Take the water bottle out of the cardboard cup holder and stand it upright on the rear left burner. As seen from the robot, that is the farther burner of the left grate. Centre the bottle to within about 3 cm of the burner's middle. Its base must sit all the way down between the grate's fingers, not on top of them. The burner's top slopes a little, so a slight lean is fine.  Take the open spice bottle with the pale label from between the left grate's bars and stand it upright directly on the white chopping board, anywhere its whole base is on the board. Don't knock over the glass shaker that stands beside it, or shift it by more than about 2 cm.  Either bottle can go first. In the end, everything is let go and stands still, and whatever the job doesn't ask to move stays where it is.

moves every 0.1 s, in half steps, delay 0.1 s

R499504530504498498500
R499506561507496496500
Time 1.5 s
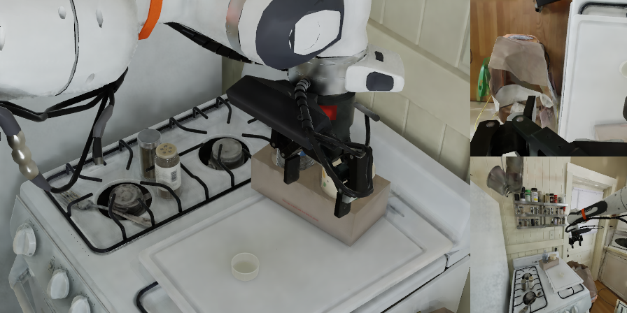C541 R527680436500599486437510577087e433599372

R499506561507496496500
R500508579509496495500
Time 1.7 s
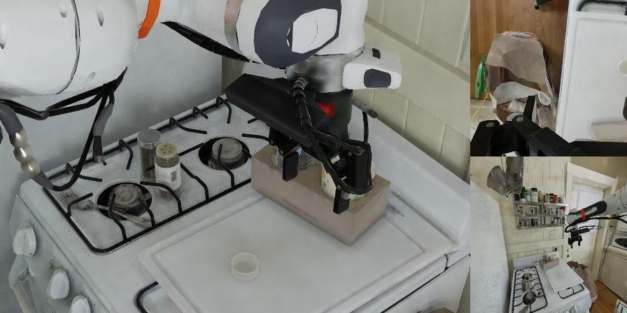C541 R527681440501599487435510575087e434599373

R502506589511498495500
R504506592512498494500
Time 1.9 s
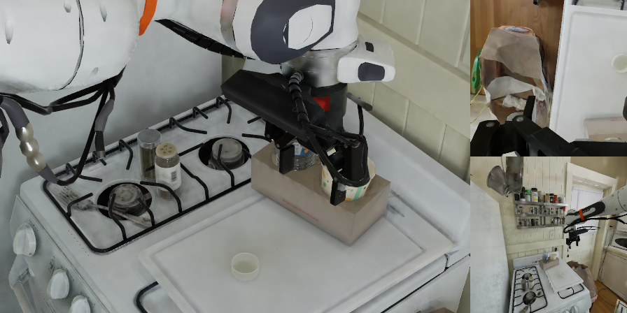C541 R526682445502599489434510574087e434599374

R503506599513498495500
R503506604515498495500
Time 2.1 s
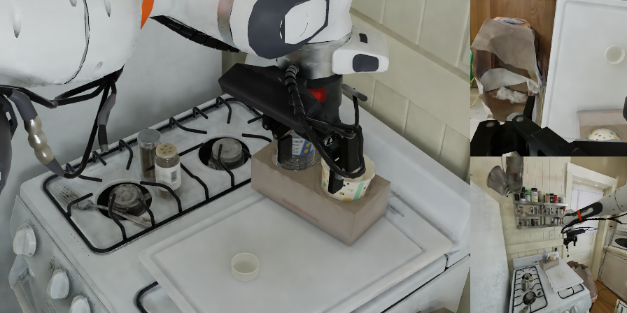C541 R526682450504600491433509573087e435599376

R503506599513500495500
R504506601513500495500
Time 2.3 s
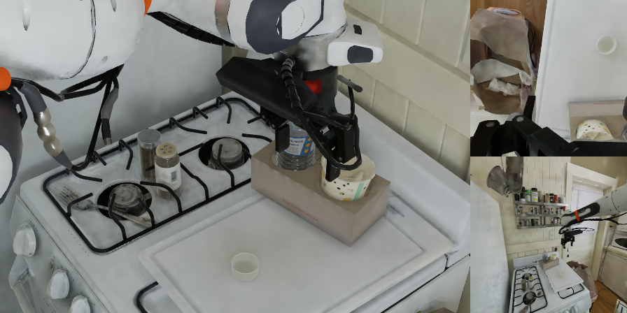C541 R526683458506600495432508572087e437599378

R503506604513498495500
R503506599513498495500
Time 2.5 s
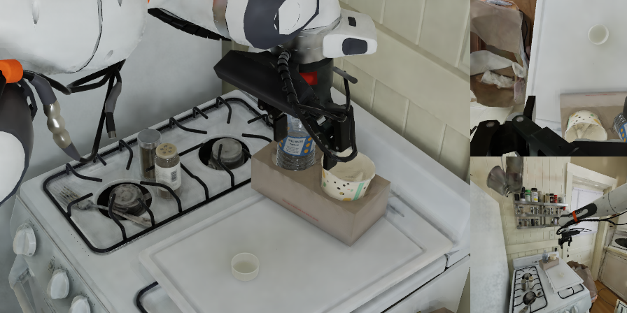C541 R526683465507600498431507572087e438600381

R504506601513498495500
R503506604515498495500
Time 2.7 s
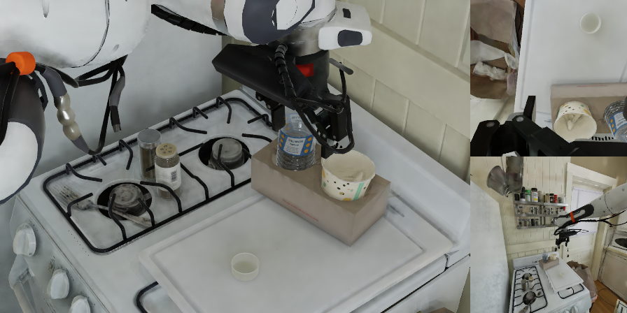C541 R526684472509600500430506571087e440600383

R503506599513498495500
R502506602513498495500
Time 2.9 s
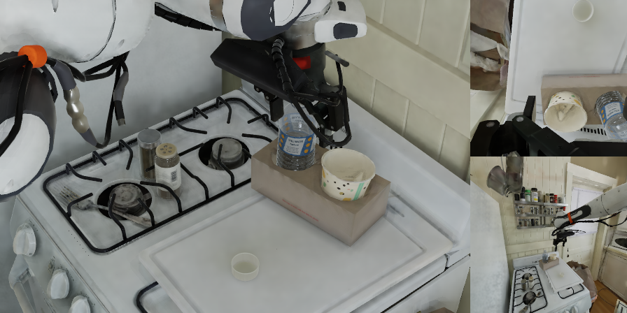C541 R526685478510599503429505570087e441601386

R503506604513498495500
R503506599513498495500
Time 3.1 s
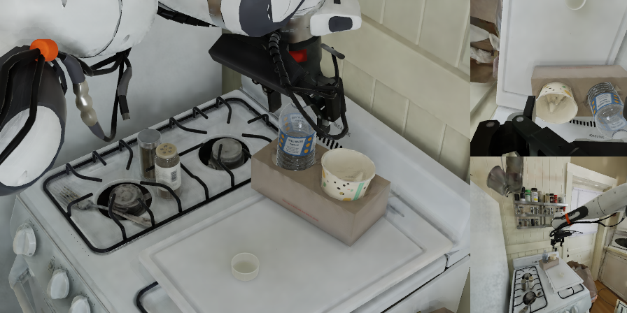C541 R525686485512599506428505569087e443602388

R503506604513498495500
R502506602513498495500
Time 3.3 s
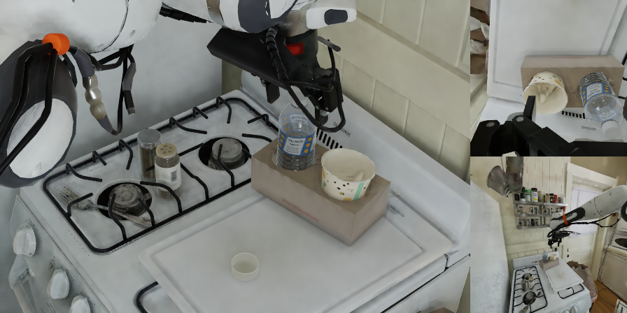C541 R525686491513599509427504568087e444602391

R502506597514500497500
R505502572511500499500
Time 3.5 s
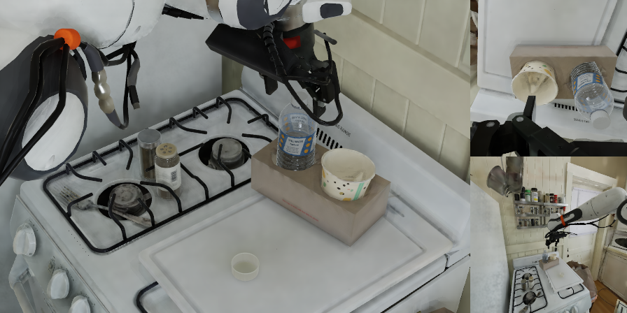C541 R525687498515598512426503567087e446603394

R505502563511500499500
R507500557510500497500
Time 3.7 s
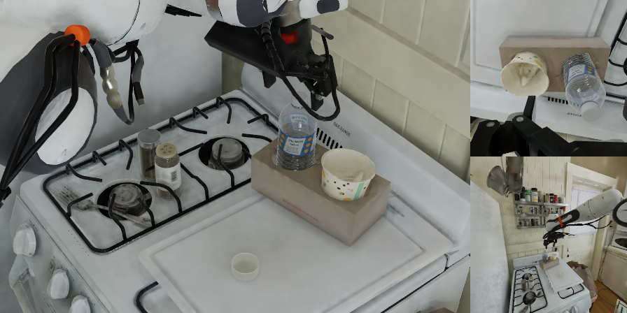C541 R525688502515598513425503566087e447604396

R503498555510502497500
R501498551508502498500
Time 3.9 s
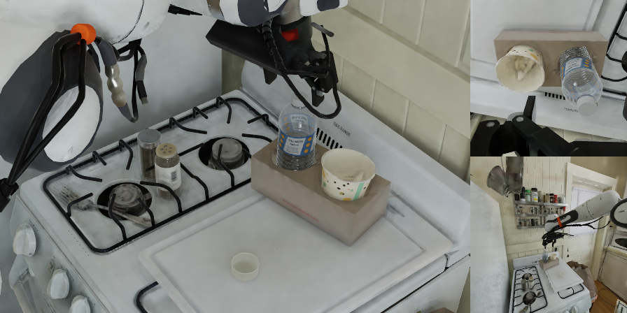C541 R525688504516598514425502566087e447605397

R500498545506502499500
R504498534506502499500
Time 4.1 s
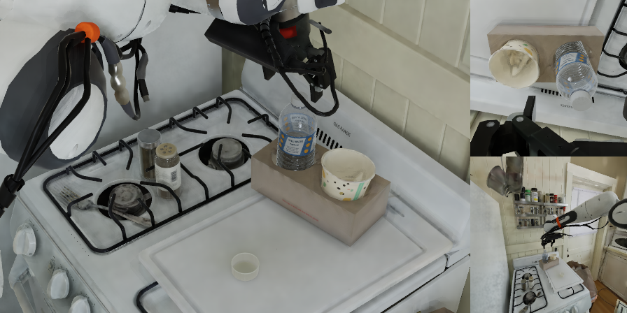C541 R525688508516597516425502566087e448606399

R505498531506502499500
R506498529506502499500
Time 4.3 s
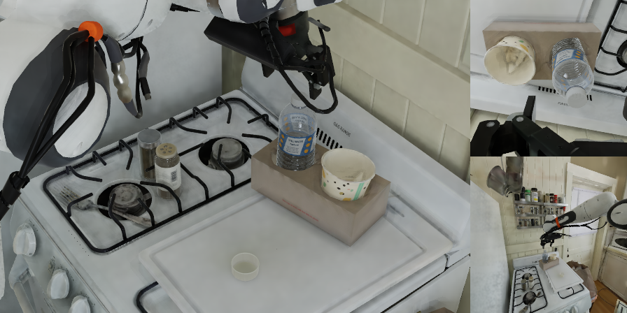C541 R525688509516597516424502566087e448606399

R503498532
R501498533
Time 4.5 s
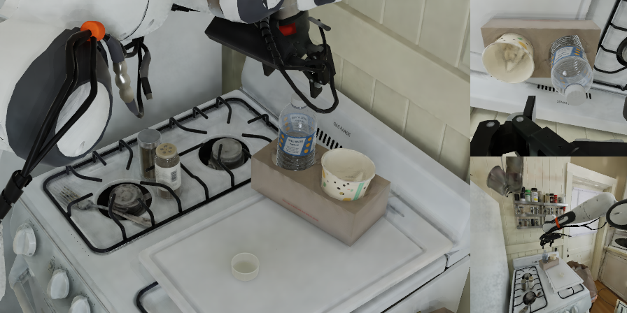C541 R525688510517597517424501565087e449606400

R502498530
R504498525
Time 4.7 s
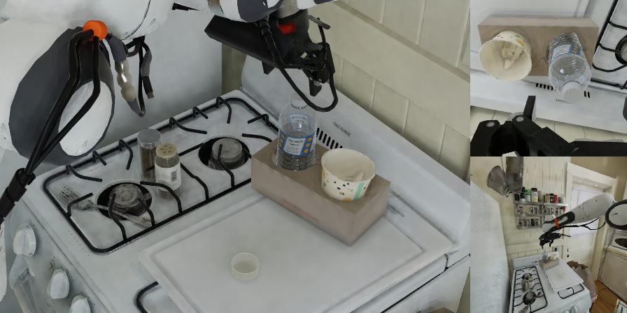C541 R525688512517597517424501565087e449607401

R505498518
R503496514
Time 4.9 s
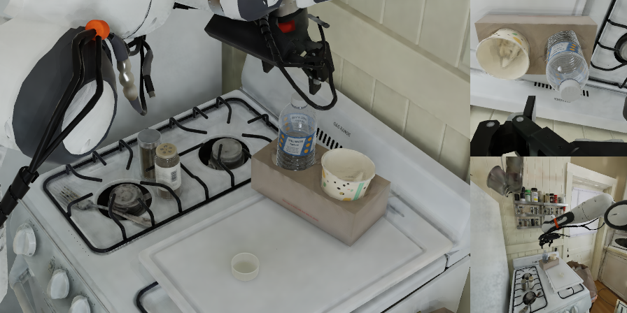C541 R525688513517597517424501565087e449607401

R502496513
R502496513
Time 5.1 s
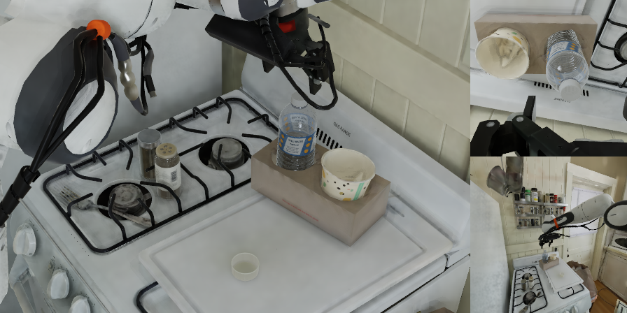C541 R525688513517597518424501566087e449607402

R503498510
R502498508
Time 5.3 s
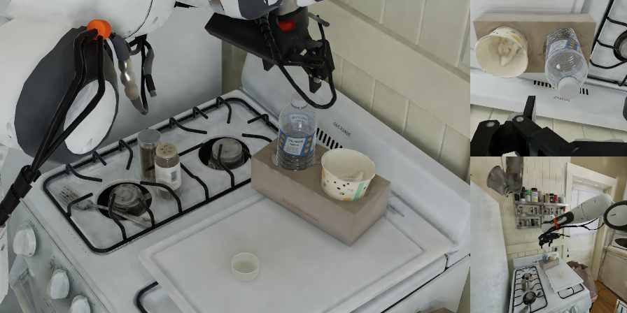C541 R525688514517597518425501566087e450607402

R502500504
hold
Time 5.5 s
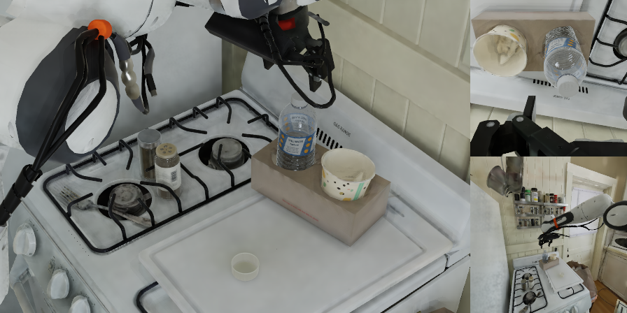C541 R525688514517597518425500566087e450607402

hold
hold
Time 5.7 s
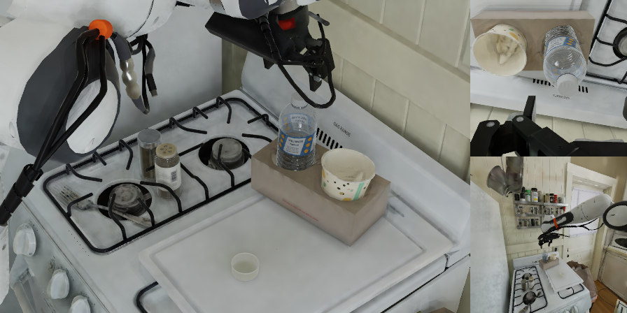C541 R525688514517597518425500566087e450607402

hold
R505518502502498499490
R508534503502498499490
R507536501500498500492
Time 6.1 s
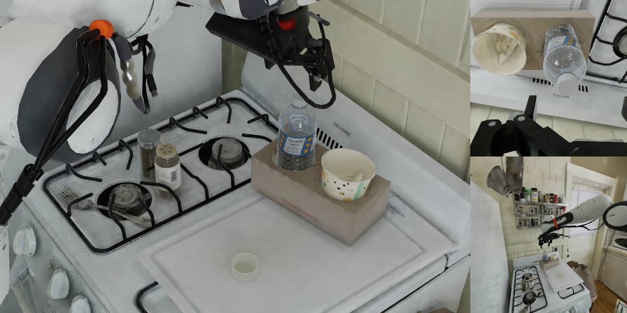C541 R526688515517597519425500566081e450608403

R506540499500498500490
R505536497500498500490
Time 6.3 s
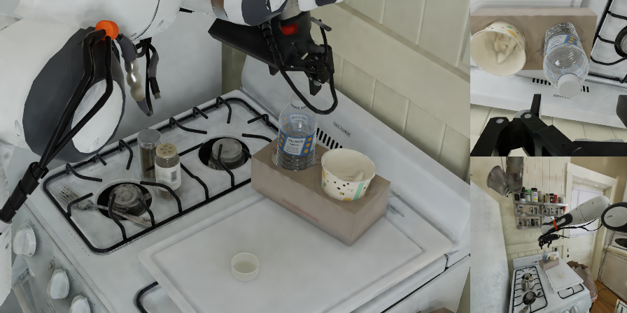C541 R527692516517597519425500566075e451608404

R504532495500498500492
R504528494
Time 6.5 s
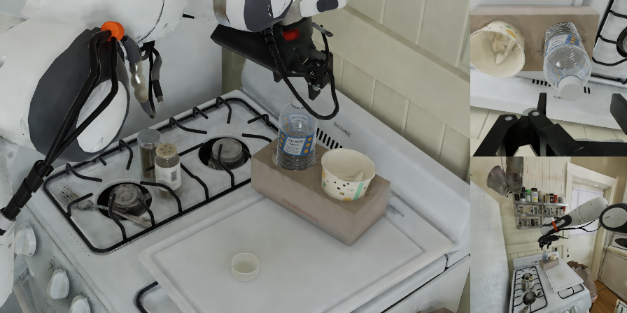C541 R528694516517597519425500567066e452609405

R501522493
R501520493500498500495
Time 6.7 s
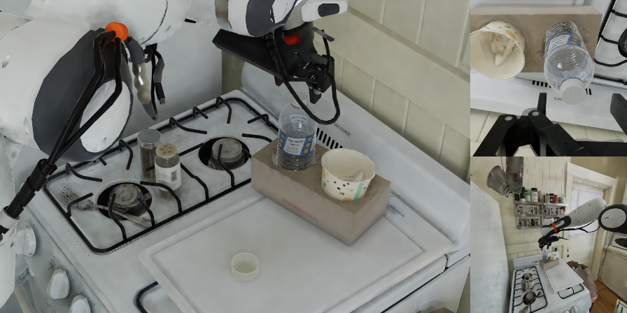C541 R528696516517597519425500567066e452609405

R501520493500498500495
R501522493
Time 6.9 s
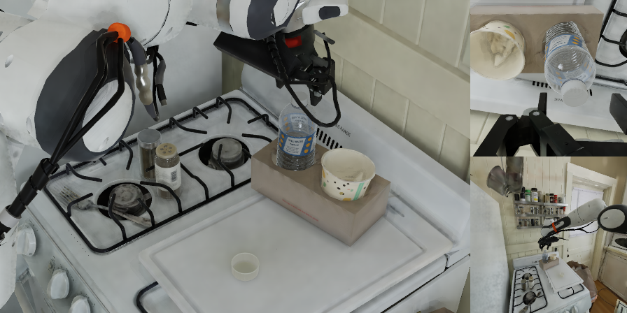C541 R529697517517597519426500567061e453610406

R500520491
R498516492
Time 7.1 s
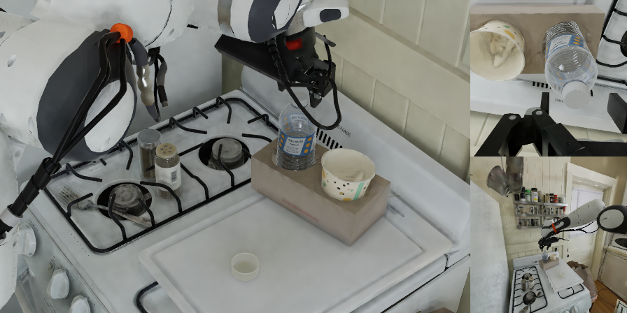C541 R529698517517597519426500567061e453610406

R495510491
R495506491
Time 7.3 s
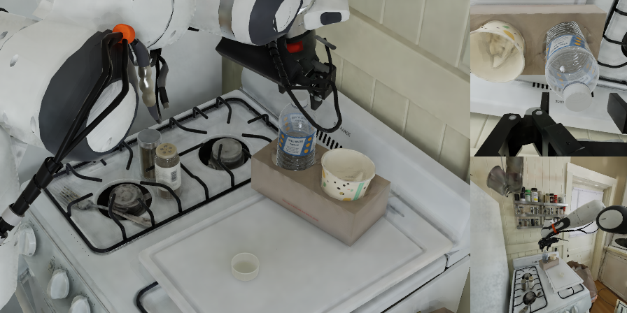C541 R529699517517597519426500567061e453610406

R495504491
R495504489
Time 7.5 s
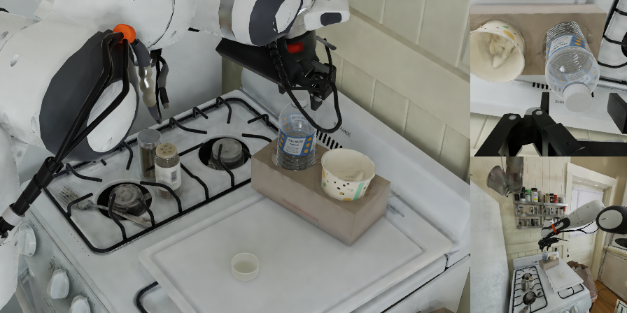C541 R529699517517597519426500567061e453610407

R495502491
R495500491
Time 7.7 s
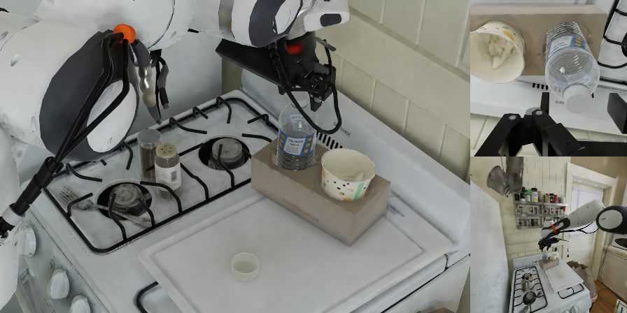C541 R529700517517597519426500567061e453610407

R496496493
R496494493
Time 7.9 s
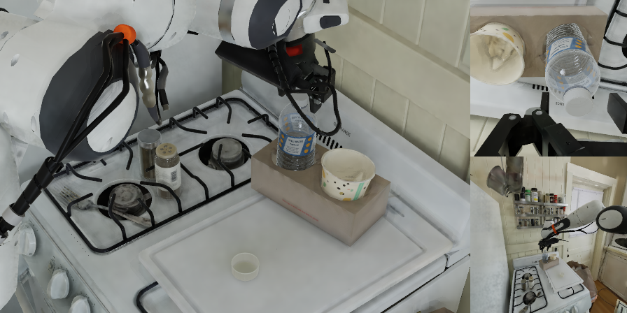C541 R529700517517597519426500567061e453610406

R497494495
R497496495
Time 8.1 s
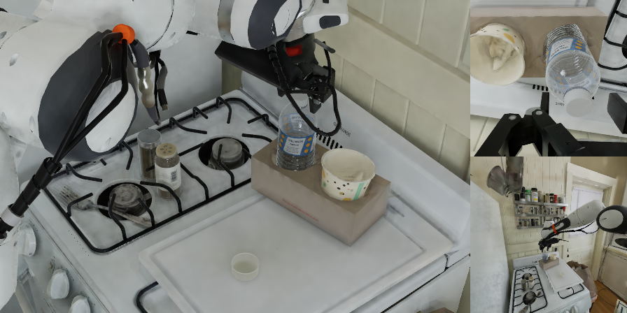C541 R529700516517597519425500566061e453610406

hold
hold
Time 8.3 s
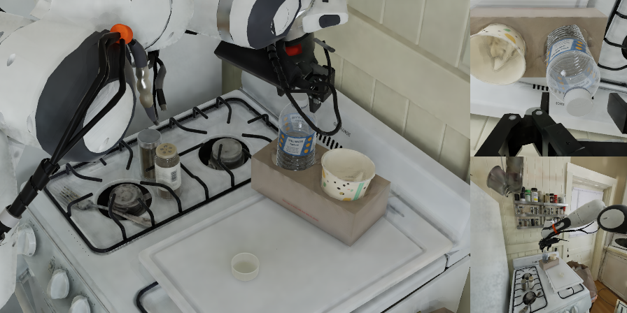C541 R528699516517597519425500566061e453610406

hold
hold
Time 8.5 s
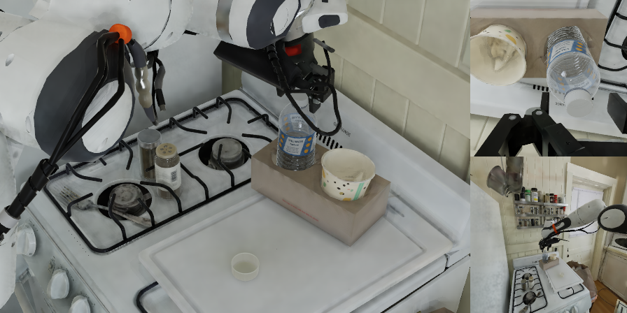C541 R528699515517597519425500566061e453610405

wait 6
R503500501500500500460
R503500501500500500460
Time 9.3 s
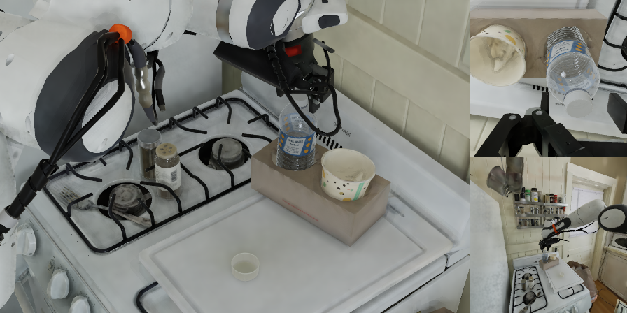C541 R528699515517597519425500566059e453610405

R501500502500500500460
R502500504500500500460
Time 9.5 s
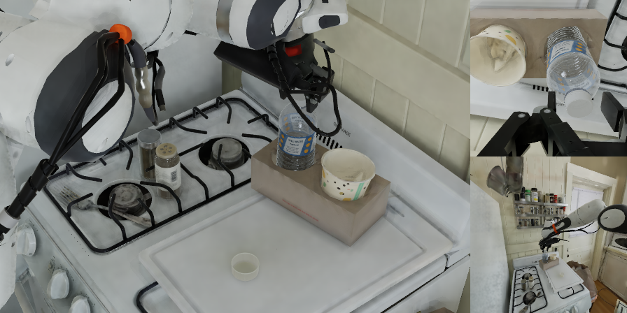C541 R528699515517597519425500566041e453610405

R502500504500500500460
R502500504500500500469
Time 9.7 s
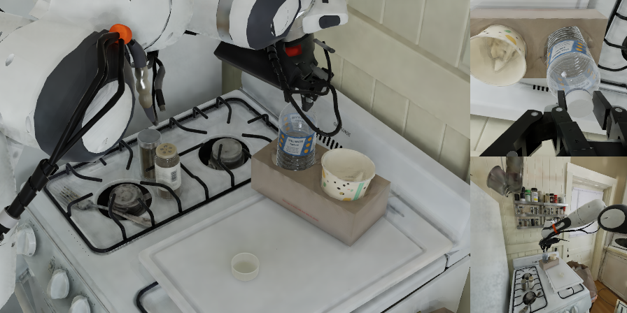C541 R528699515517597519425500566027e453610405

R501500502500500500473
R501500502500500500473
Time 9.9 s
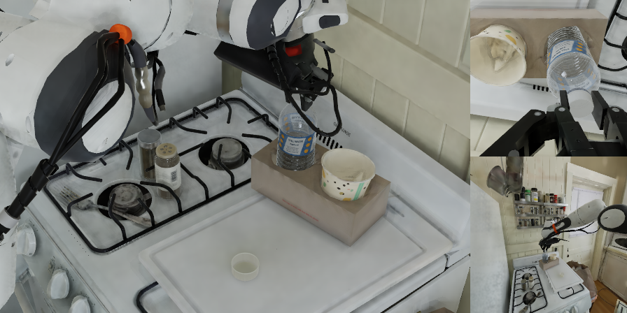C541 R528699515517597520425500566027e453610405

R501500502500500500473
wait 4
R501474502
R501448502
R500420500
R496398497
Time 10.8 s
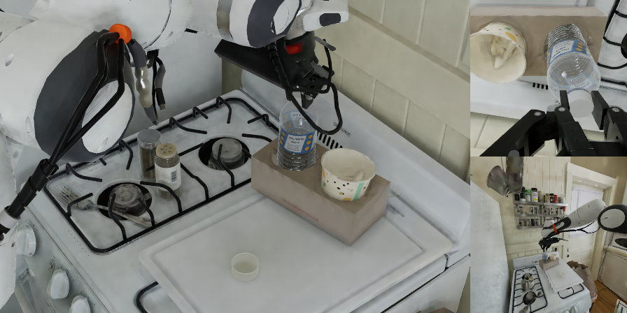C541 R529698516517596520425500566027e453610405

R494384492
R492376488
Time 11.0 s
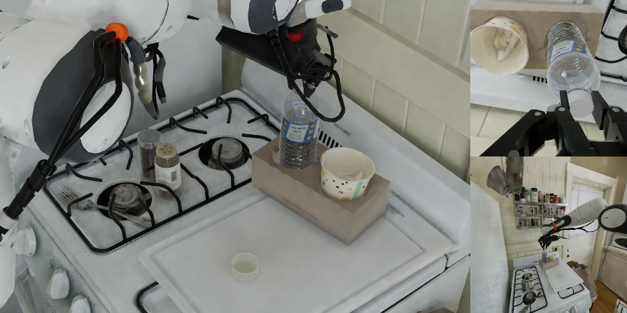C541 R529690517517596521425500566027e452609404

R481376503
R471376517
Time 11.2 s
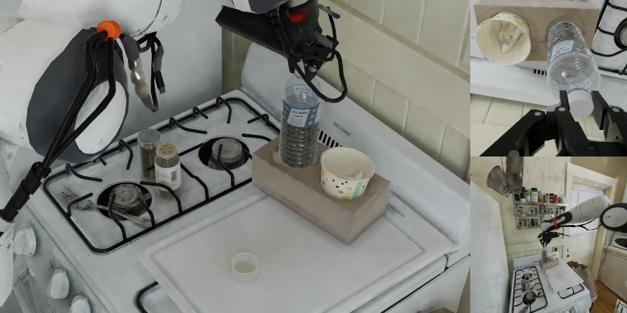C541 R529681517518596521425500566027e451608404

R454414541
R442450559
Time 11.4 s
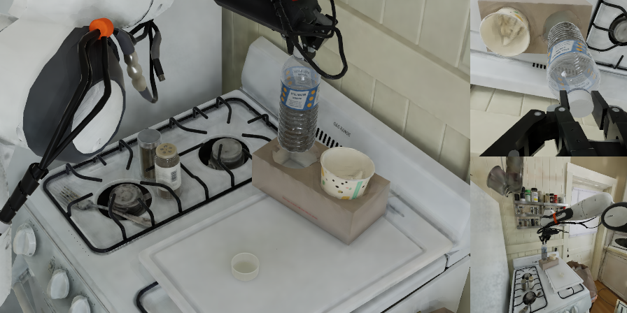C541 R527675518517596521424499565027e451608403

R441482566
R444504571494506501490
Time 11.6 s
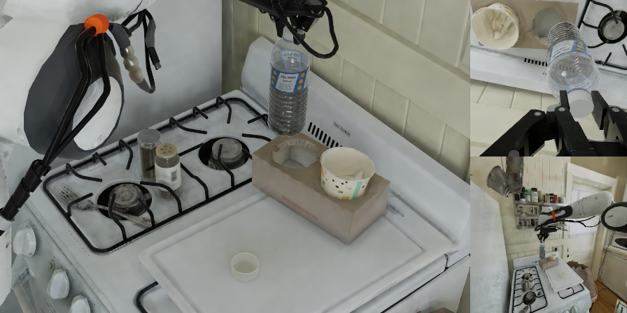C541 R523671523516596522423499564027e450609405

R449510573496508500490
R459506566495508498490
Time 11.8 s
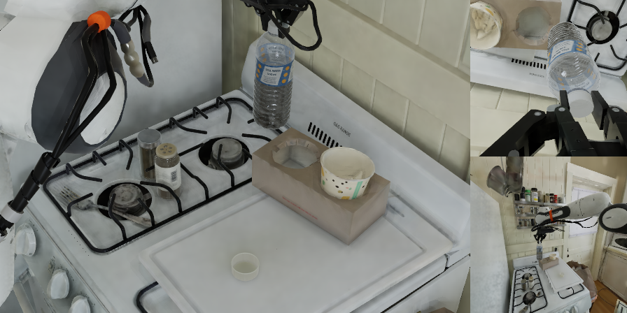C541 R516673530514596522422497563027e450610408

R461508565494508496490
R461508565493508495490
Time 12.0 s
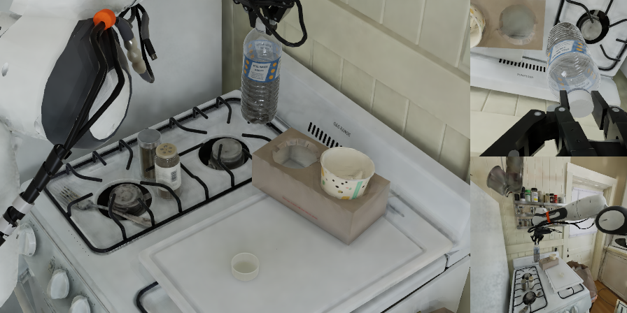C541 R512675535514597522422497563027e451612412

R465508563495508494490
R465518563495510494490
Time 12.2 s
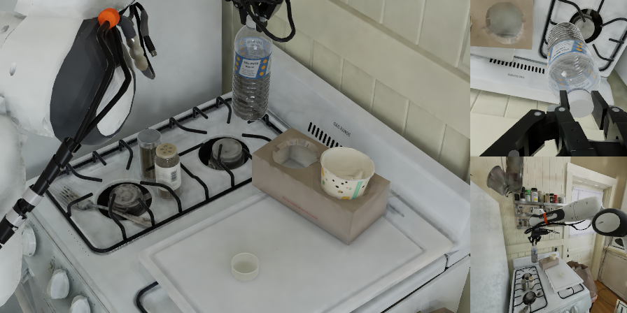C541 R508677540514597522422497563027e451615415

R466526562495510494490
R470528556495510494490
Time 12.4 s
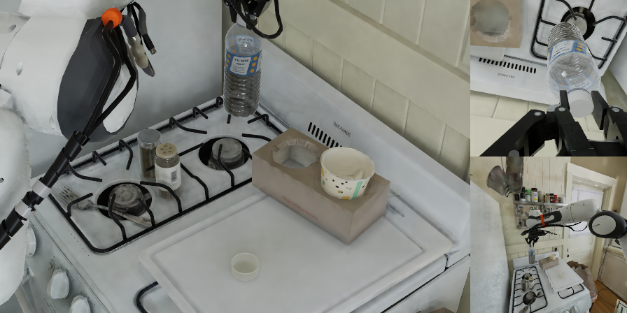C541 R504680545514597522422497563027e451617419

R472538555495508496490
R476542550495508496490
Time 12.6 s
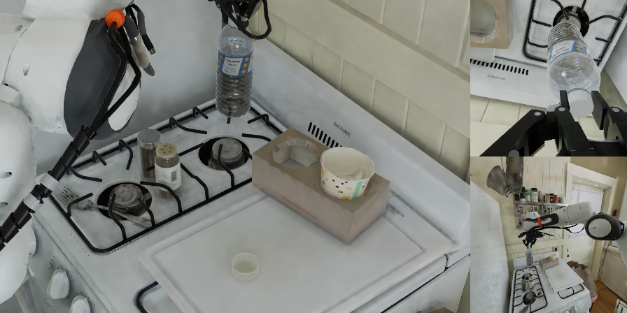C541 R501684550513597521422497563027e451620422

R484538544496508493490
R491534536498508492490
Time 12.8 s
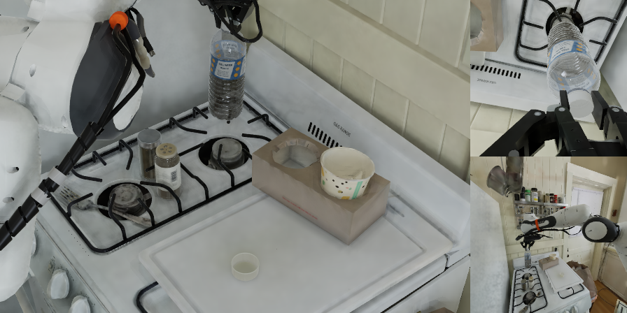C541 R498689553513597520422497563027e451622425

R497528529500508491490
R500522522501508493490
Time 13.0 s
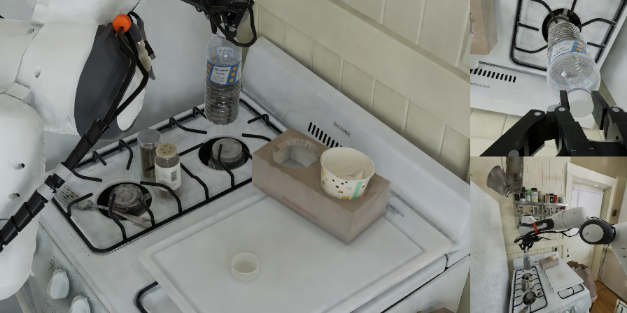C541 R497692554513597519422498563027e451624427

R503516519501508493490
R505506515501508493490
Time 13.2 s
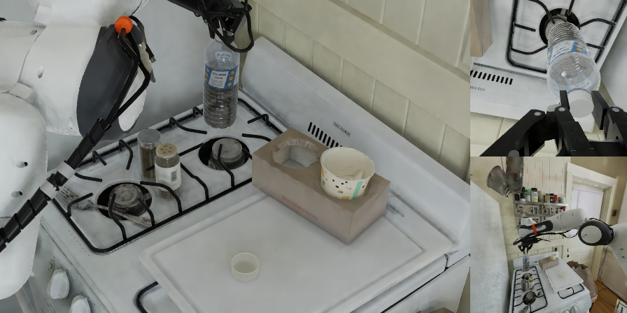C541 R497695556513597519422498563027e451625428

R506502512500508491490
R507500510502508490490
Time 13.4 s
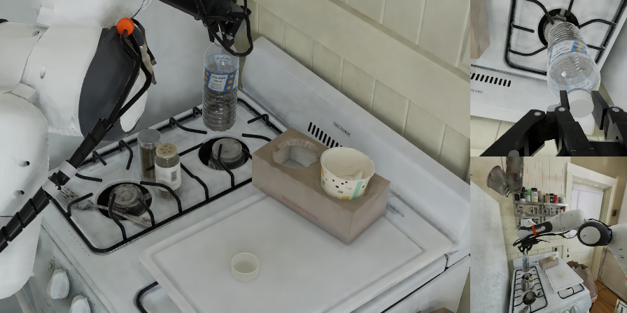C541 R496697556512597519423498563027e451626429

R506502508502508490490
R505504506501508493490
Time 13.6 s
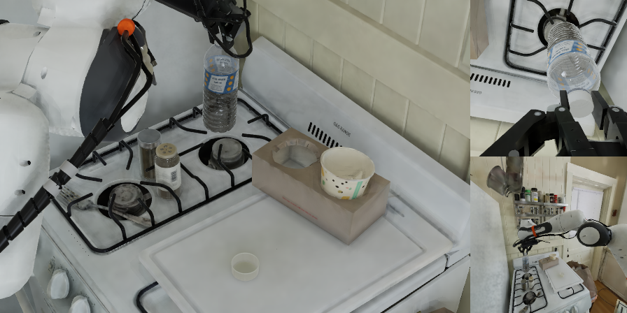C541 R496698557513597519423498563027e451627429

R506506504501508493490
R505502502501506493490
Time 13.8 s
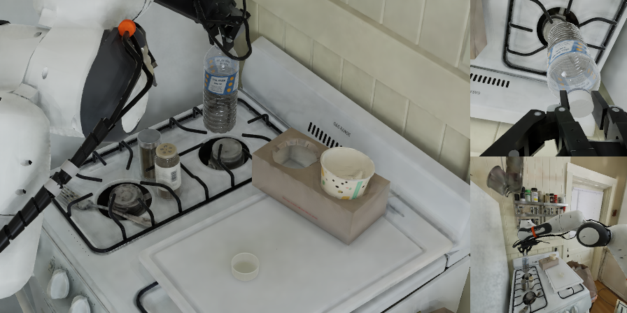C541 R496699557513597519423498564027e452627430

R505496502501506493490
R506492499500506491490
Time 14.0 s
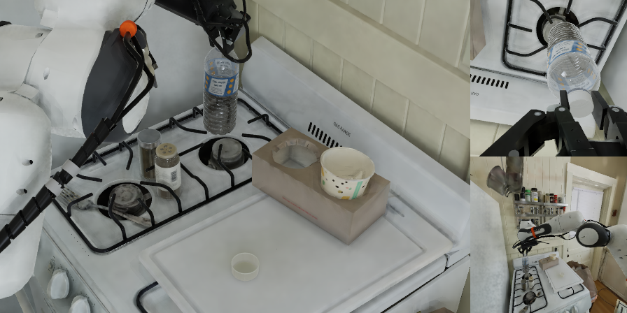C541 R496700557513597519423497564027e452627430

R505488497500506491490
R505488497500506491490
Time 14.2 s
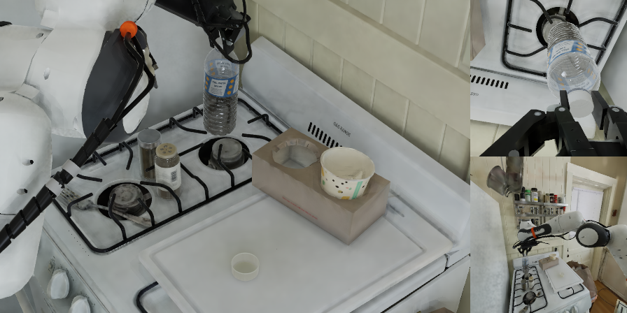C541 R497700557513597519423498564027e452628430

R505488497501506493490
R502488499501506493490
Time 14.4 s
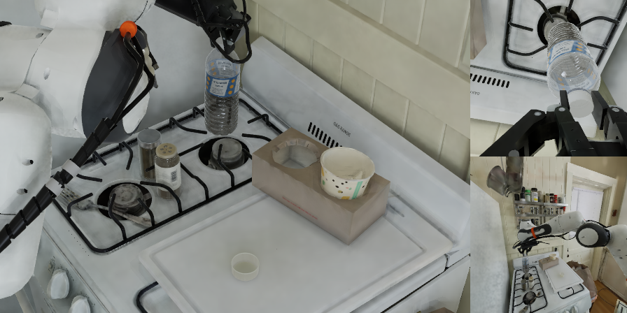C541 R497700558514597519423498564027e452628430

R501490497500504496490
R500490496
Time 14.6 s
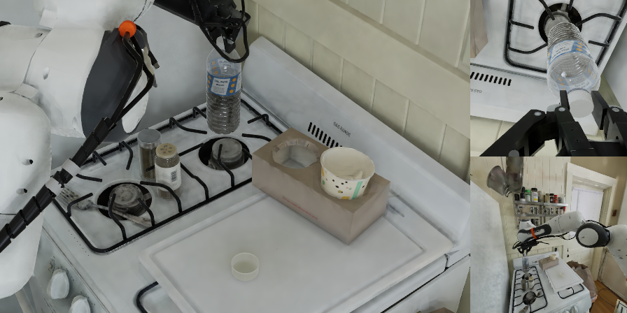C541 R497700558516597519424500565027e451628430

R499492494
R501496493
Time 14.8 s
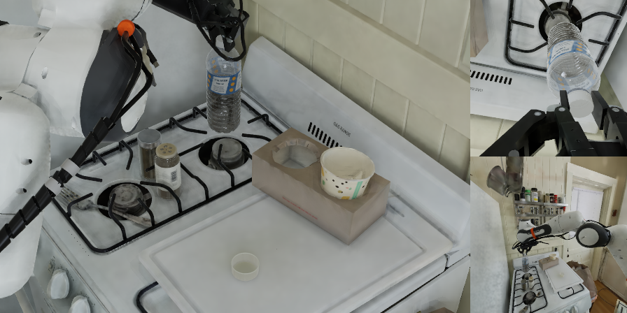C541 R497699558517597520424500566027e451627430

R501498493
R501502493
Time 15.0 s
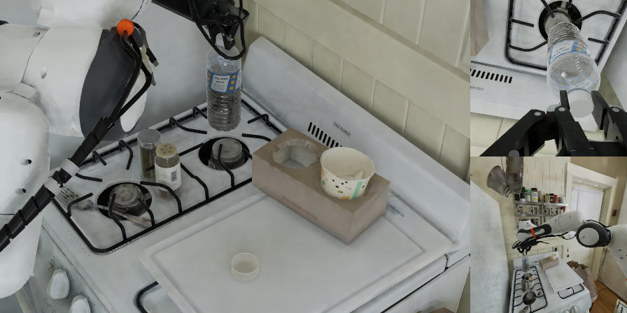C541 R497698558517596520425500566027e451627430

R501504493
R501504493
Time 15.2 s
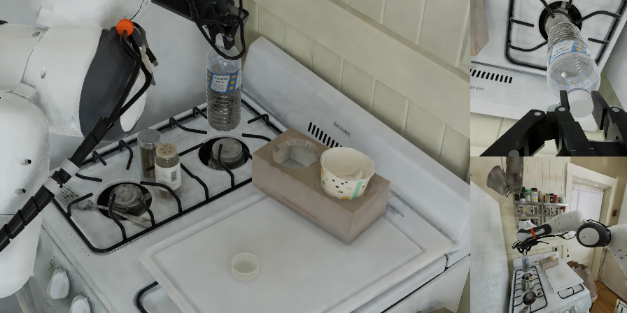C541 R497699558517597520425500566027e451627430

R502502495
R503500496
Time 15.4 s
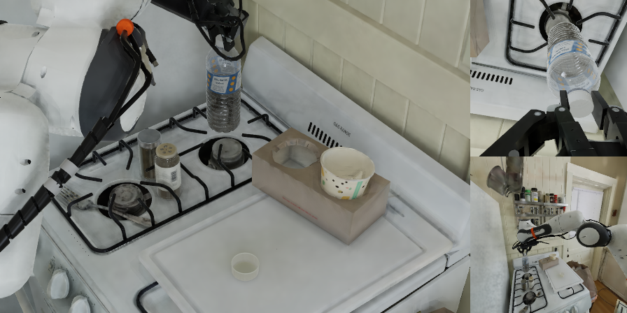C541 R497699558517597519425500566027e451627430

hold
hold
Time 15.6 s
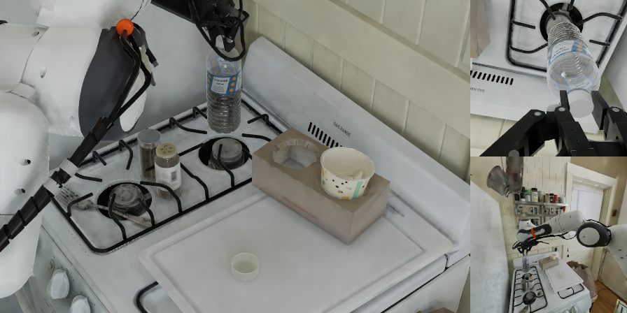C541 R497699557517597519425500566027e451627430

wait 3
R500510500
R500520500
R500530500
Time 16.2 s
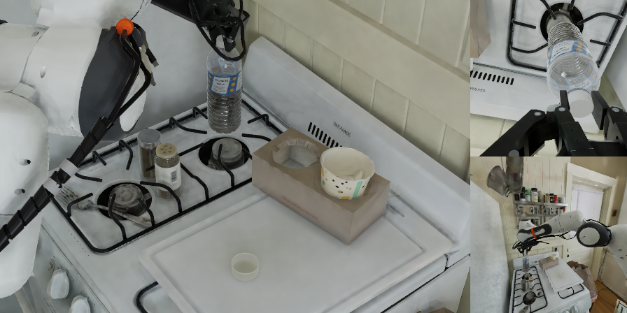C541 R497699557517597519425500566027e451627430

R502534504
R504540507
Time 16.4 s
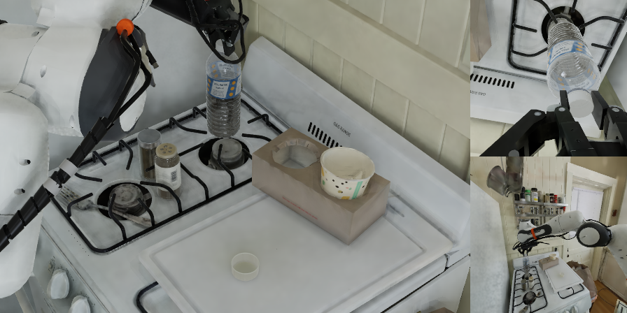C541 R497701556517597518425501566027e451627430

R504542512
R505534515
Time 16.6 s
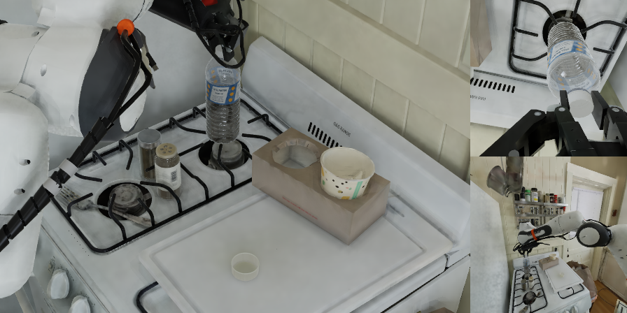C541 R497704555516597517425501566027e451627430

R505534515
R505536513
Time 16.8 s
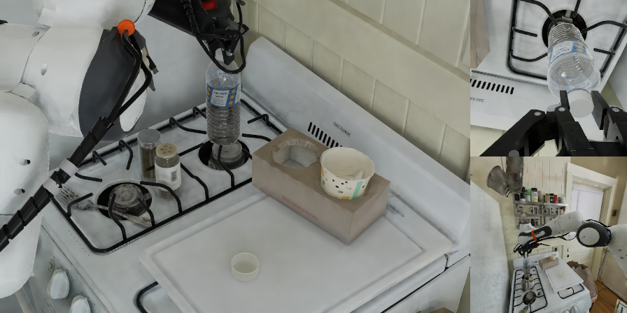C541 R497705556517597518424501565027e451627430

R505538513
R504538512
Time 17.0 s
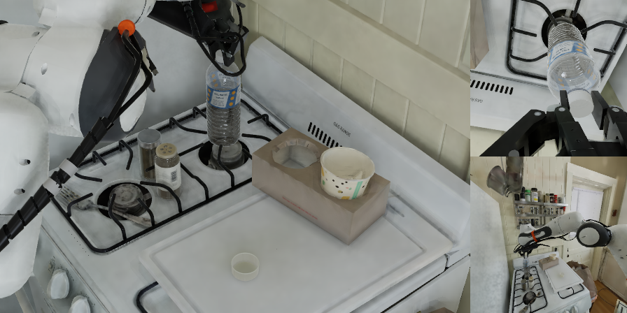C541 R497706556517597518424501565027e451627430

R505536511
R505532511
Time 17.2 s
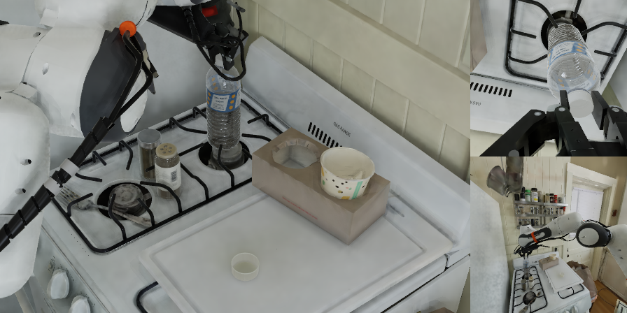C541 R497709556516597518424501565027e451627430

R505532511
R506530512
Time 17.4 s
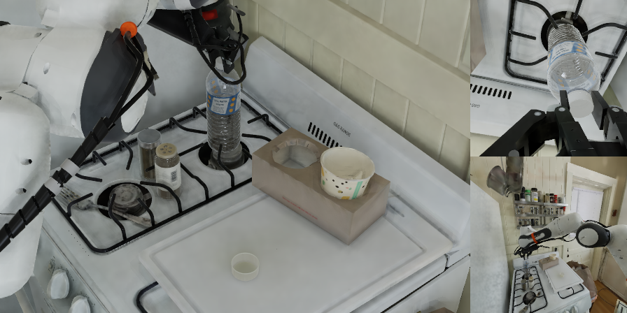C541 R497710556516597518424501565027e451628430

R506524512
R505520513
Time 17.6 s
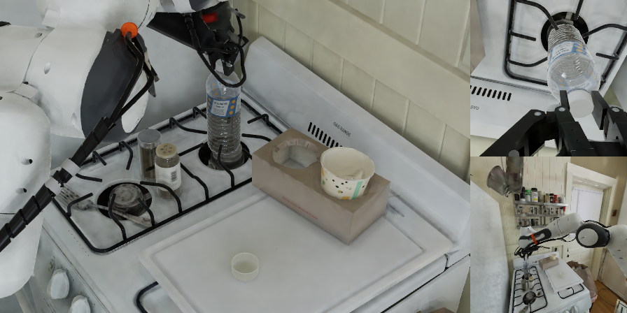C541 R497711556516597518424501565027e451628430

R505514513
R505512513
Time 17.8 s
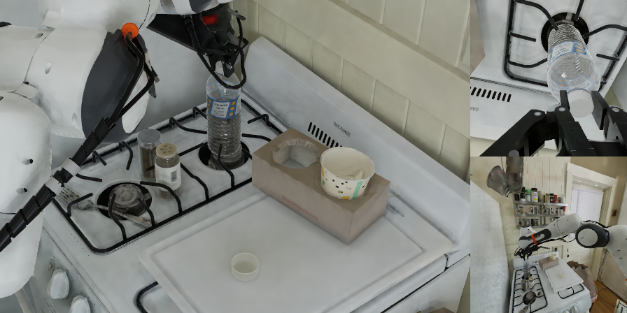C541 R497712556516597518424501565027e451628431

R505512513
R505512513
R505510513
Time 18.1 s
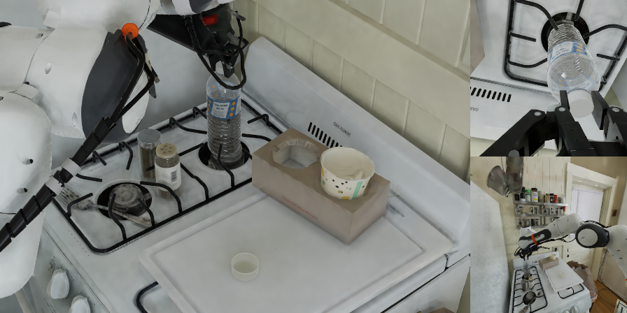C541 R497712556516597518424501565027e452628431

R504508512
R502506508
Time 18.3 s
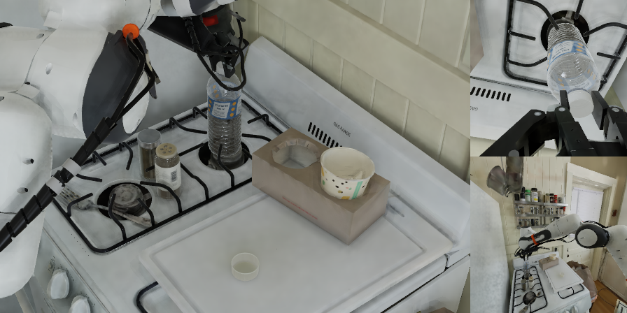C541 R497712556517597519424501566027e452628431

R501506506
R501506506
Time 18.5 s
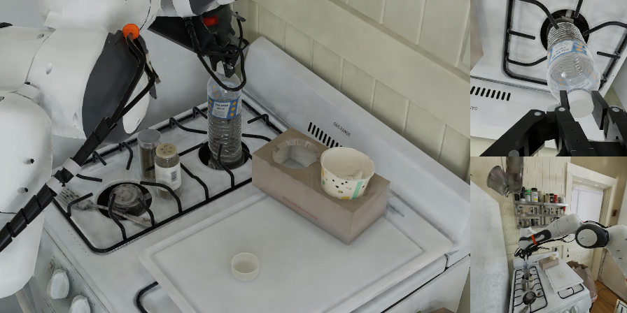C541 R497712557517597519425500566027e452628431

R501506506
R500506504
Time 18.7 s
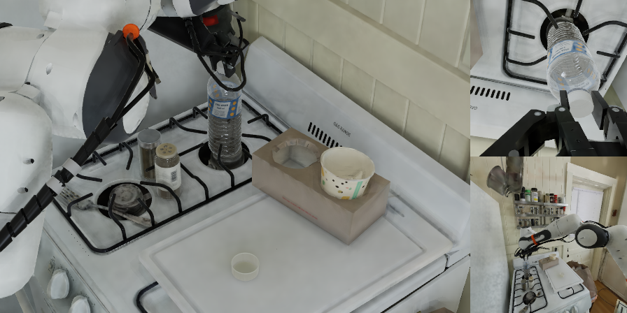C541 R497712557517597519425500566027e452629431

R500506504
R500506504
R499506503
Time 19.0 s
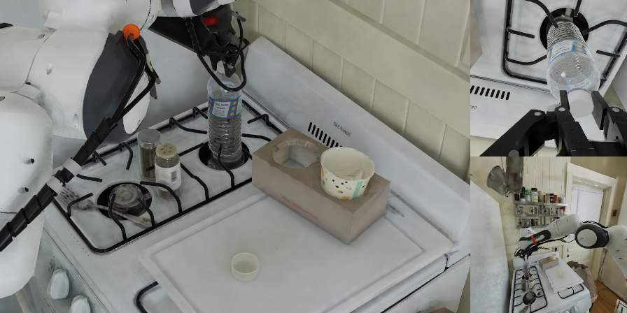C541 R497712557517597519425500566027e452629431

R499506503
R500506500
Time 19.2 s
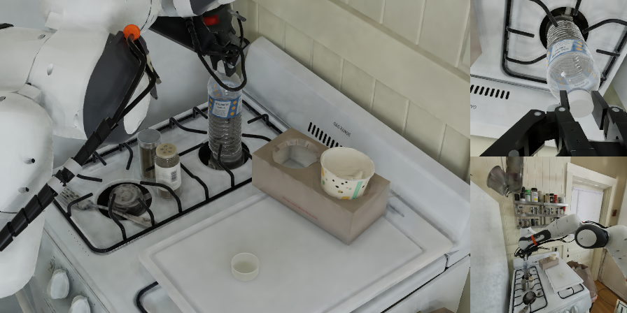C541 R498712558517597519425500566027e452629431

R499506498
R498506496
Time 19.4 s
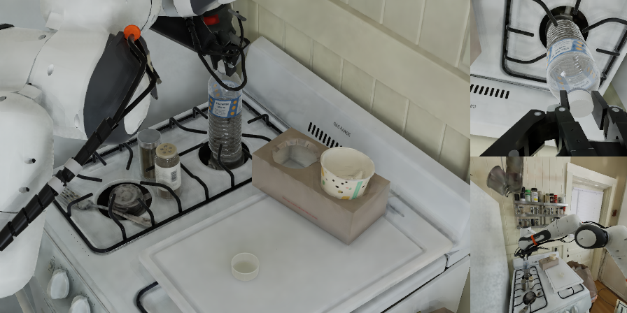C541 R498712558517597520425500566027e452629431

R498506496
R498506496498500501539
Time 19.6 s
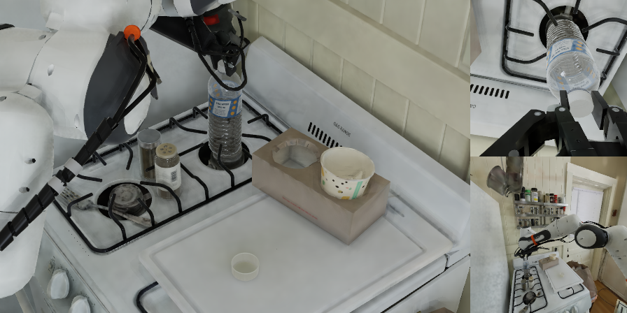C541 R498712558517597520425500566027e452629431

R498506496498500501539
R498506496498500501539
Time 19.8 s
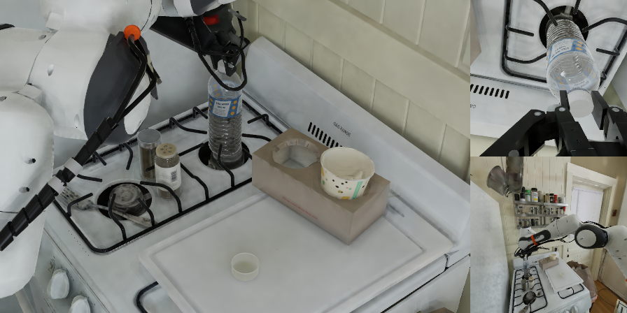C541 R498713558517597519425500566031e452629432

R499500498500500500530
R499486498502500499521
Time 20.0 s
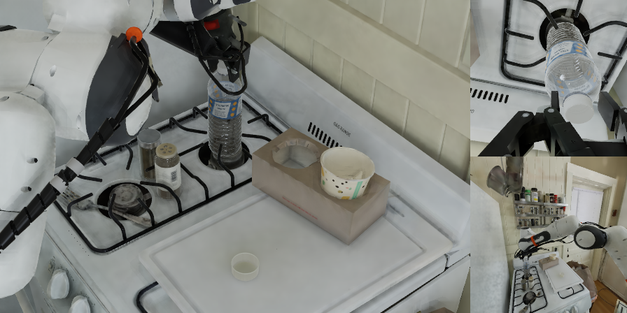C541 R498716558517597519425500566052e452630432

R499478498502500499513
R498480496
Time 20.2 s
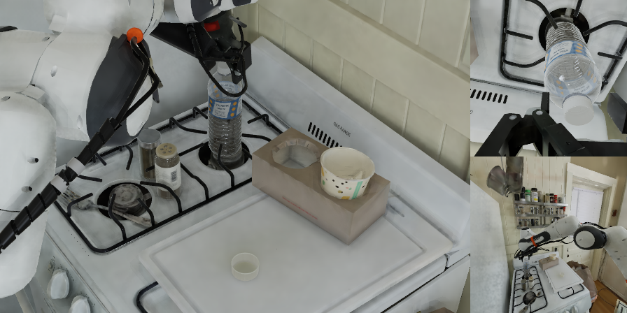C541 R498715558517597519425500566065e452630432

R496484493
R495490491
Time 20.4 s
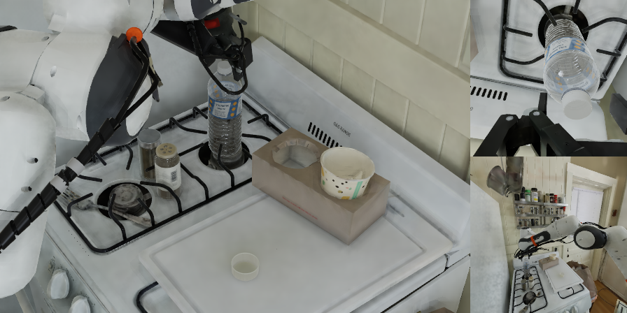C541 R498714559517596520425500566065e452630432

R495496491
R496502488
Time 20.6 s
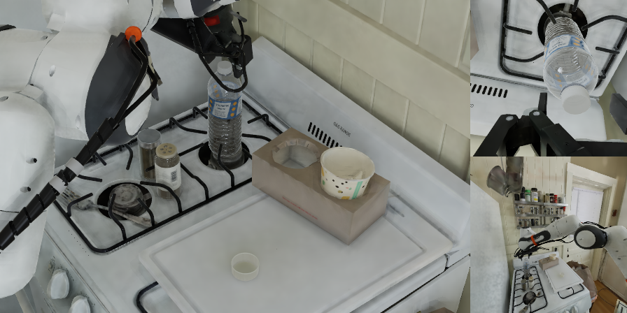C541 R498712559517596521425500566065e452630432

R496506488
R496506488
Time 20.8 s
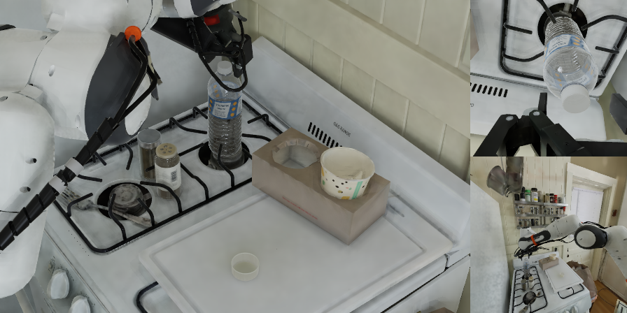C541 R498713558517596520425500566065e452630432

R496502493
R483480475
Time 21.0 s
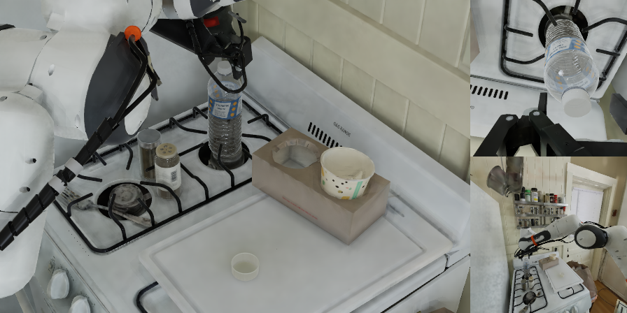C541 R498713558517597520424500566065e452629431

R467458456
R455458442498492501500
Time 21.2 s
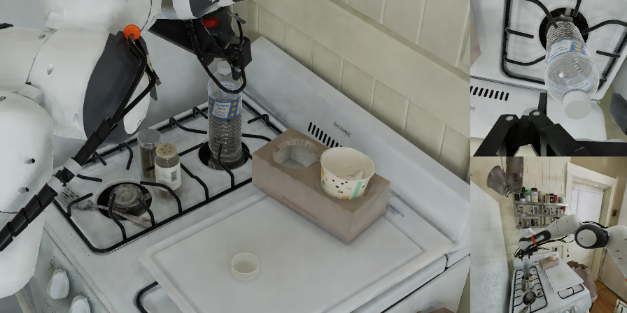C541 R496712556517597519425500566065e451627430

R447464435500484500500
R453482439500472500500
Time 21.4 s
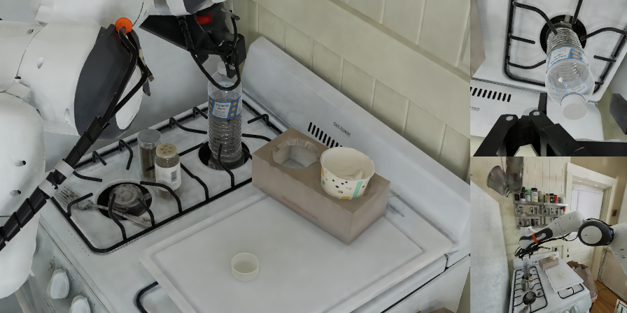C541 R494709553517597519424501565065e450624427

R460496448503460501500
R465508453503454501500
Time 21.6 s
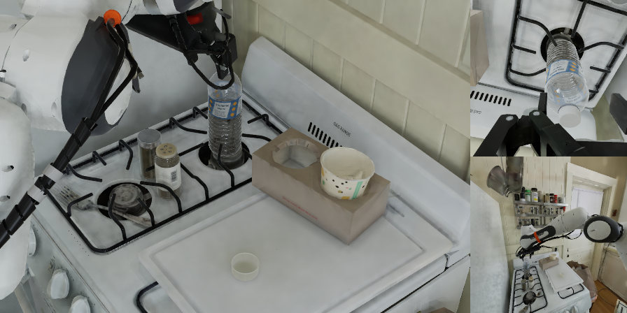C541 R490707548516597519420502560065e448619423

R465514453504450503500
R464514456505450504500
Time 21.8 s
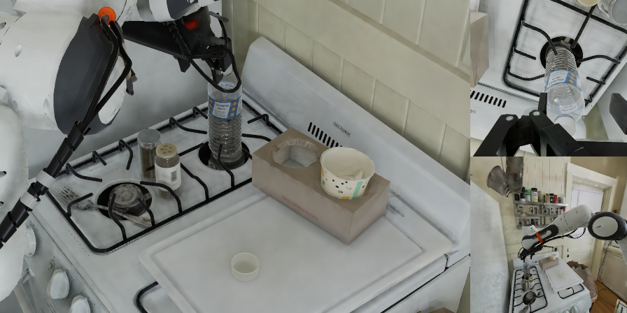C541 R487708545515597519414503552065e447616419

R464512460507450505500
R467510465507450505500
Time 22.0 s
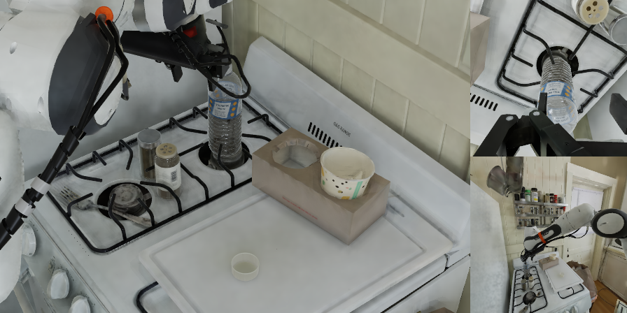C541 R484710540511597520408503538065e447614416

R471510470507450505500
R471518470506448504500
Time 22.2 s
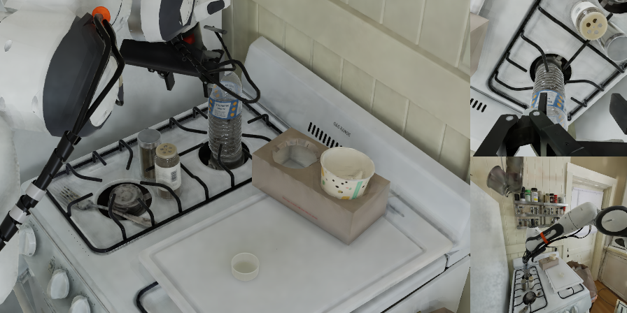C541 R481711536508597521404502527065e446612413

R469524471508450503500
R467540470509452504500
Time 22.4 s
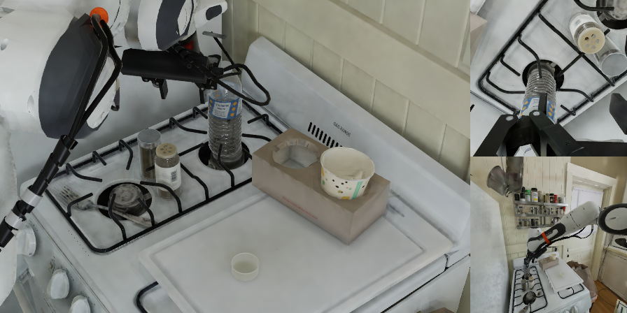C541 R479714533505598521401502515065e446611411

R468548472509456504500
R475544477509464504500
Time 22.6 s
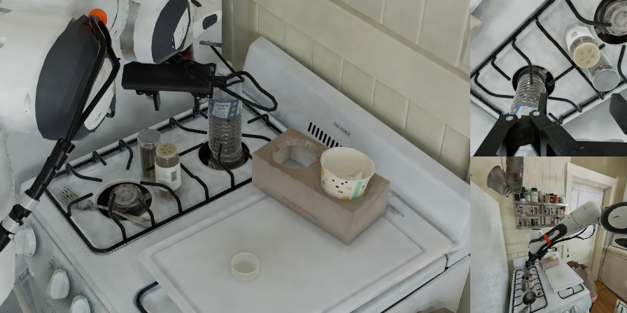C541 R477717531503598522400501507065e446610410

R484540486508470503500
R489532496510474502500
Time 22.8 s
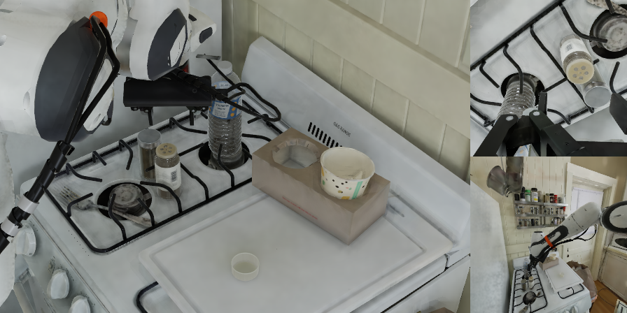C541 R474722527500598521400500497065e446610409

R493526504510478502500
R496520509511482504500
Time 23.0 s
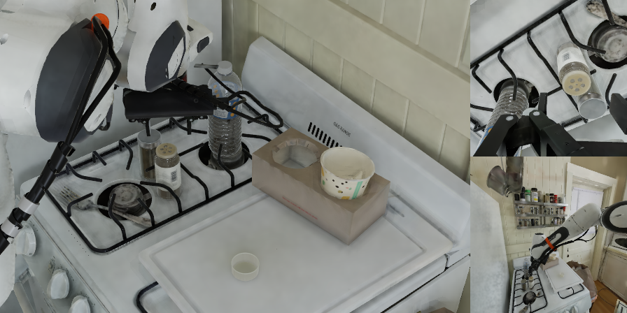C541 R473725525499598521400501491065e446609409

R497516513511486504500
R502508517511490504500
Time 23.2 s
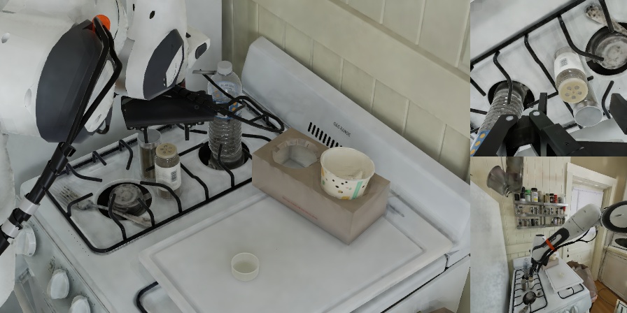C541 R472727524498598521401501488065e446609409

R503506519511490504500
R504508521509490504500
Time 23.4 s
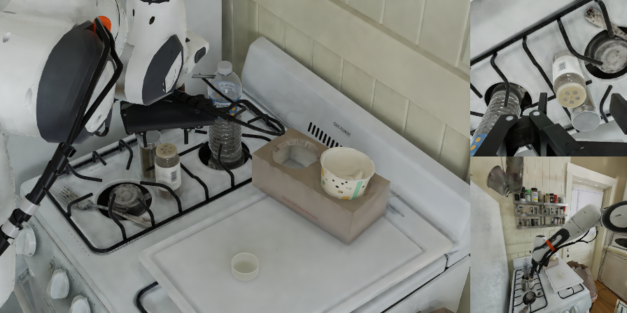C541 R472728523498598521401501487065e446609409

R502510521509490504500
R503512523511490504500
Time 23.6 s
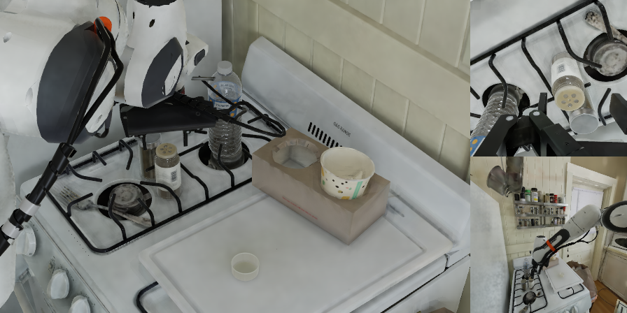C541 R471729522497598521401501485065e447609408

R505510527511492504500
R506506529511494504500
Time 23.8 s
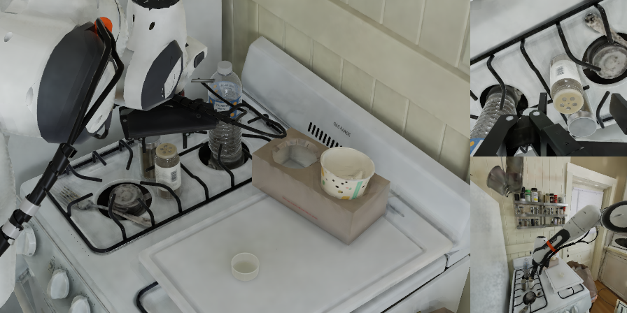C541 R471730522497598521401501483065e447609409

R506502530509494504500
R507498532509496504500
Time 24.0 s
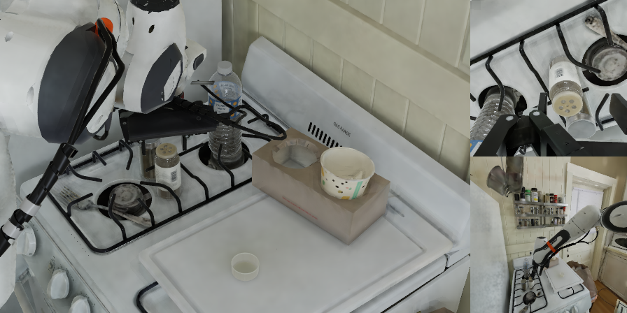C541 R471731522497598521402501482065e447610409

R507498532509496504500
R507498532509496504500
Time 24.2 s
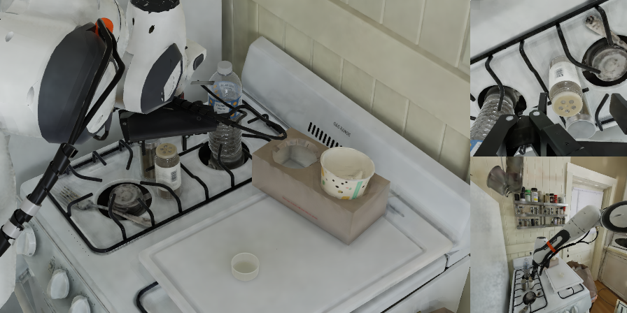C541 R471731522497598522402501482065e447610409

R508498529508498503500
R506500524505498502500
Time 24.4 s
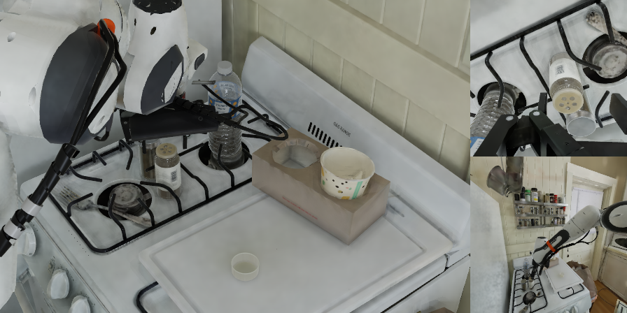C541 R471730524496597524402500481065e448610409

R502500517
R500500509
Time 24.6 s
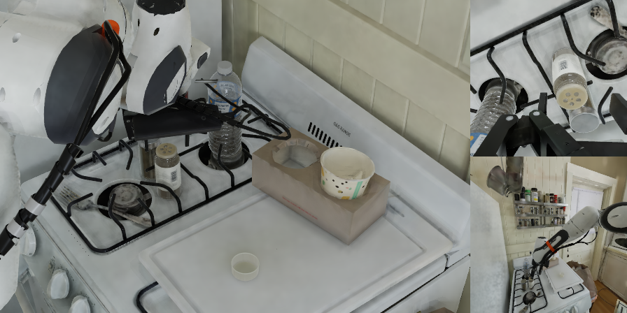C541 R472731525495597525402500481065e448611410

R500498504
hold
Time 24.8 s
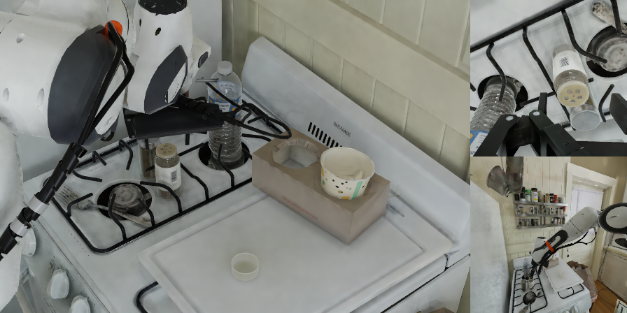C541 R472731526495597525402500481065e449611410

hold
R498500496
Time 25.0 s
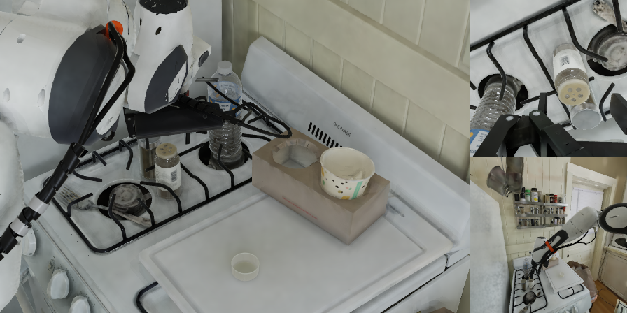C541 R472731526495597525402500481065e449611410

R498500496
R500500496
R500500496
R500500496
R500500496
R500500496
R498524501
R496544506
R497548508
R497554513
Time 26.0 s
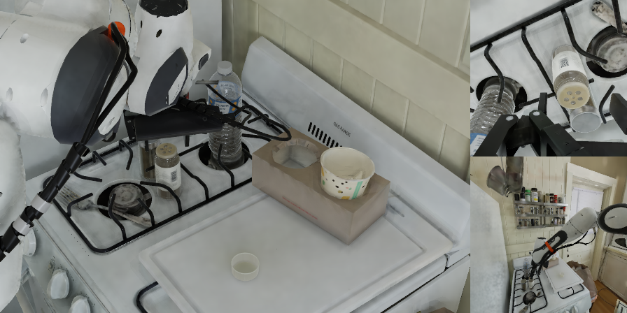C541 R471734526494597525402499481065e450612412

R499550516
R502546517
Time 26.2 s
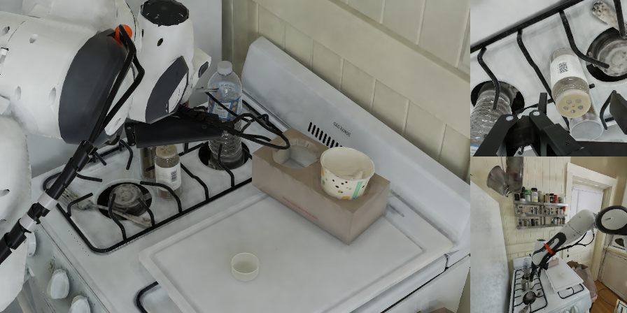C541 R471737526493597525402498481065e451613414

R505538518
R508530516
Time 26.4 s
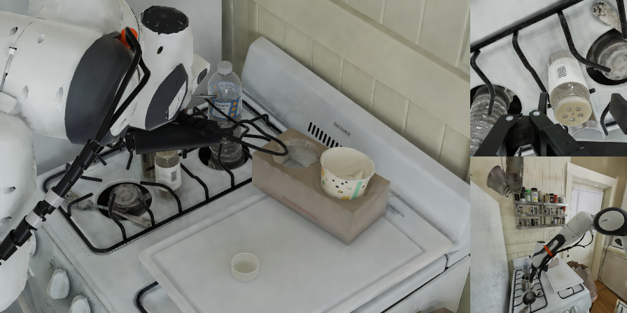C541 R470741527493597525402498480065e452615415

R509524518
R511522517
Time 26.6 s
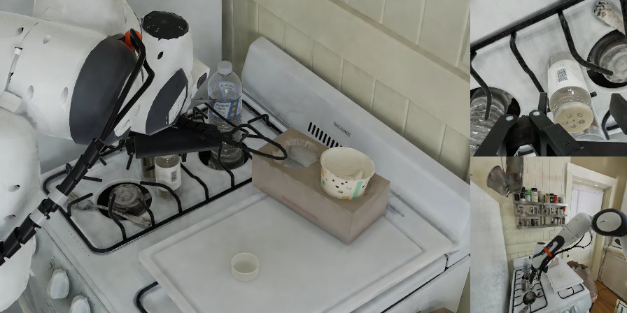C541 R470742527493597525402498480065e452616416

R508522516
R508522516
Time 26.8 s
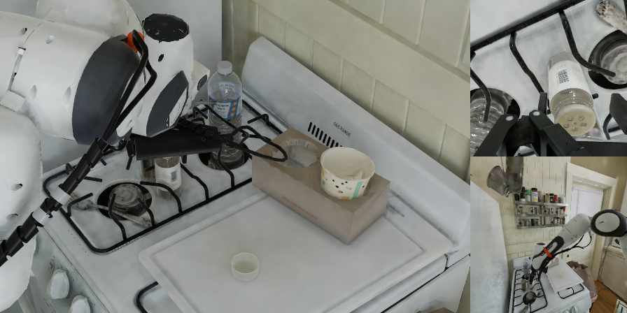C541 R470743527493597525402498480065e453616417

R508524516
R508518516
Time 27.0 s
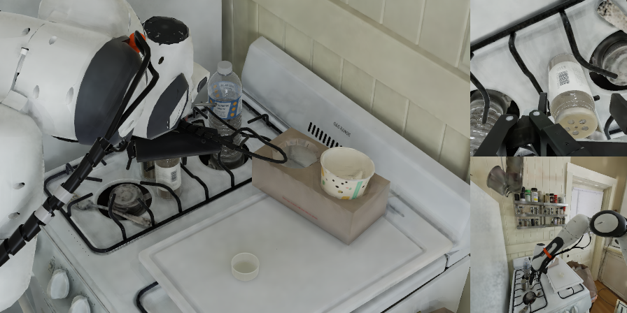C541 R470745528493597525402498480065e453617418

R509514513
R508508512
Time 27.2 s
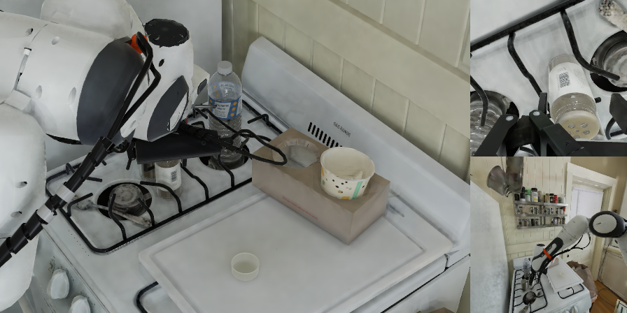C541 R470746528493597525402498480065e453617418

R510506511
R510504511
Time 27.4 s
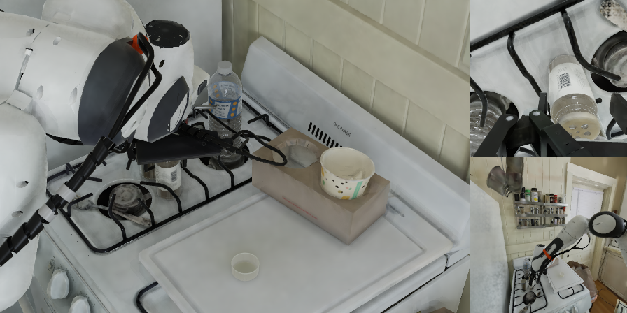C541 R470746528493597525402498480065e453618418

R510504511
R506504508
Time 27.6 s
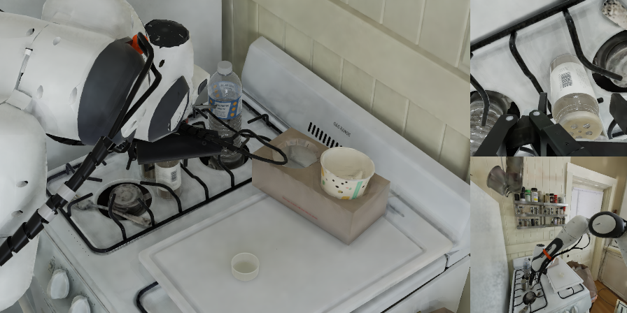C541 R470746529493597525402499480065e453618419

R503504505
R502502504
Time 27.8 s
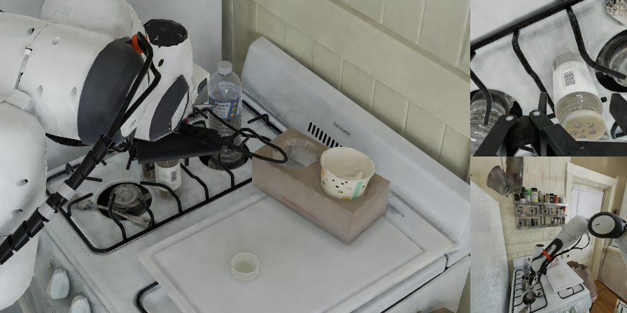C541 R471746529495597525402500480065e453618419

hold
hold
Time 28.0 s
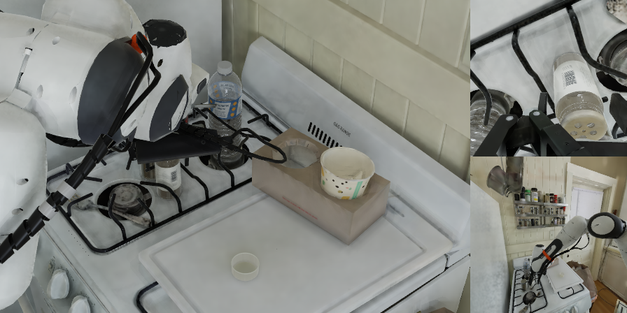C541 R471746530495597525402500481065e453618420

hold
hold
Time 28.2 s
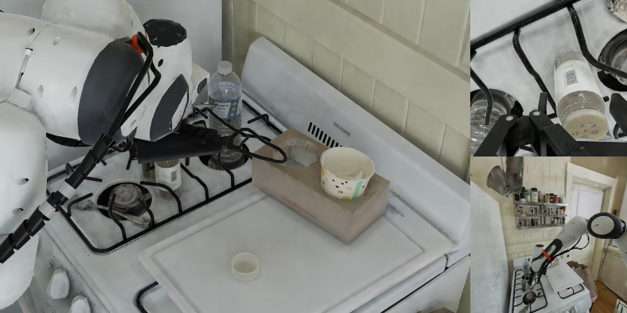C541 R471746530495597525402500481065e453618420

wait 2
R499500498500500500460
R499500498500500500460
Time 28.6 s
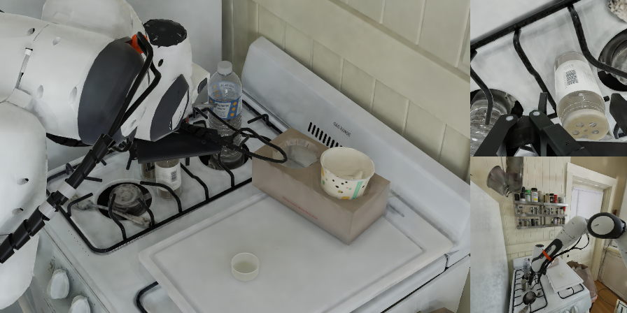C541 R471746530495597525402500481063e453618420

R499500498500500500460
R499500498500500500460
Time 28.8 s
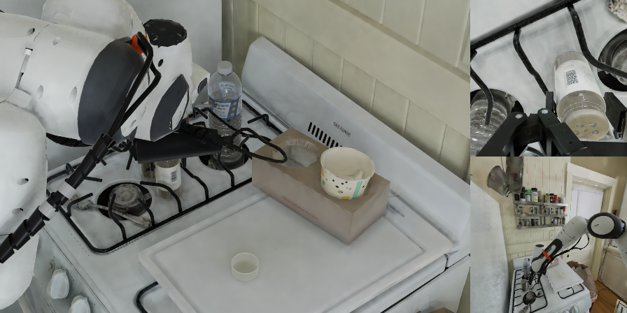C541 R471746530495597525402500481047e453618420

R499500498500500500460
R499500498500500500460
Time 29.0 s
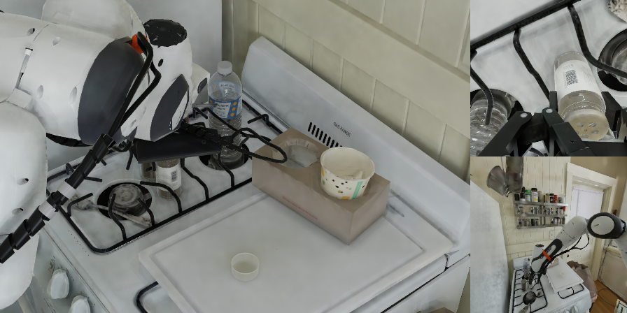C541 R471746530495597525402500481047e453618420

R499500498500500500460
hold
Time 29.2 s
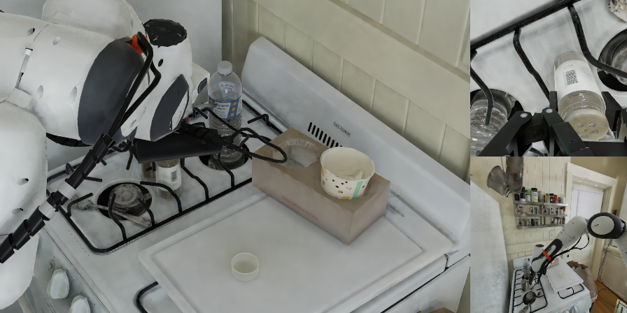C541 R471746530495597525402500481046e453618420

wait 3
R499478498
R499456498
R499432498
R498412496
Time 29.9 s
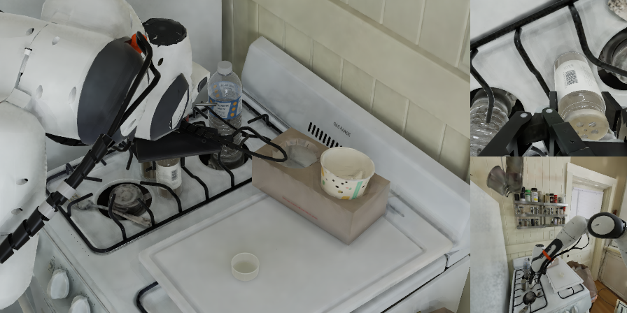C541 R472744531496596526402501481046e452617419

R496396493
R494384492
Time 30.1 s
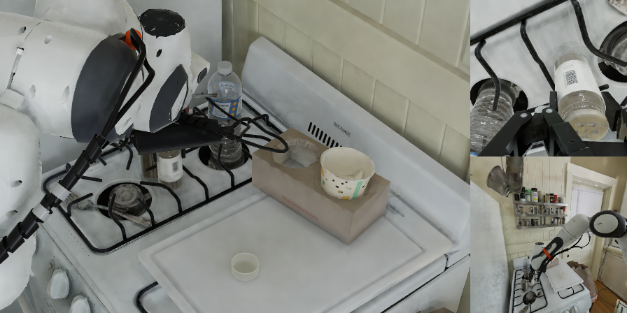C541 R472738531497596527402502481046e451615416

R508380471496500506490
R522380451496500506490
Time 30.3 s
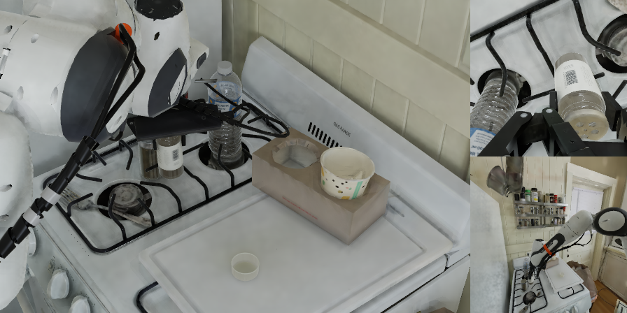C541 R473731531498596526402503481046e449613413

R535412428496500506490
R543446413498496505490
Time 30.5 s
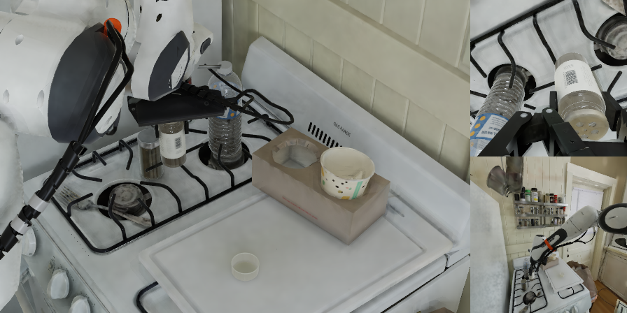C541 R476723528498596526402502483046e448610409

R541474405498496505490
R540490401498494505490
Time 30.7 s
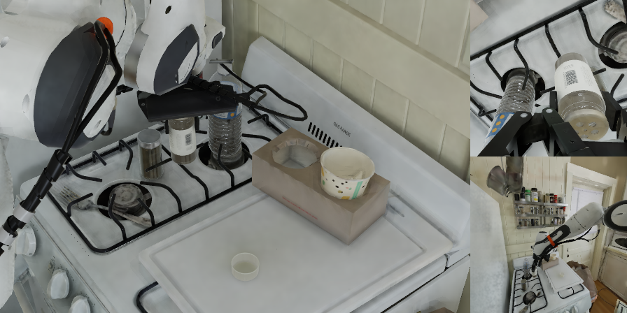C541 R481721522498597526401502483046e447608405

R539492404498494505490
R540490406500494504490
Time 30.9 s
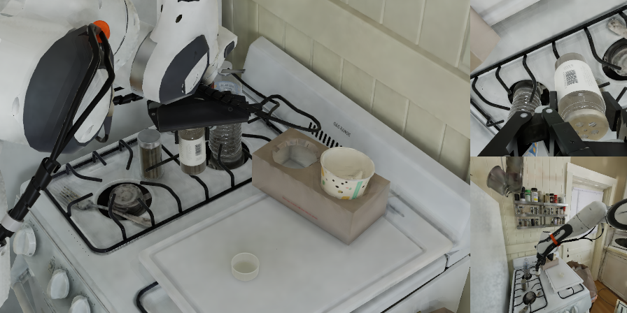C541 R485722516497597525401501483046e447606402

R541486409500494504490
R543484408502494504490
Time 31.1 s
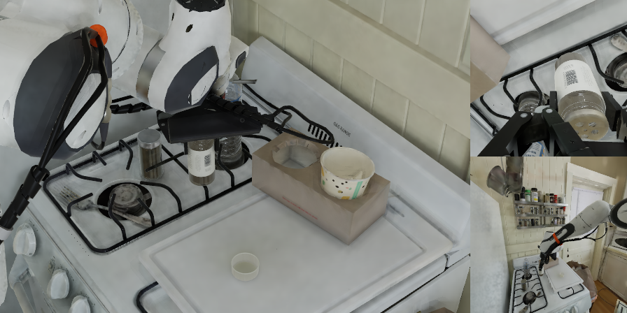C541 R490722510497597525401501483046e446605399

R542484411502494504490
R541484412502494504490
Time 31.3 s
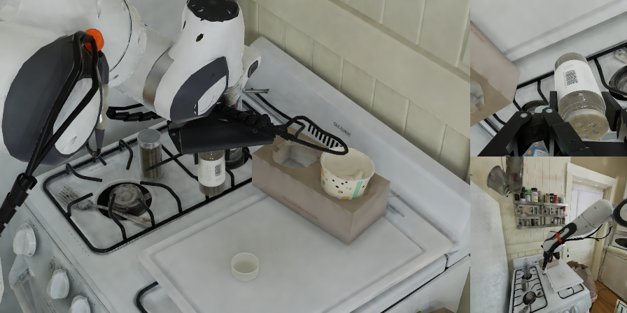C541 R494722504497597525401501483046e445604396

R539486413502494504490
R523486435502494504490
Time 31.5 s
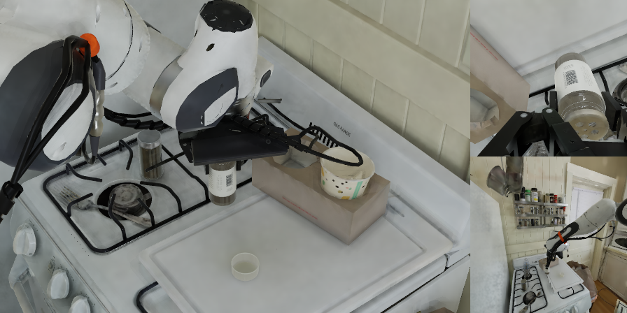C541 R499722498497597525401501483046e445603394

R517492444502494504490
R511498452502494504490
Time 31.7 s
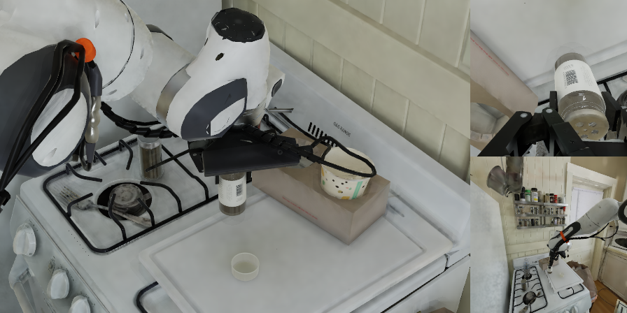C541 R502723494498597524401502483046e444603393

R504496464503494505490
R505504470503494505490
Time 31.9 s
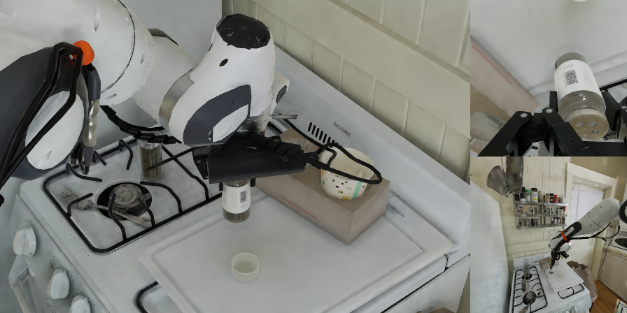C541 R503724491497597524401501483046e444603392

R503508476504494503490
R502512481504494503490
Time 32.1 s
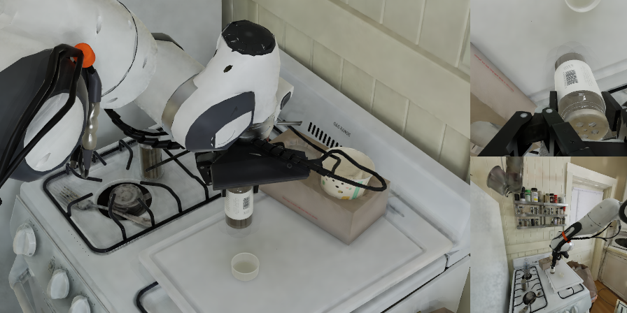C541 R504725489497597523401501483046e444603392

R502510486504494503490
R501510493505496502490
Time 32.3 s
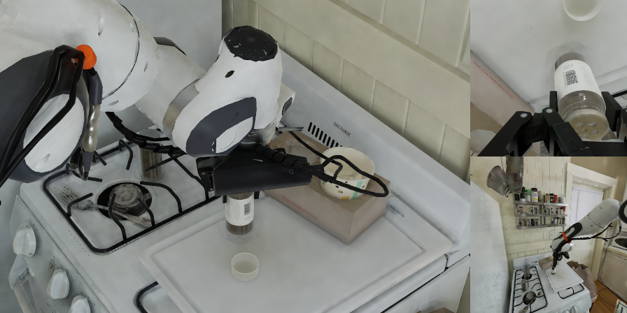C541 R504727487496597522402500482046e445603392

R502510499507496501490
R502512504507496501490
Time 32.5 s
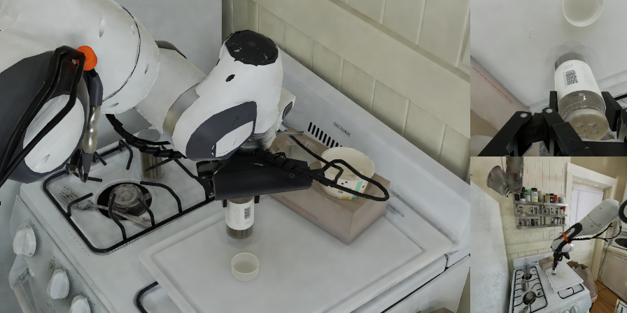C541 R504727486496597523402500483046e445603392

R502514504506496504490
R503516505506496504490
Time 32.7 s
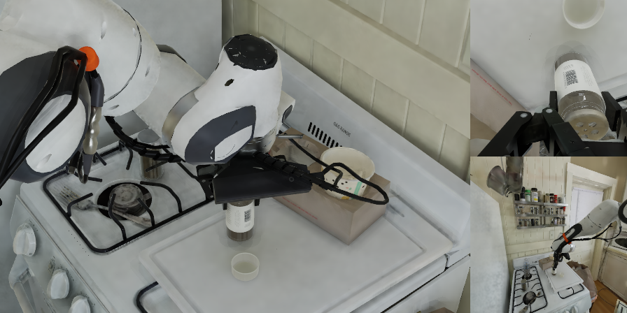C541 R504729486496597523402500483046e445603392

R503512505505496502490
R503506505505496502490
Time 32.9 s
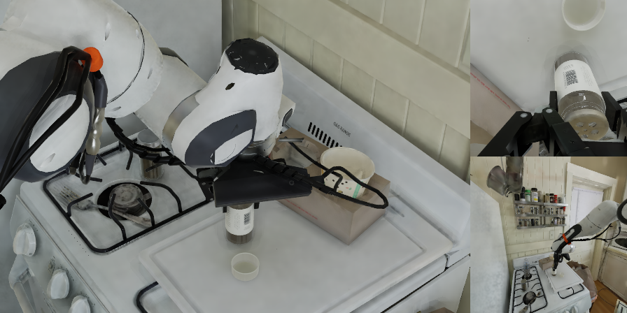C541 R504730486496597523402500483046e446603393

R501502506505496502490
R501502506505496502490
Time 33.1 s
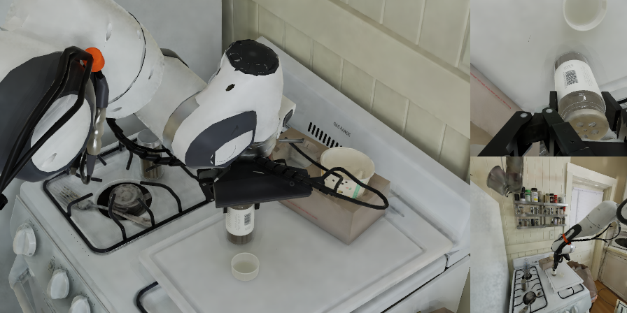C541 R504730486496597523402500483046e446603393

R501502506505496502490
R501502506505496502490
R502502504505496502490
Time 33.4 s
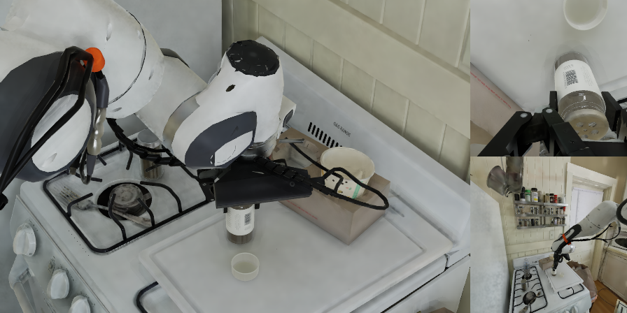C541 R504730486496597524402500482046e446603393

hold
hold
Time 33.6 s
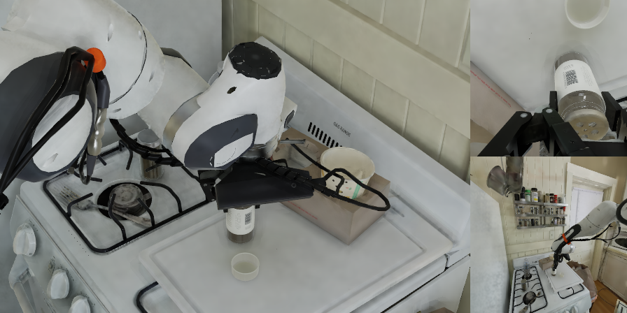C541 R504730487495597525402500481046e446603393

hold
hold
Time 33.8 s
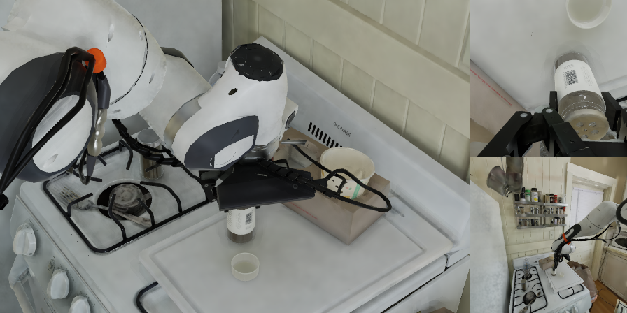C541 R504730487495597525402500481046e446603393

hold
R498502501500500500528
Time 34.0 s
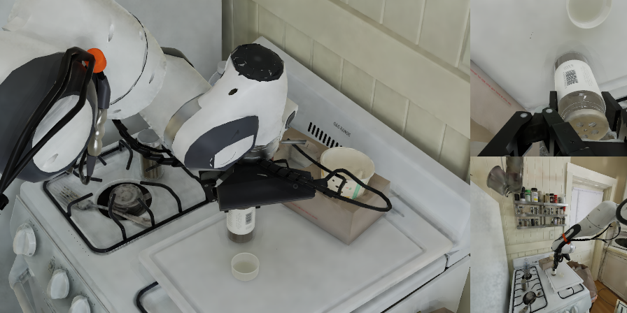C541 R504730487495597526402500481046e446603393

R498502501500500500528
R498502501500500500528
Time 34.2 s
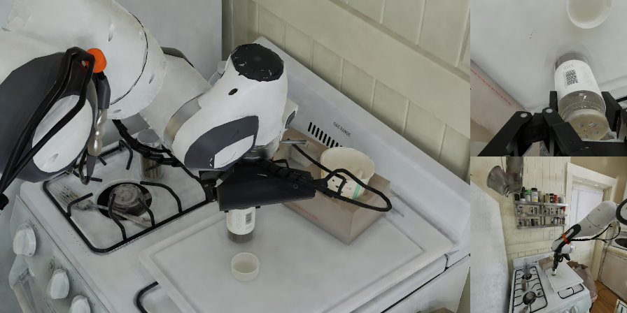C541 R504730487495597526402500481053e446603393

R498500501500500500521
R498498501500500500513
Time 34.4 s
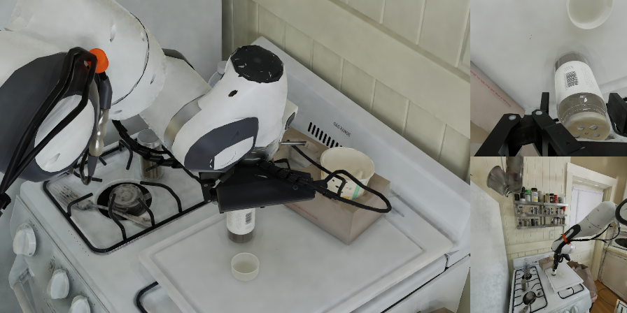C541 R504731487495597525402500481066e447603393

R498494501
R500494500
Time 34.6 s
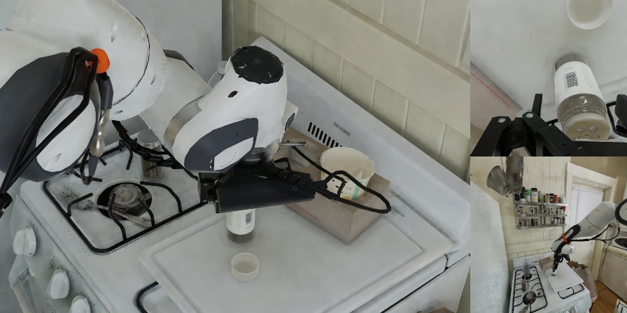C541 R504731487495597525402500481074e447604393

R500494500
R499494498
R499494498
R500494500
R499494498
R499496498
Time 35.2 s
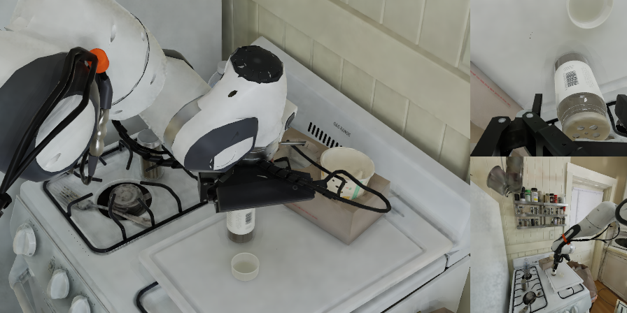C541 R504731487495597526402500481074e447603393

R500474491
R501450484
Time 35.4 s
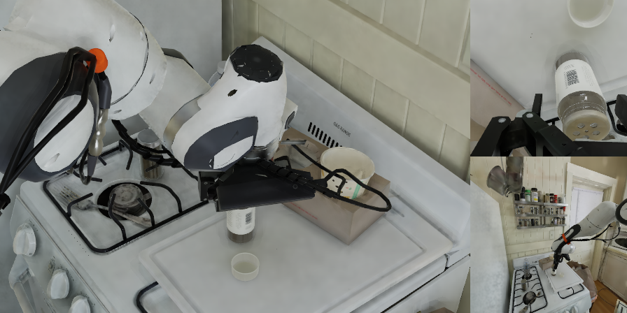C541 R505730487495596526402501481074e446603393

R500424478498500501508
R498406470496500502508
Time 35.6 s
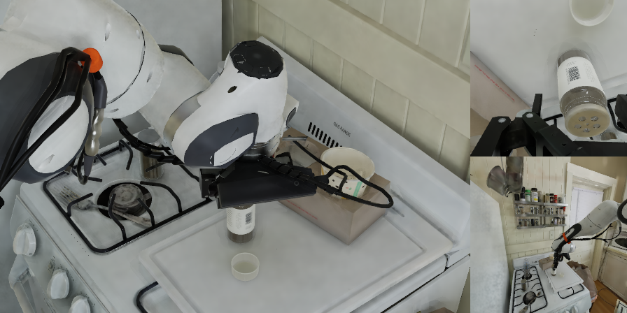C541 R505726486496596527402501481076e444602391

R497406468496500502509
R498412470
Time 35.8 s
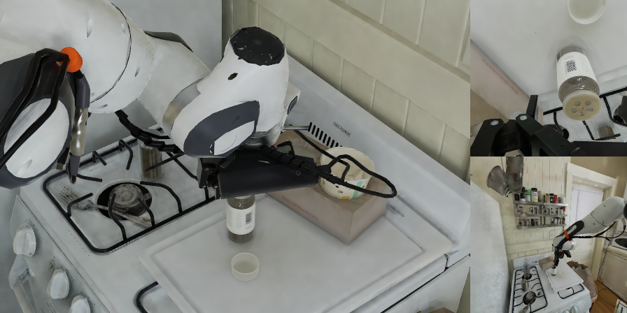C541 R505718485496596527402502481083e440601387

R499432471495500503505
R501448475
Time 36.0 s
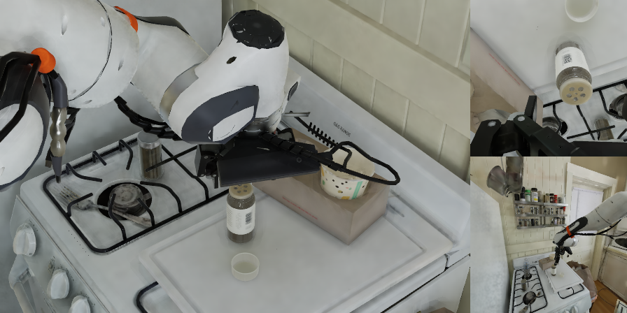C541 R505712483497596527402502480085e437600384

R502470481496500505500
R503486487496500505500
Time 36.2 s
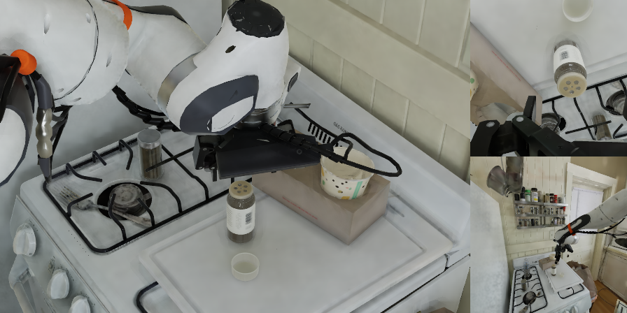C541 R505709482496596527402502480087e435600383

R504496489496500505500
R503502492496500505500
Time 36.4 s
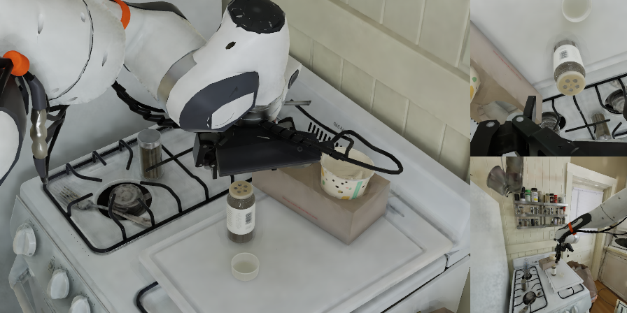C541 R505708482496596527402502481087e434600382

R503502492
R501502493
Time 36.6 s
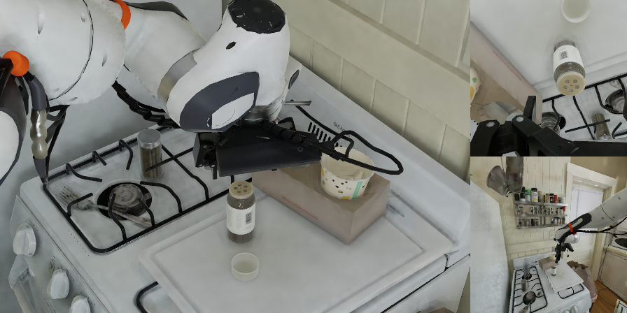C541 R505708481496596527402501481087e434600382

R503500496
hold
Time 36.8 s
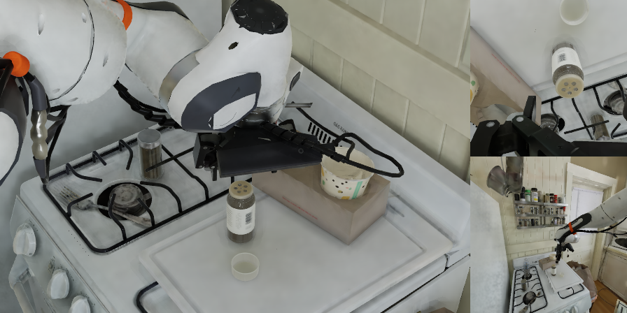C541 R505708481495596526402500481087e434600382

hold
R502502504
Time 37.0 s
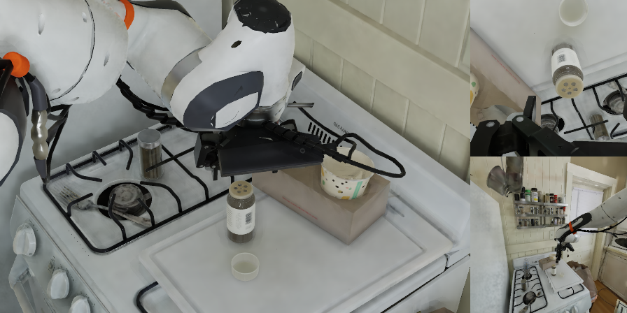C541 R505708481494596526402499481087e435600382

R502504504
R501504502
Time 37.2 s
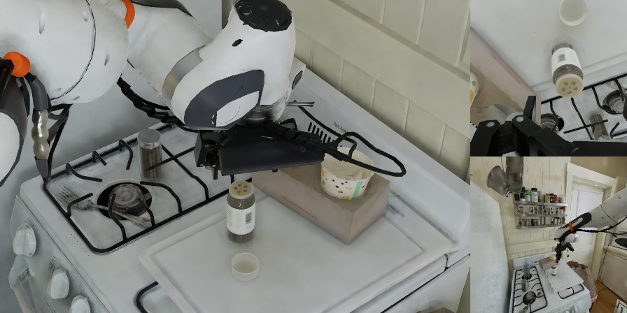C541 R505708481494596526402499481087e435600382

R501504502
hold
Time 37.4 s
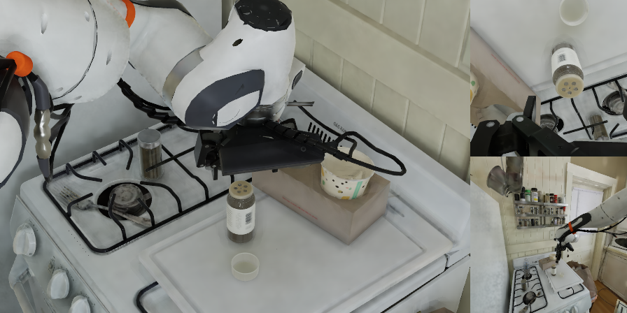C541 R505708481494597525402499480087e435600382

hold
hold
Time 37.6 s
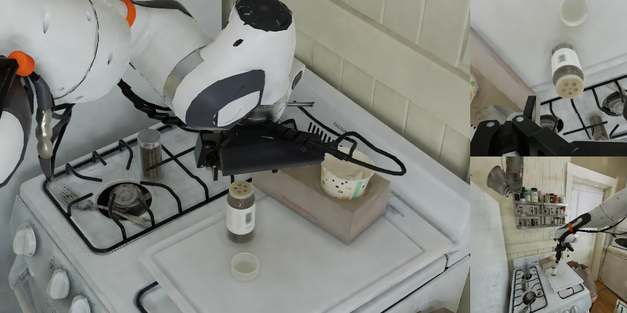C541 R505709481494597525402499480087e435600382

hold
hold
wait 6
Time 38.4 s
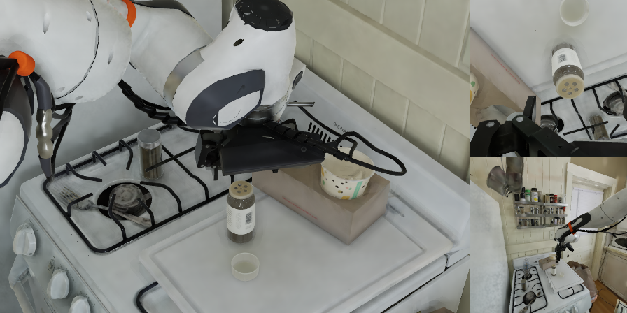C541 R505709481494597525402499480087e435600382

hold
hold
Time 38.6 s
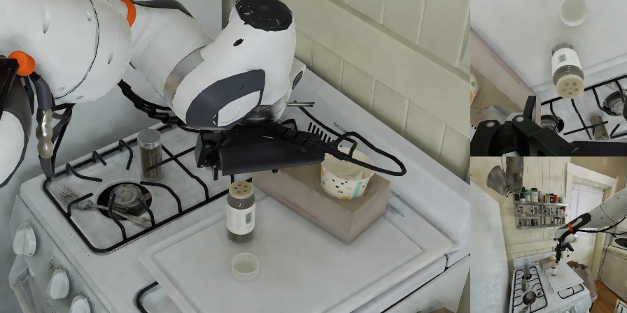C541 R505709481494597525402499480087e435600382

hold
hold
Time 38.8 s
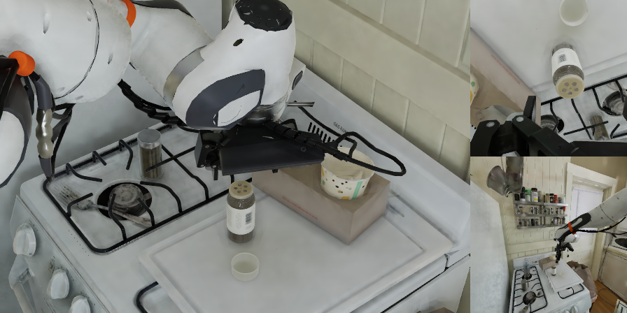C541 R505709481494597525402499480087e435600382

done
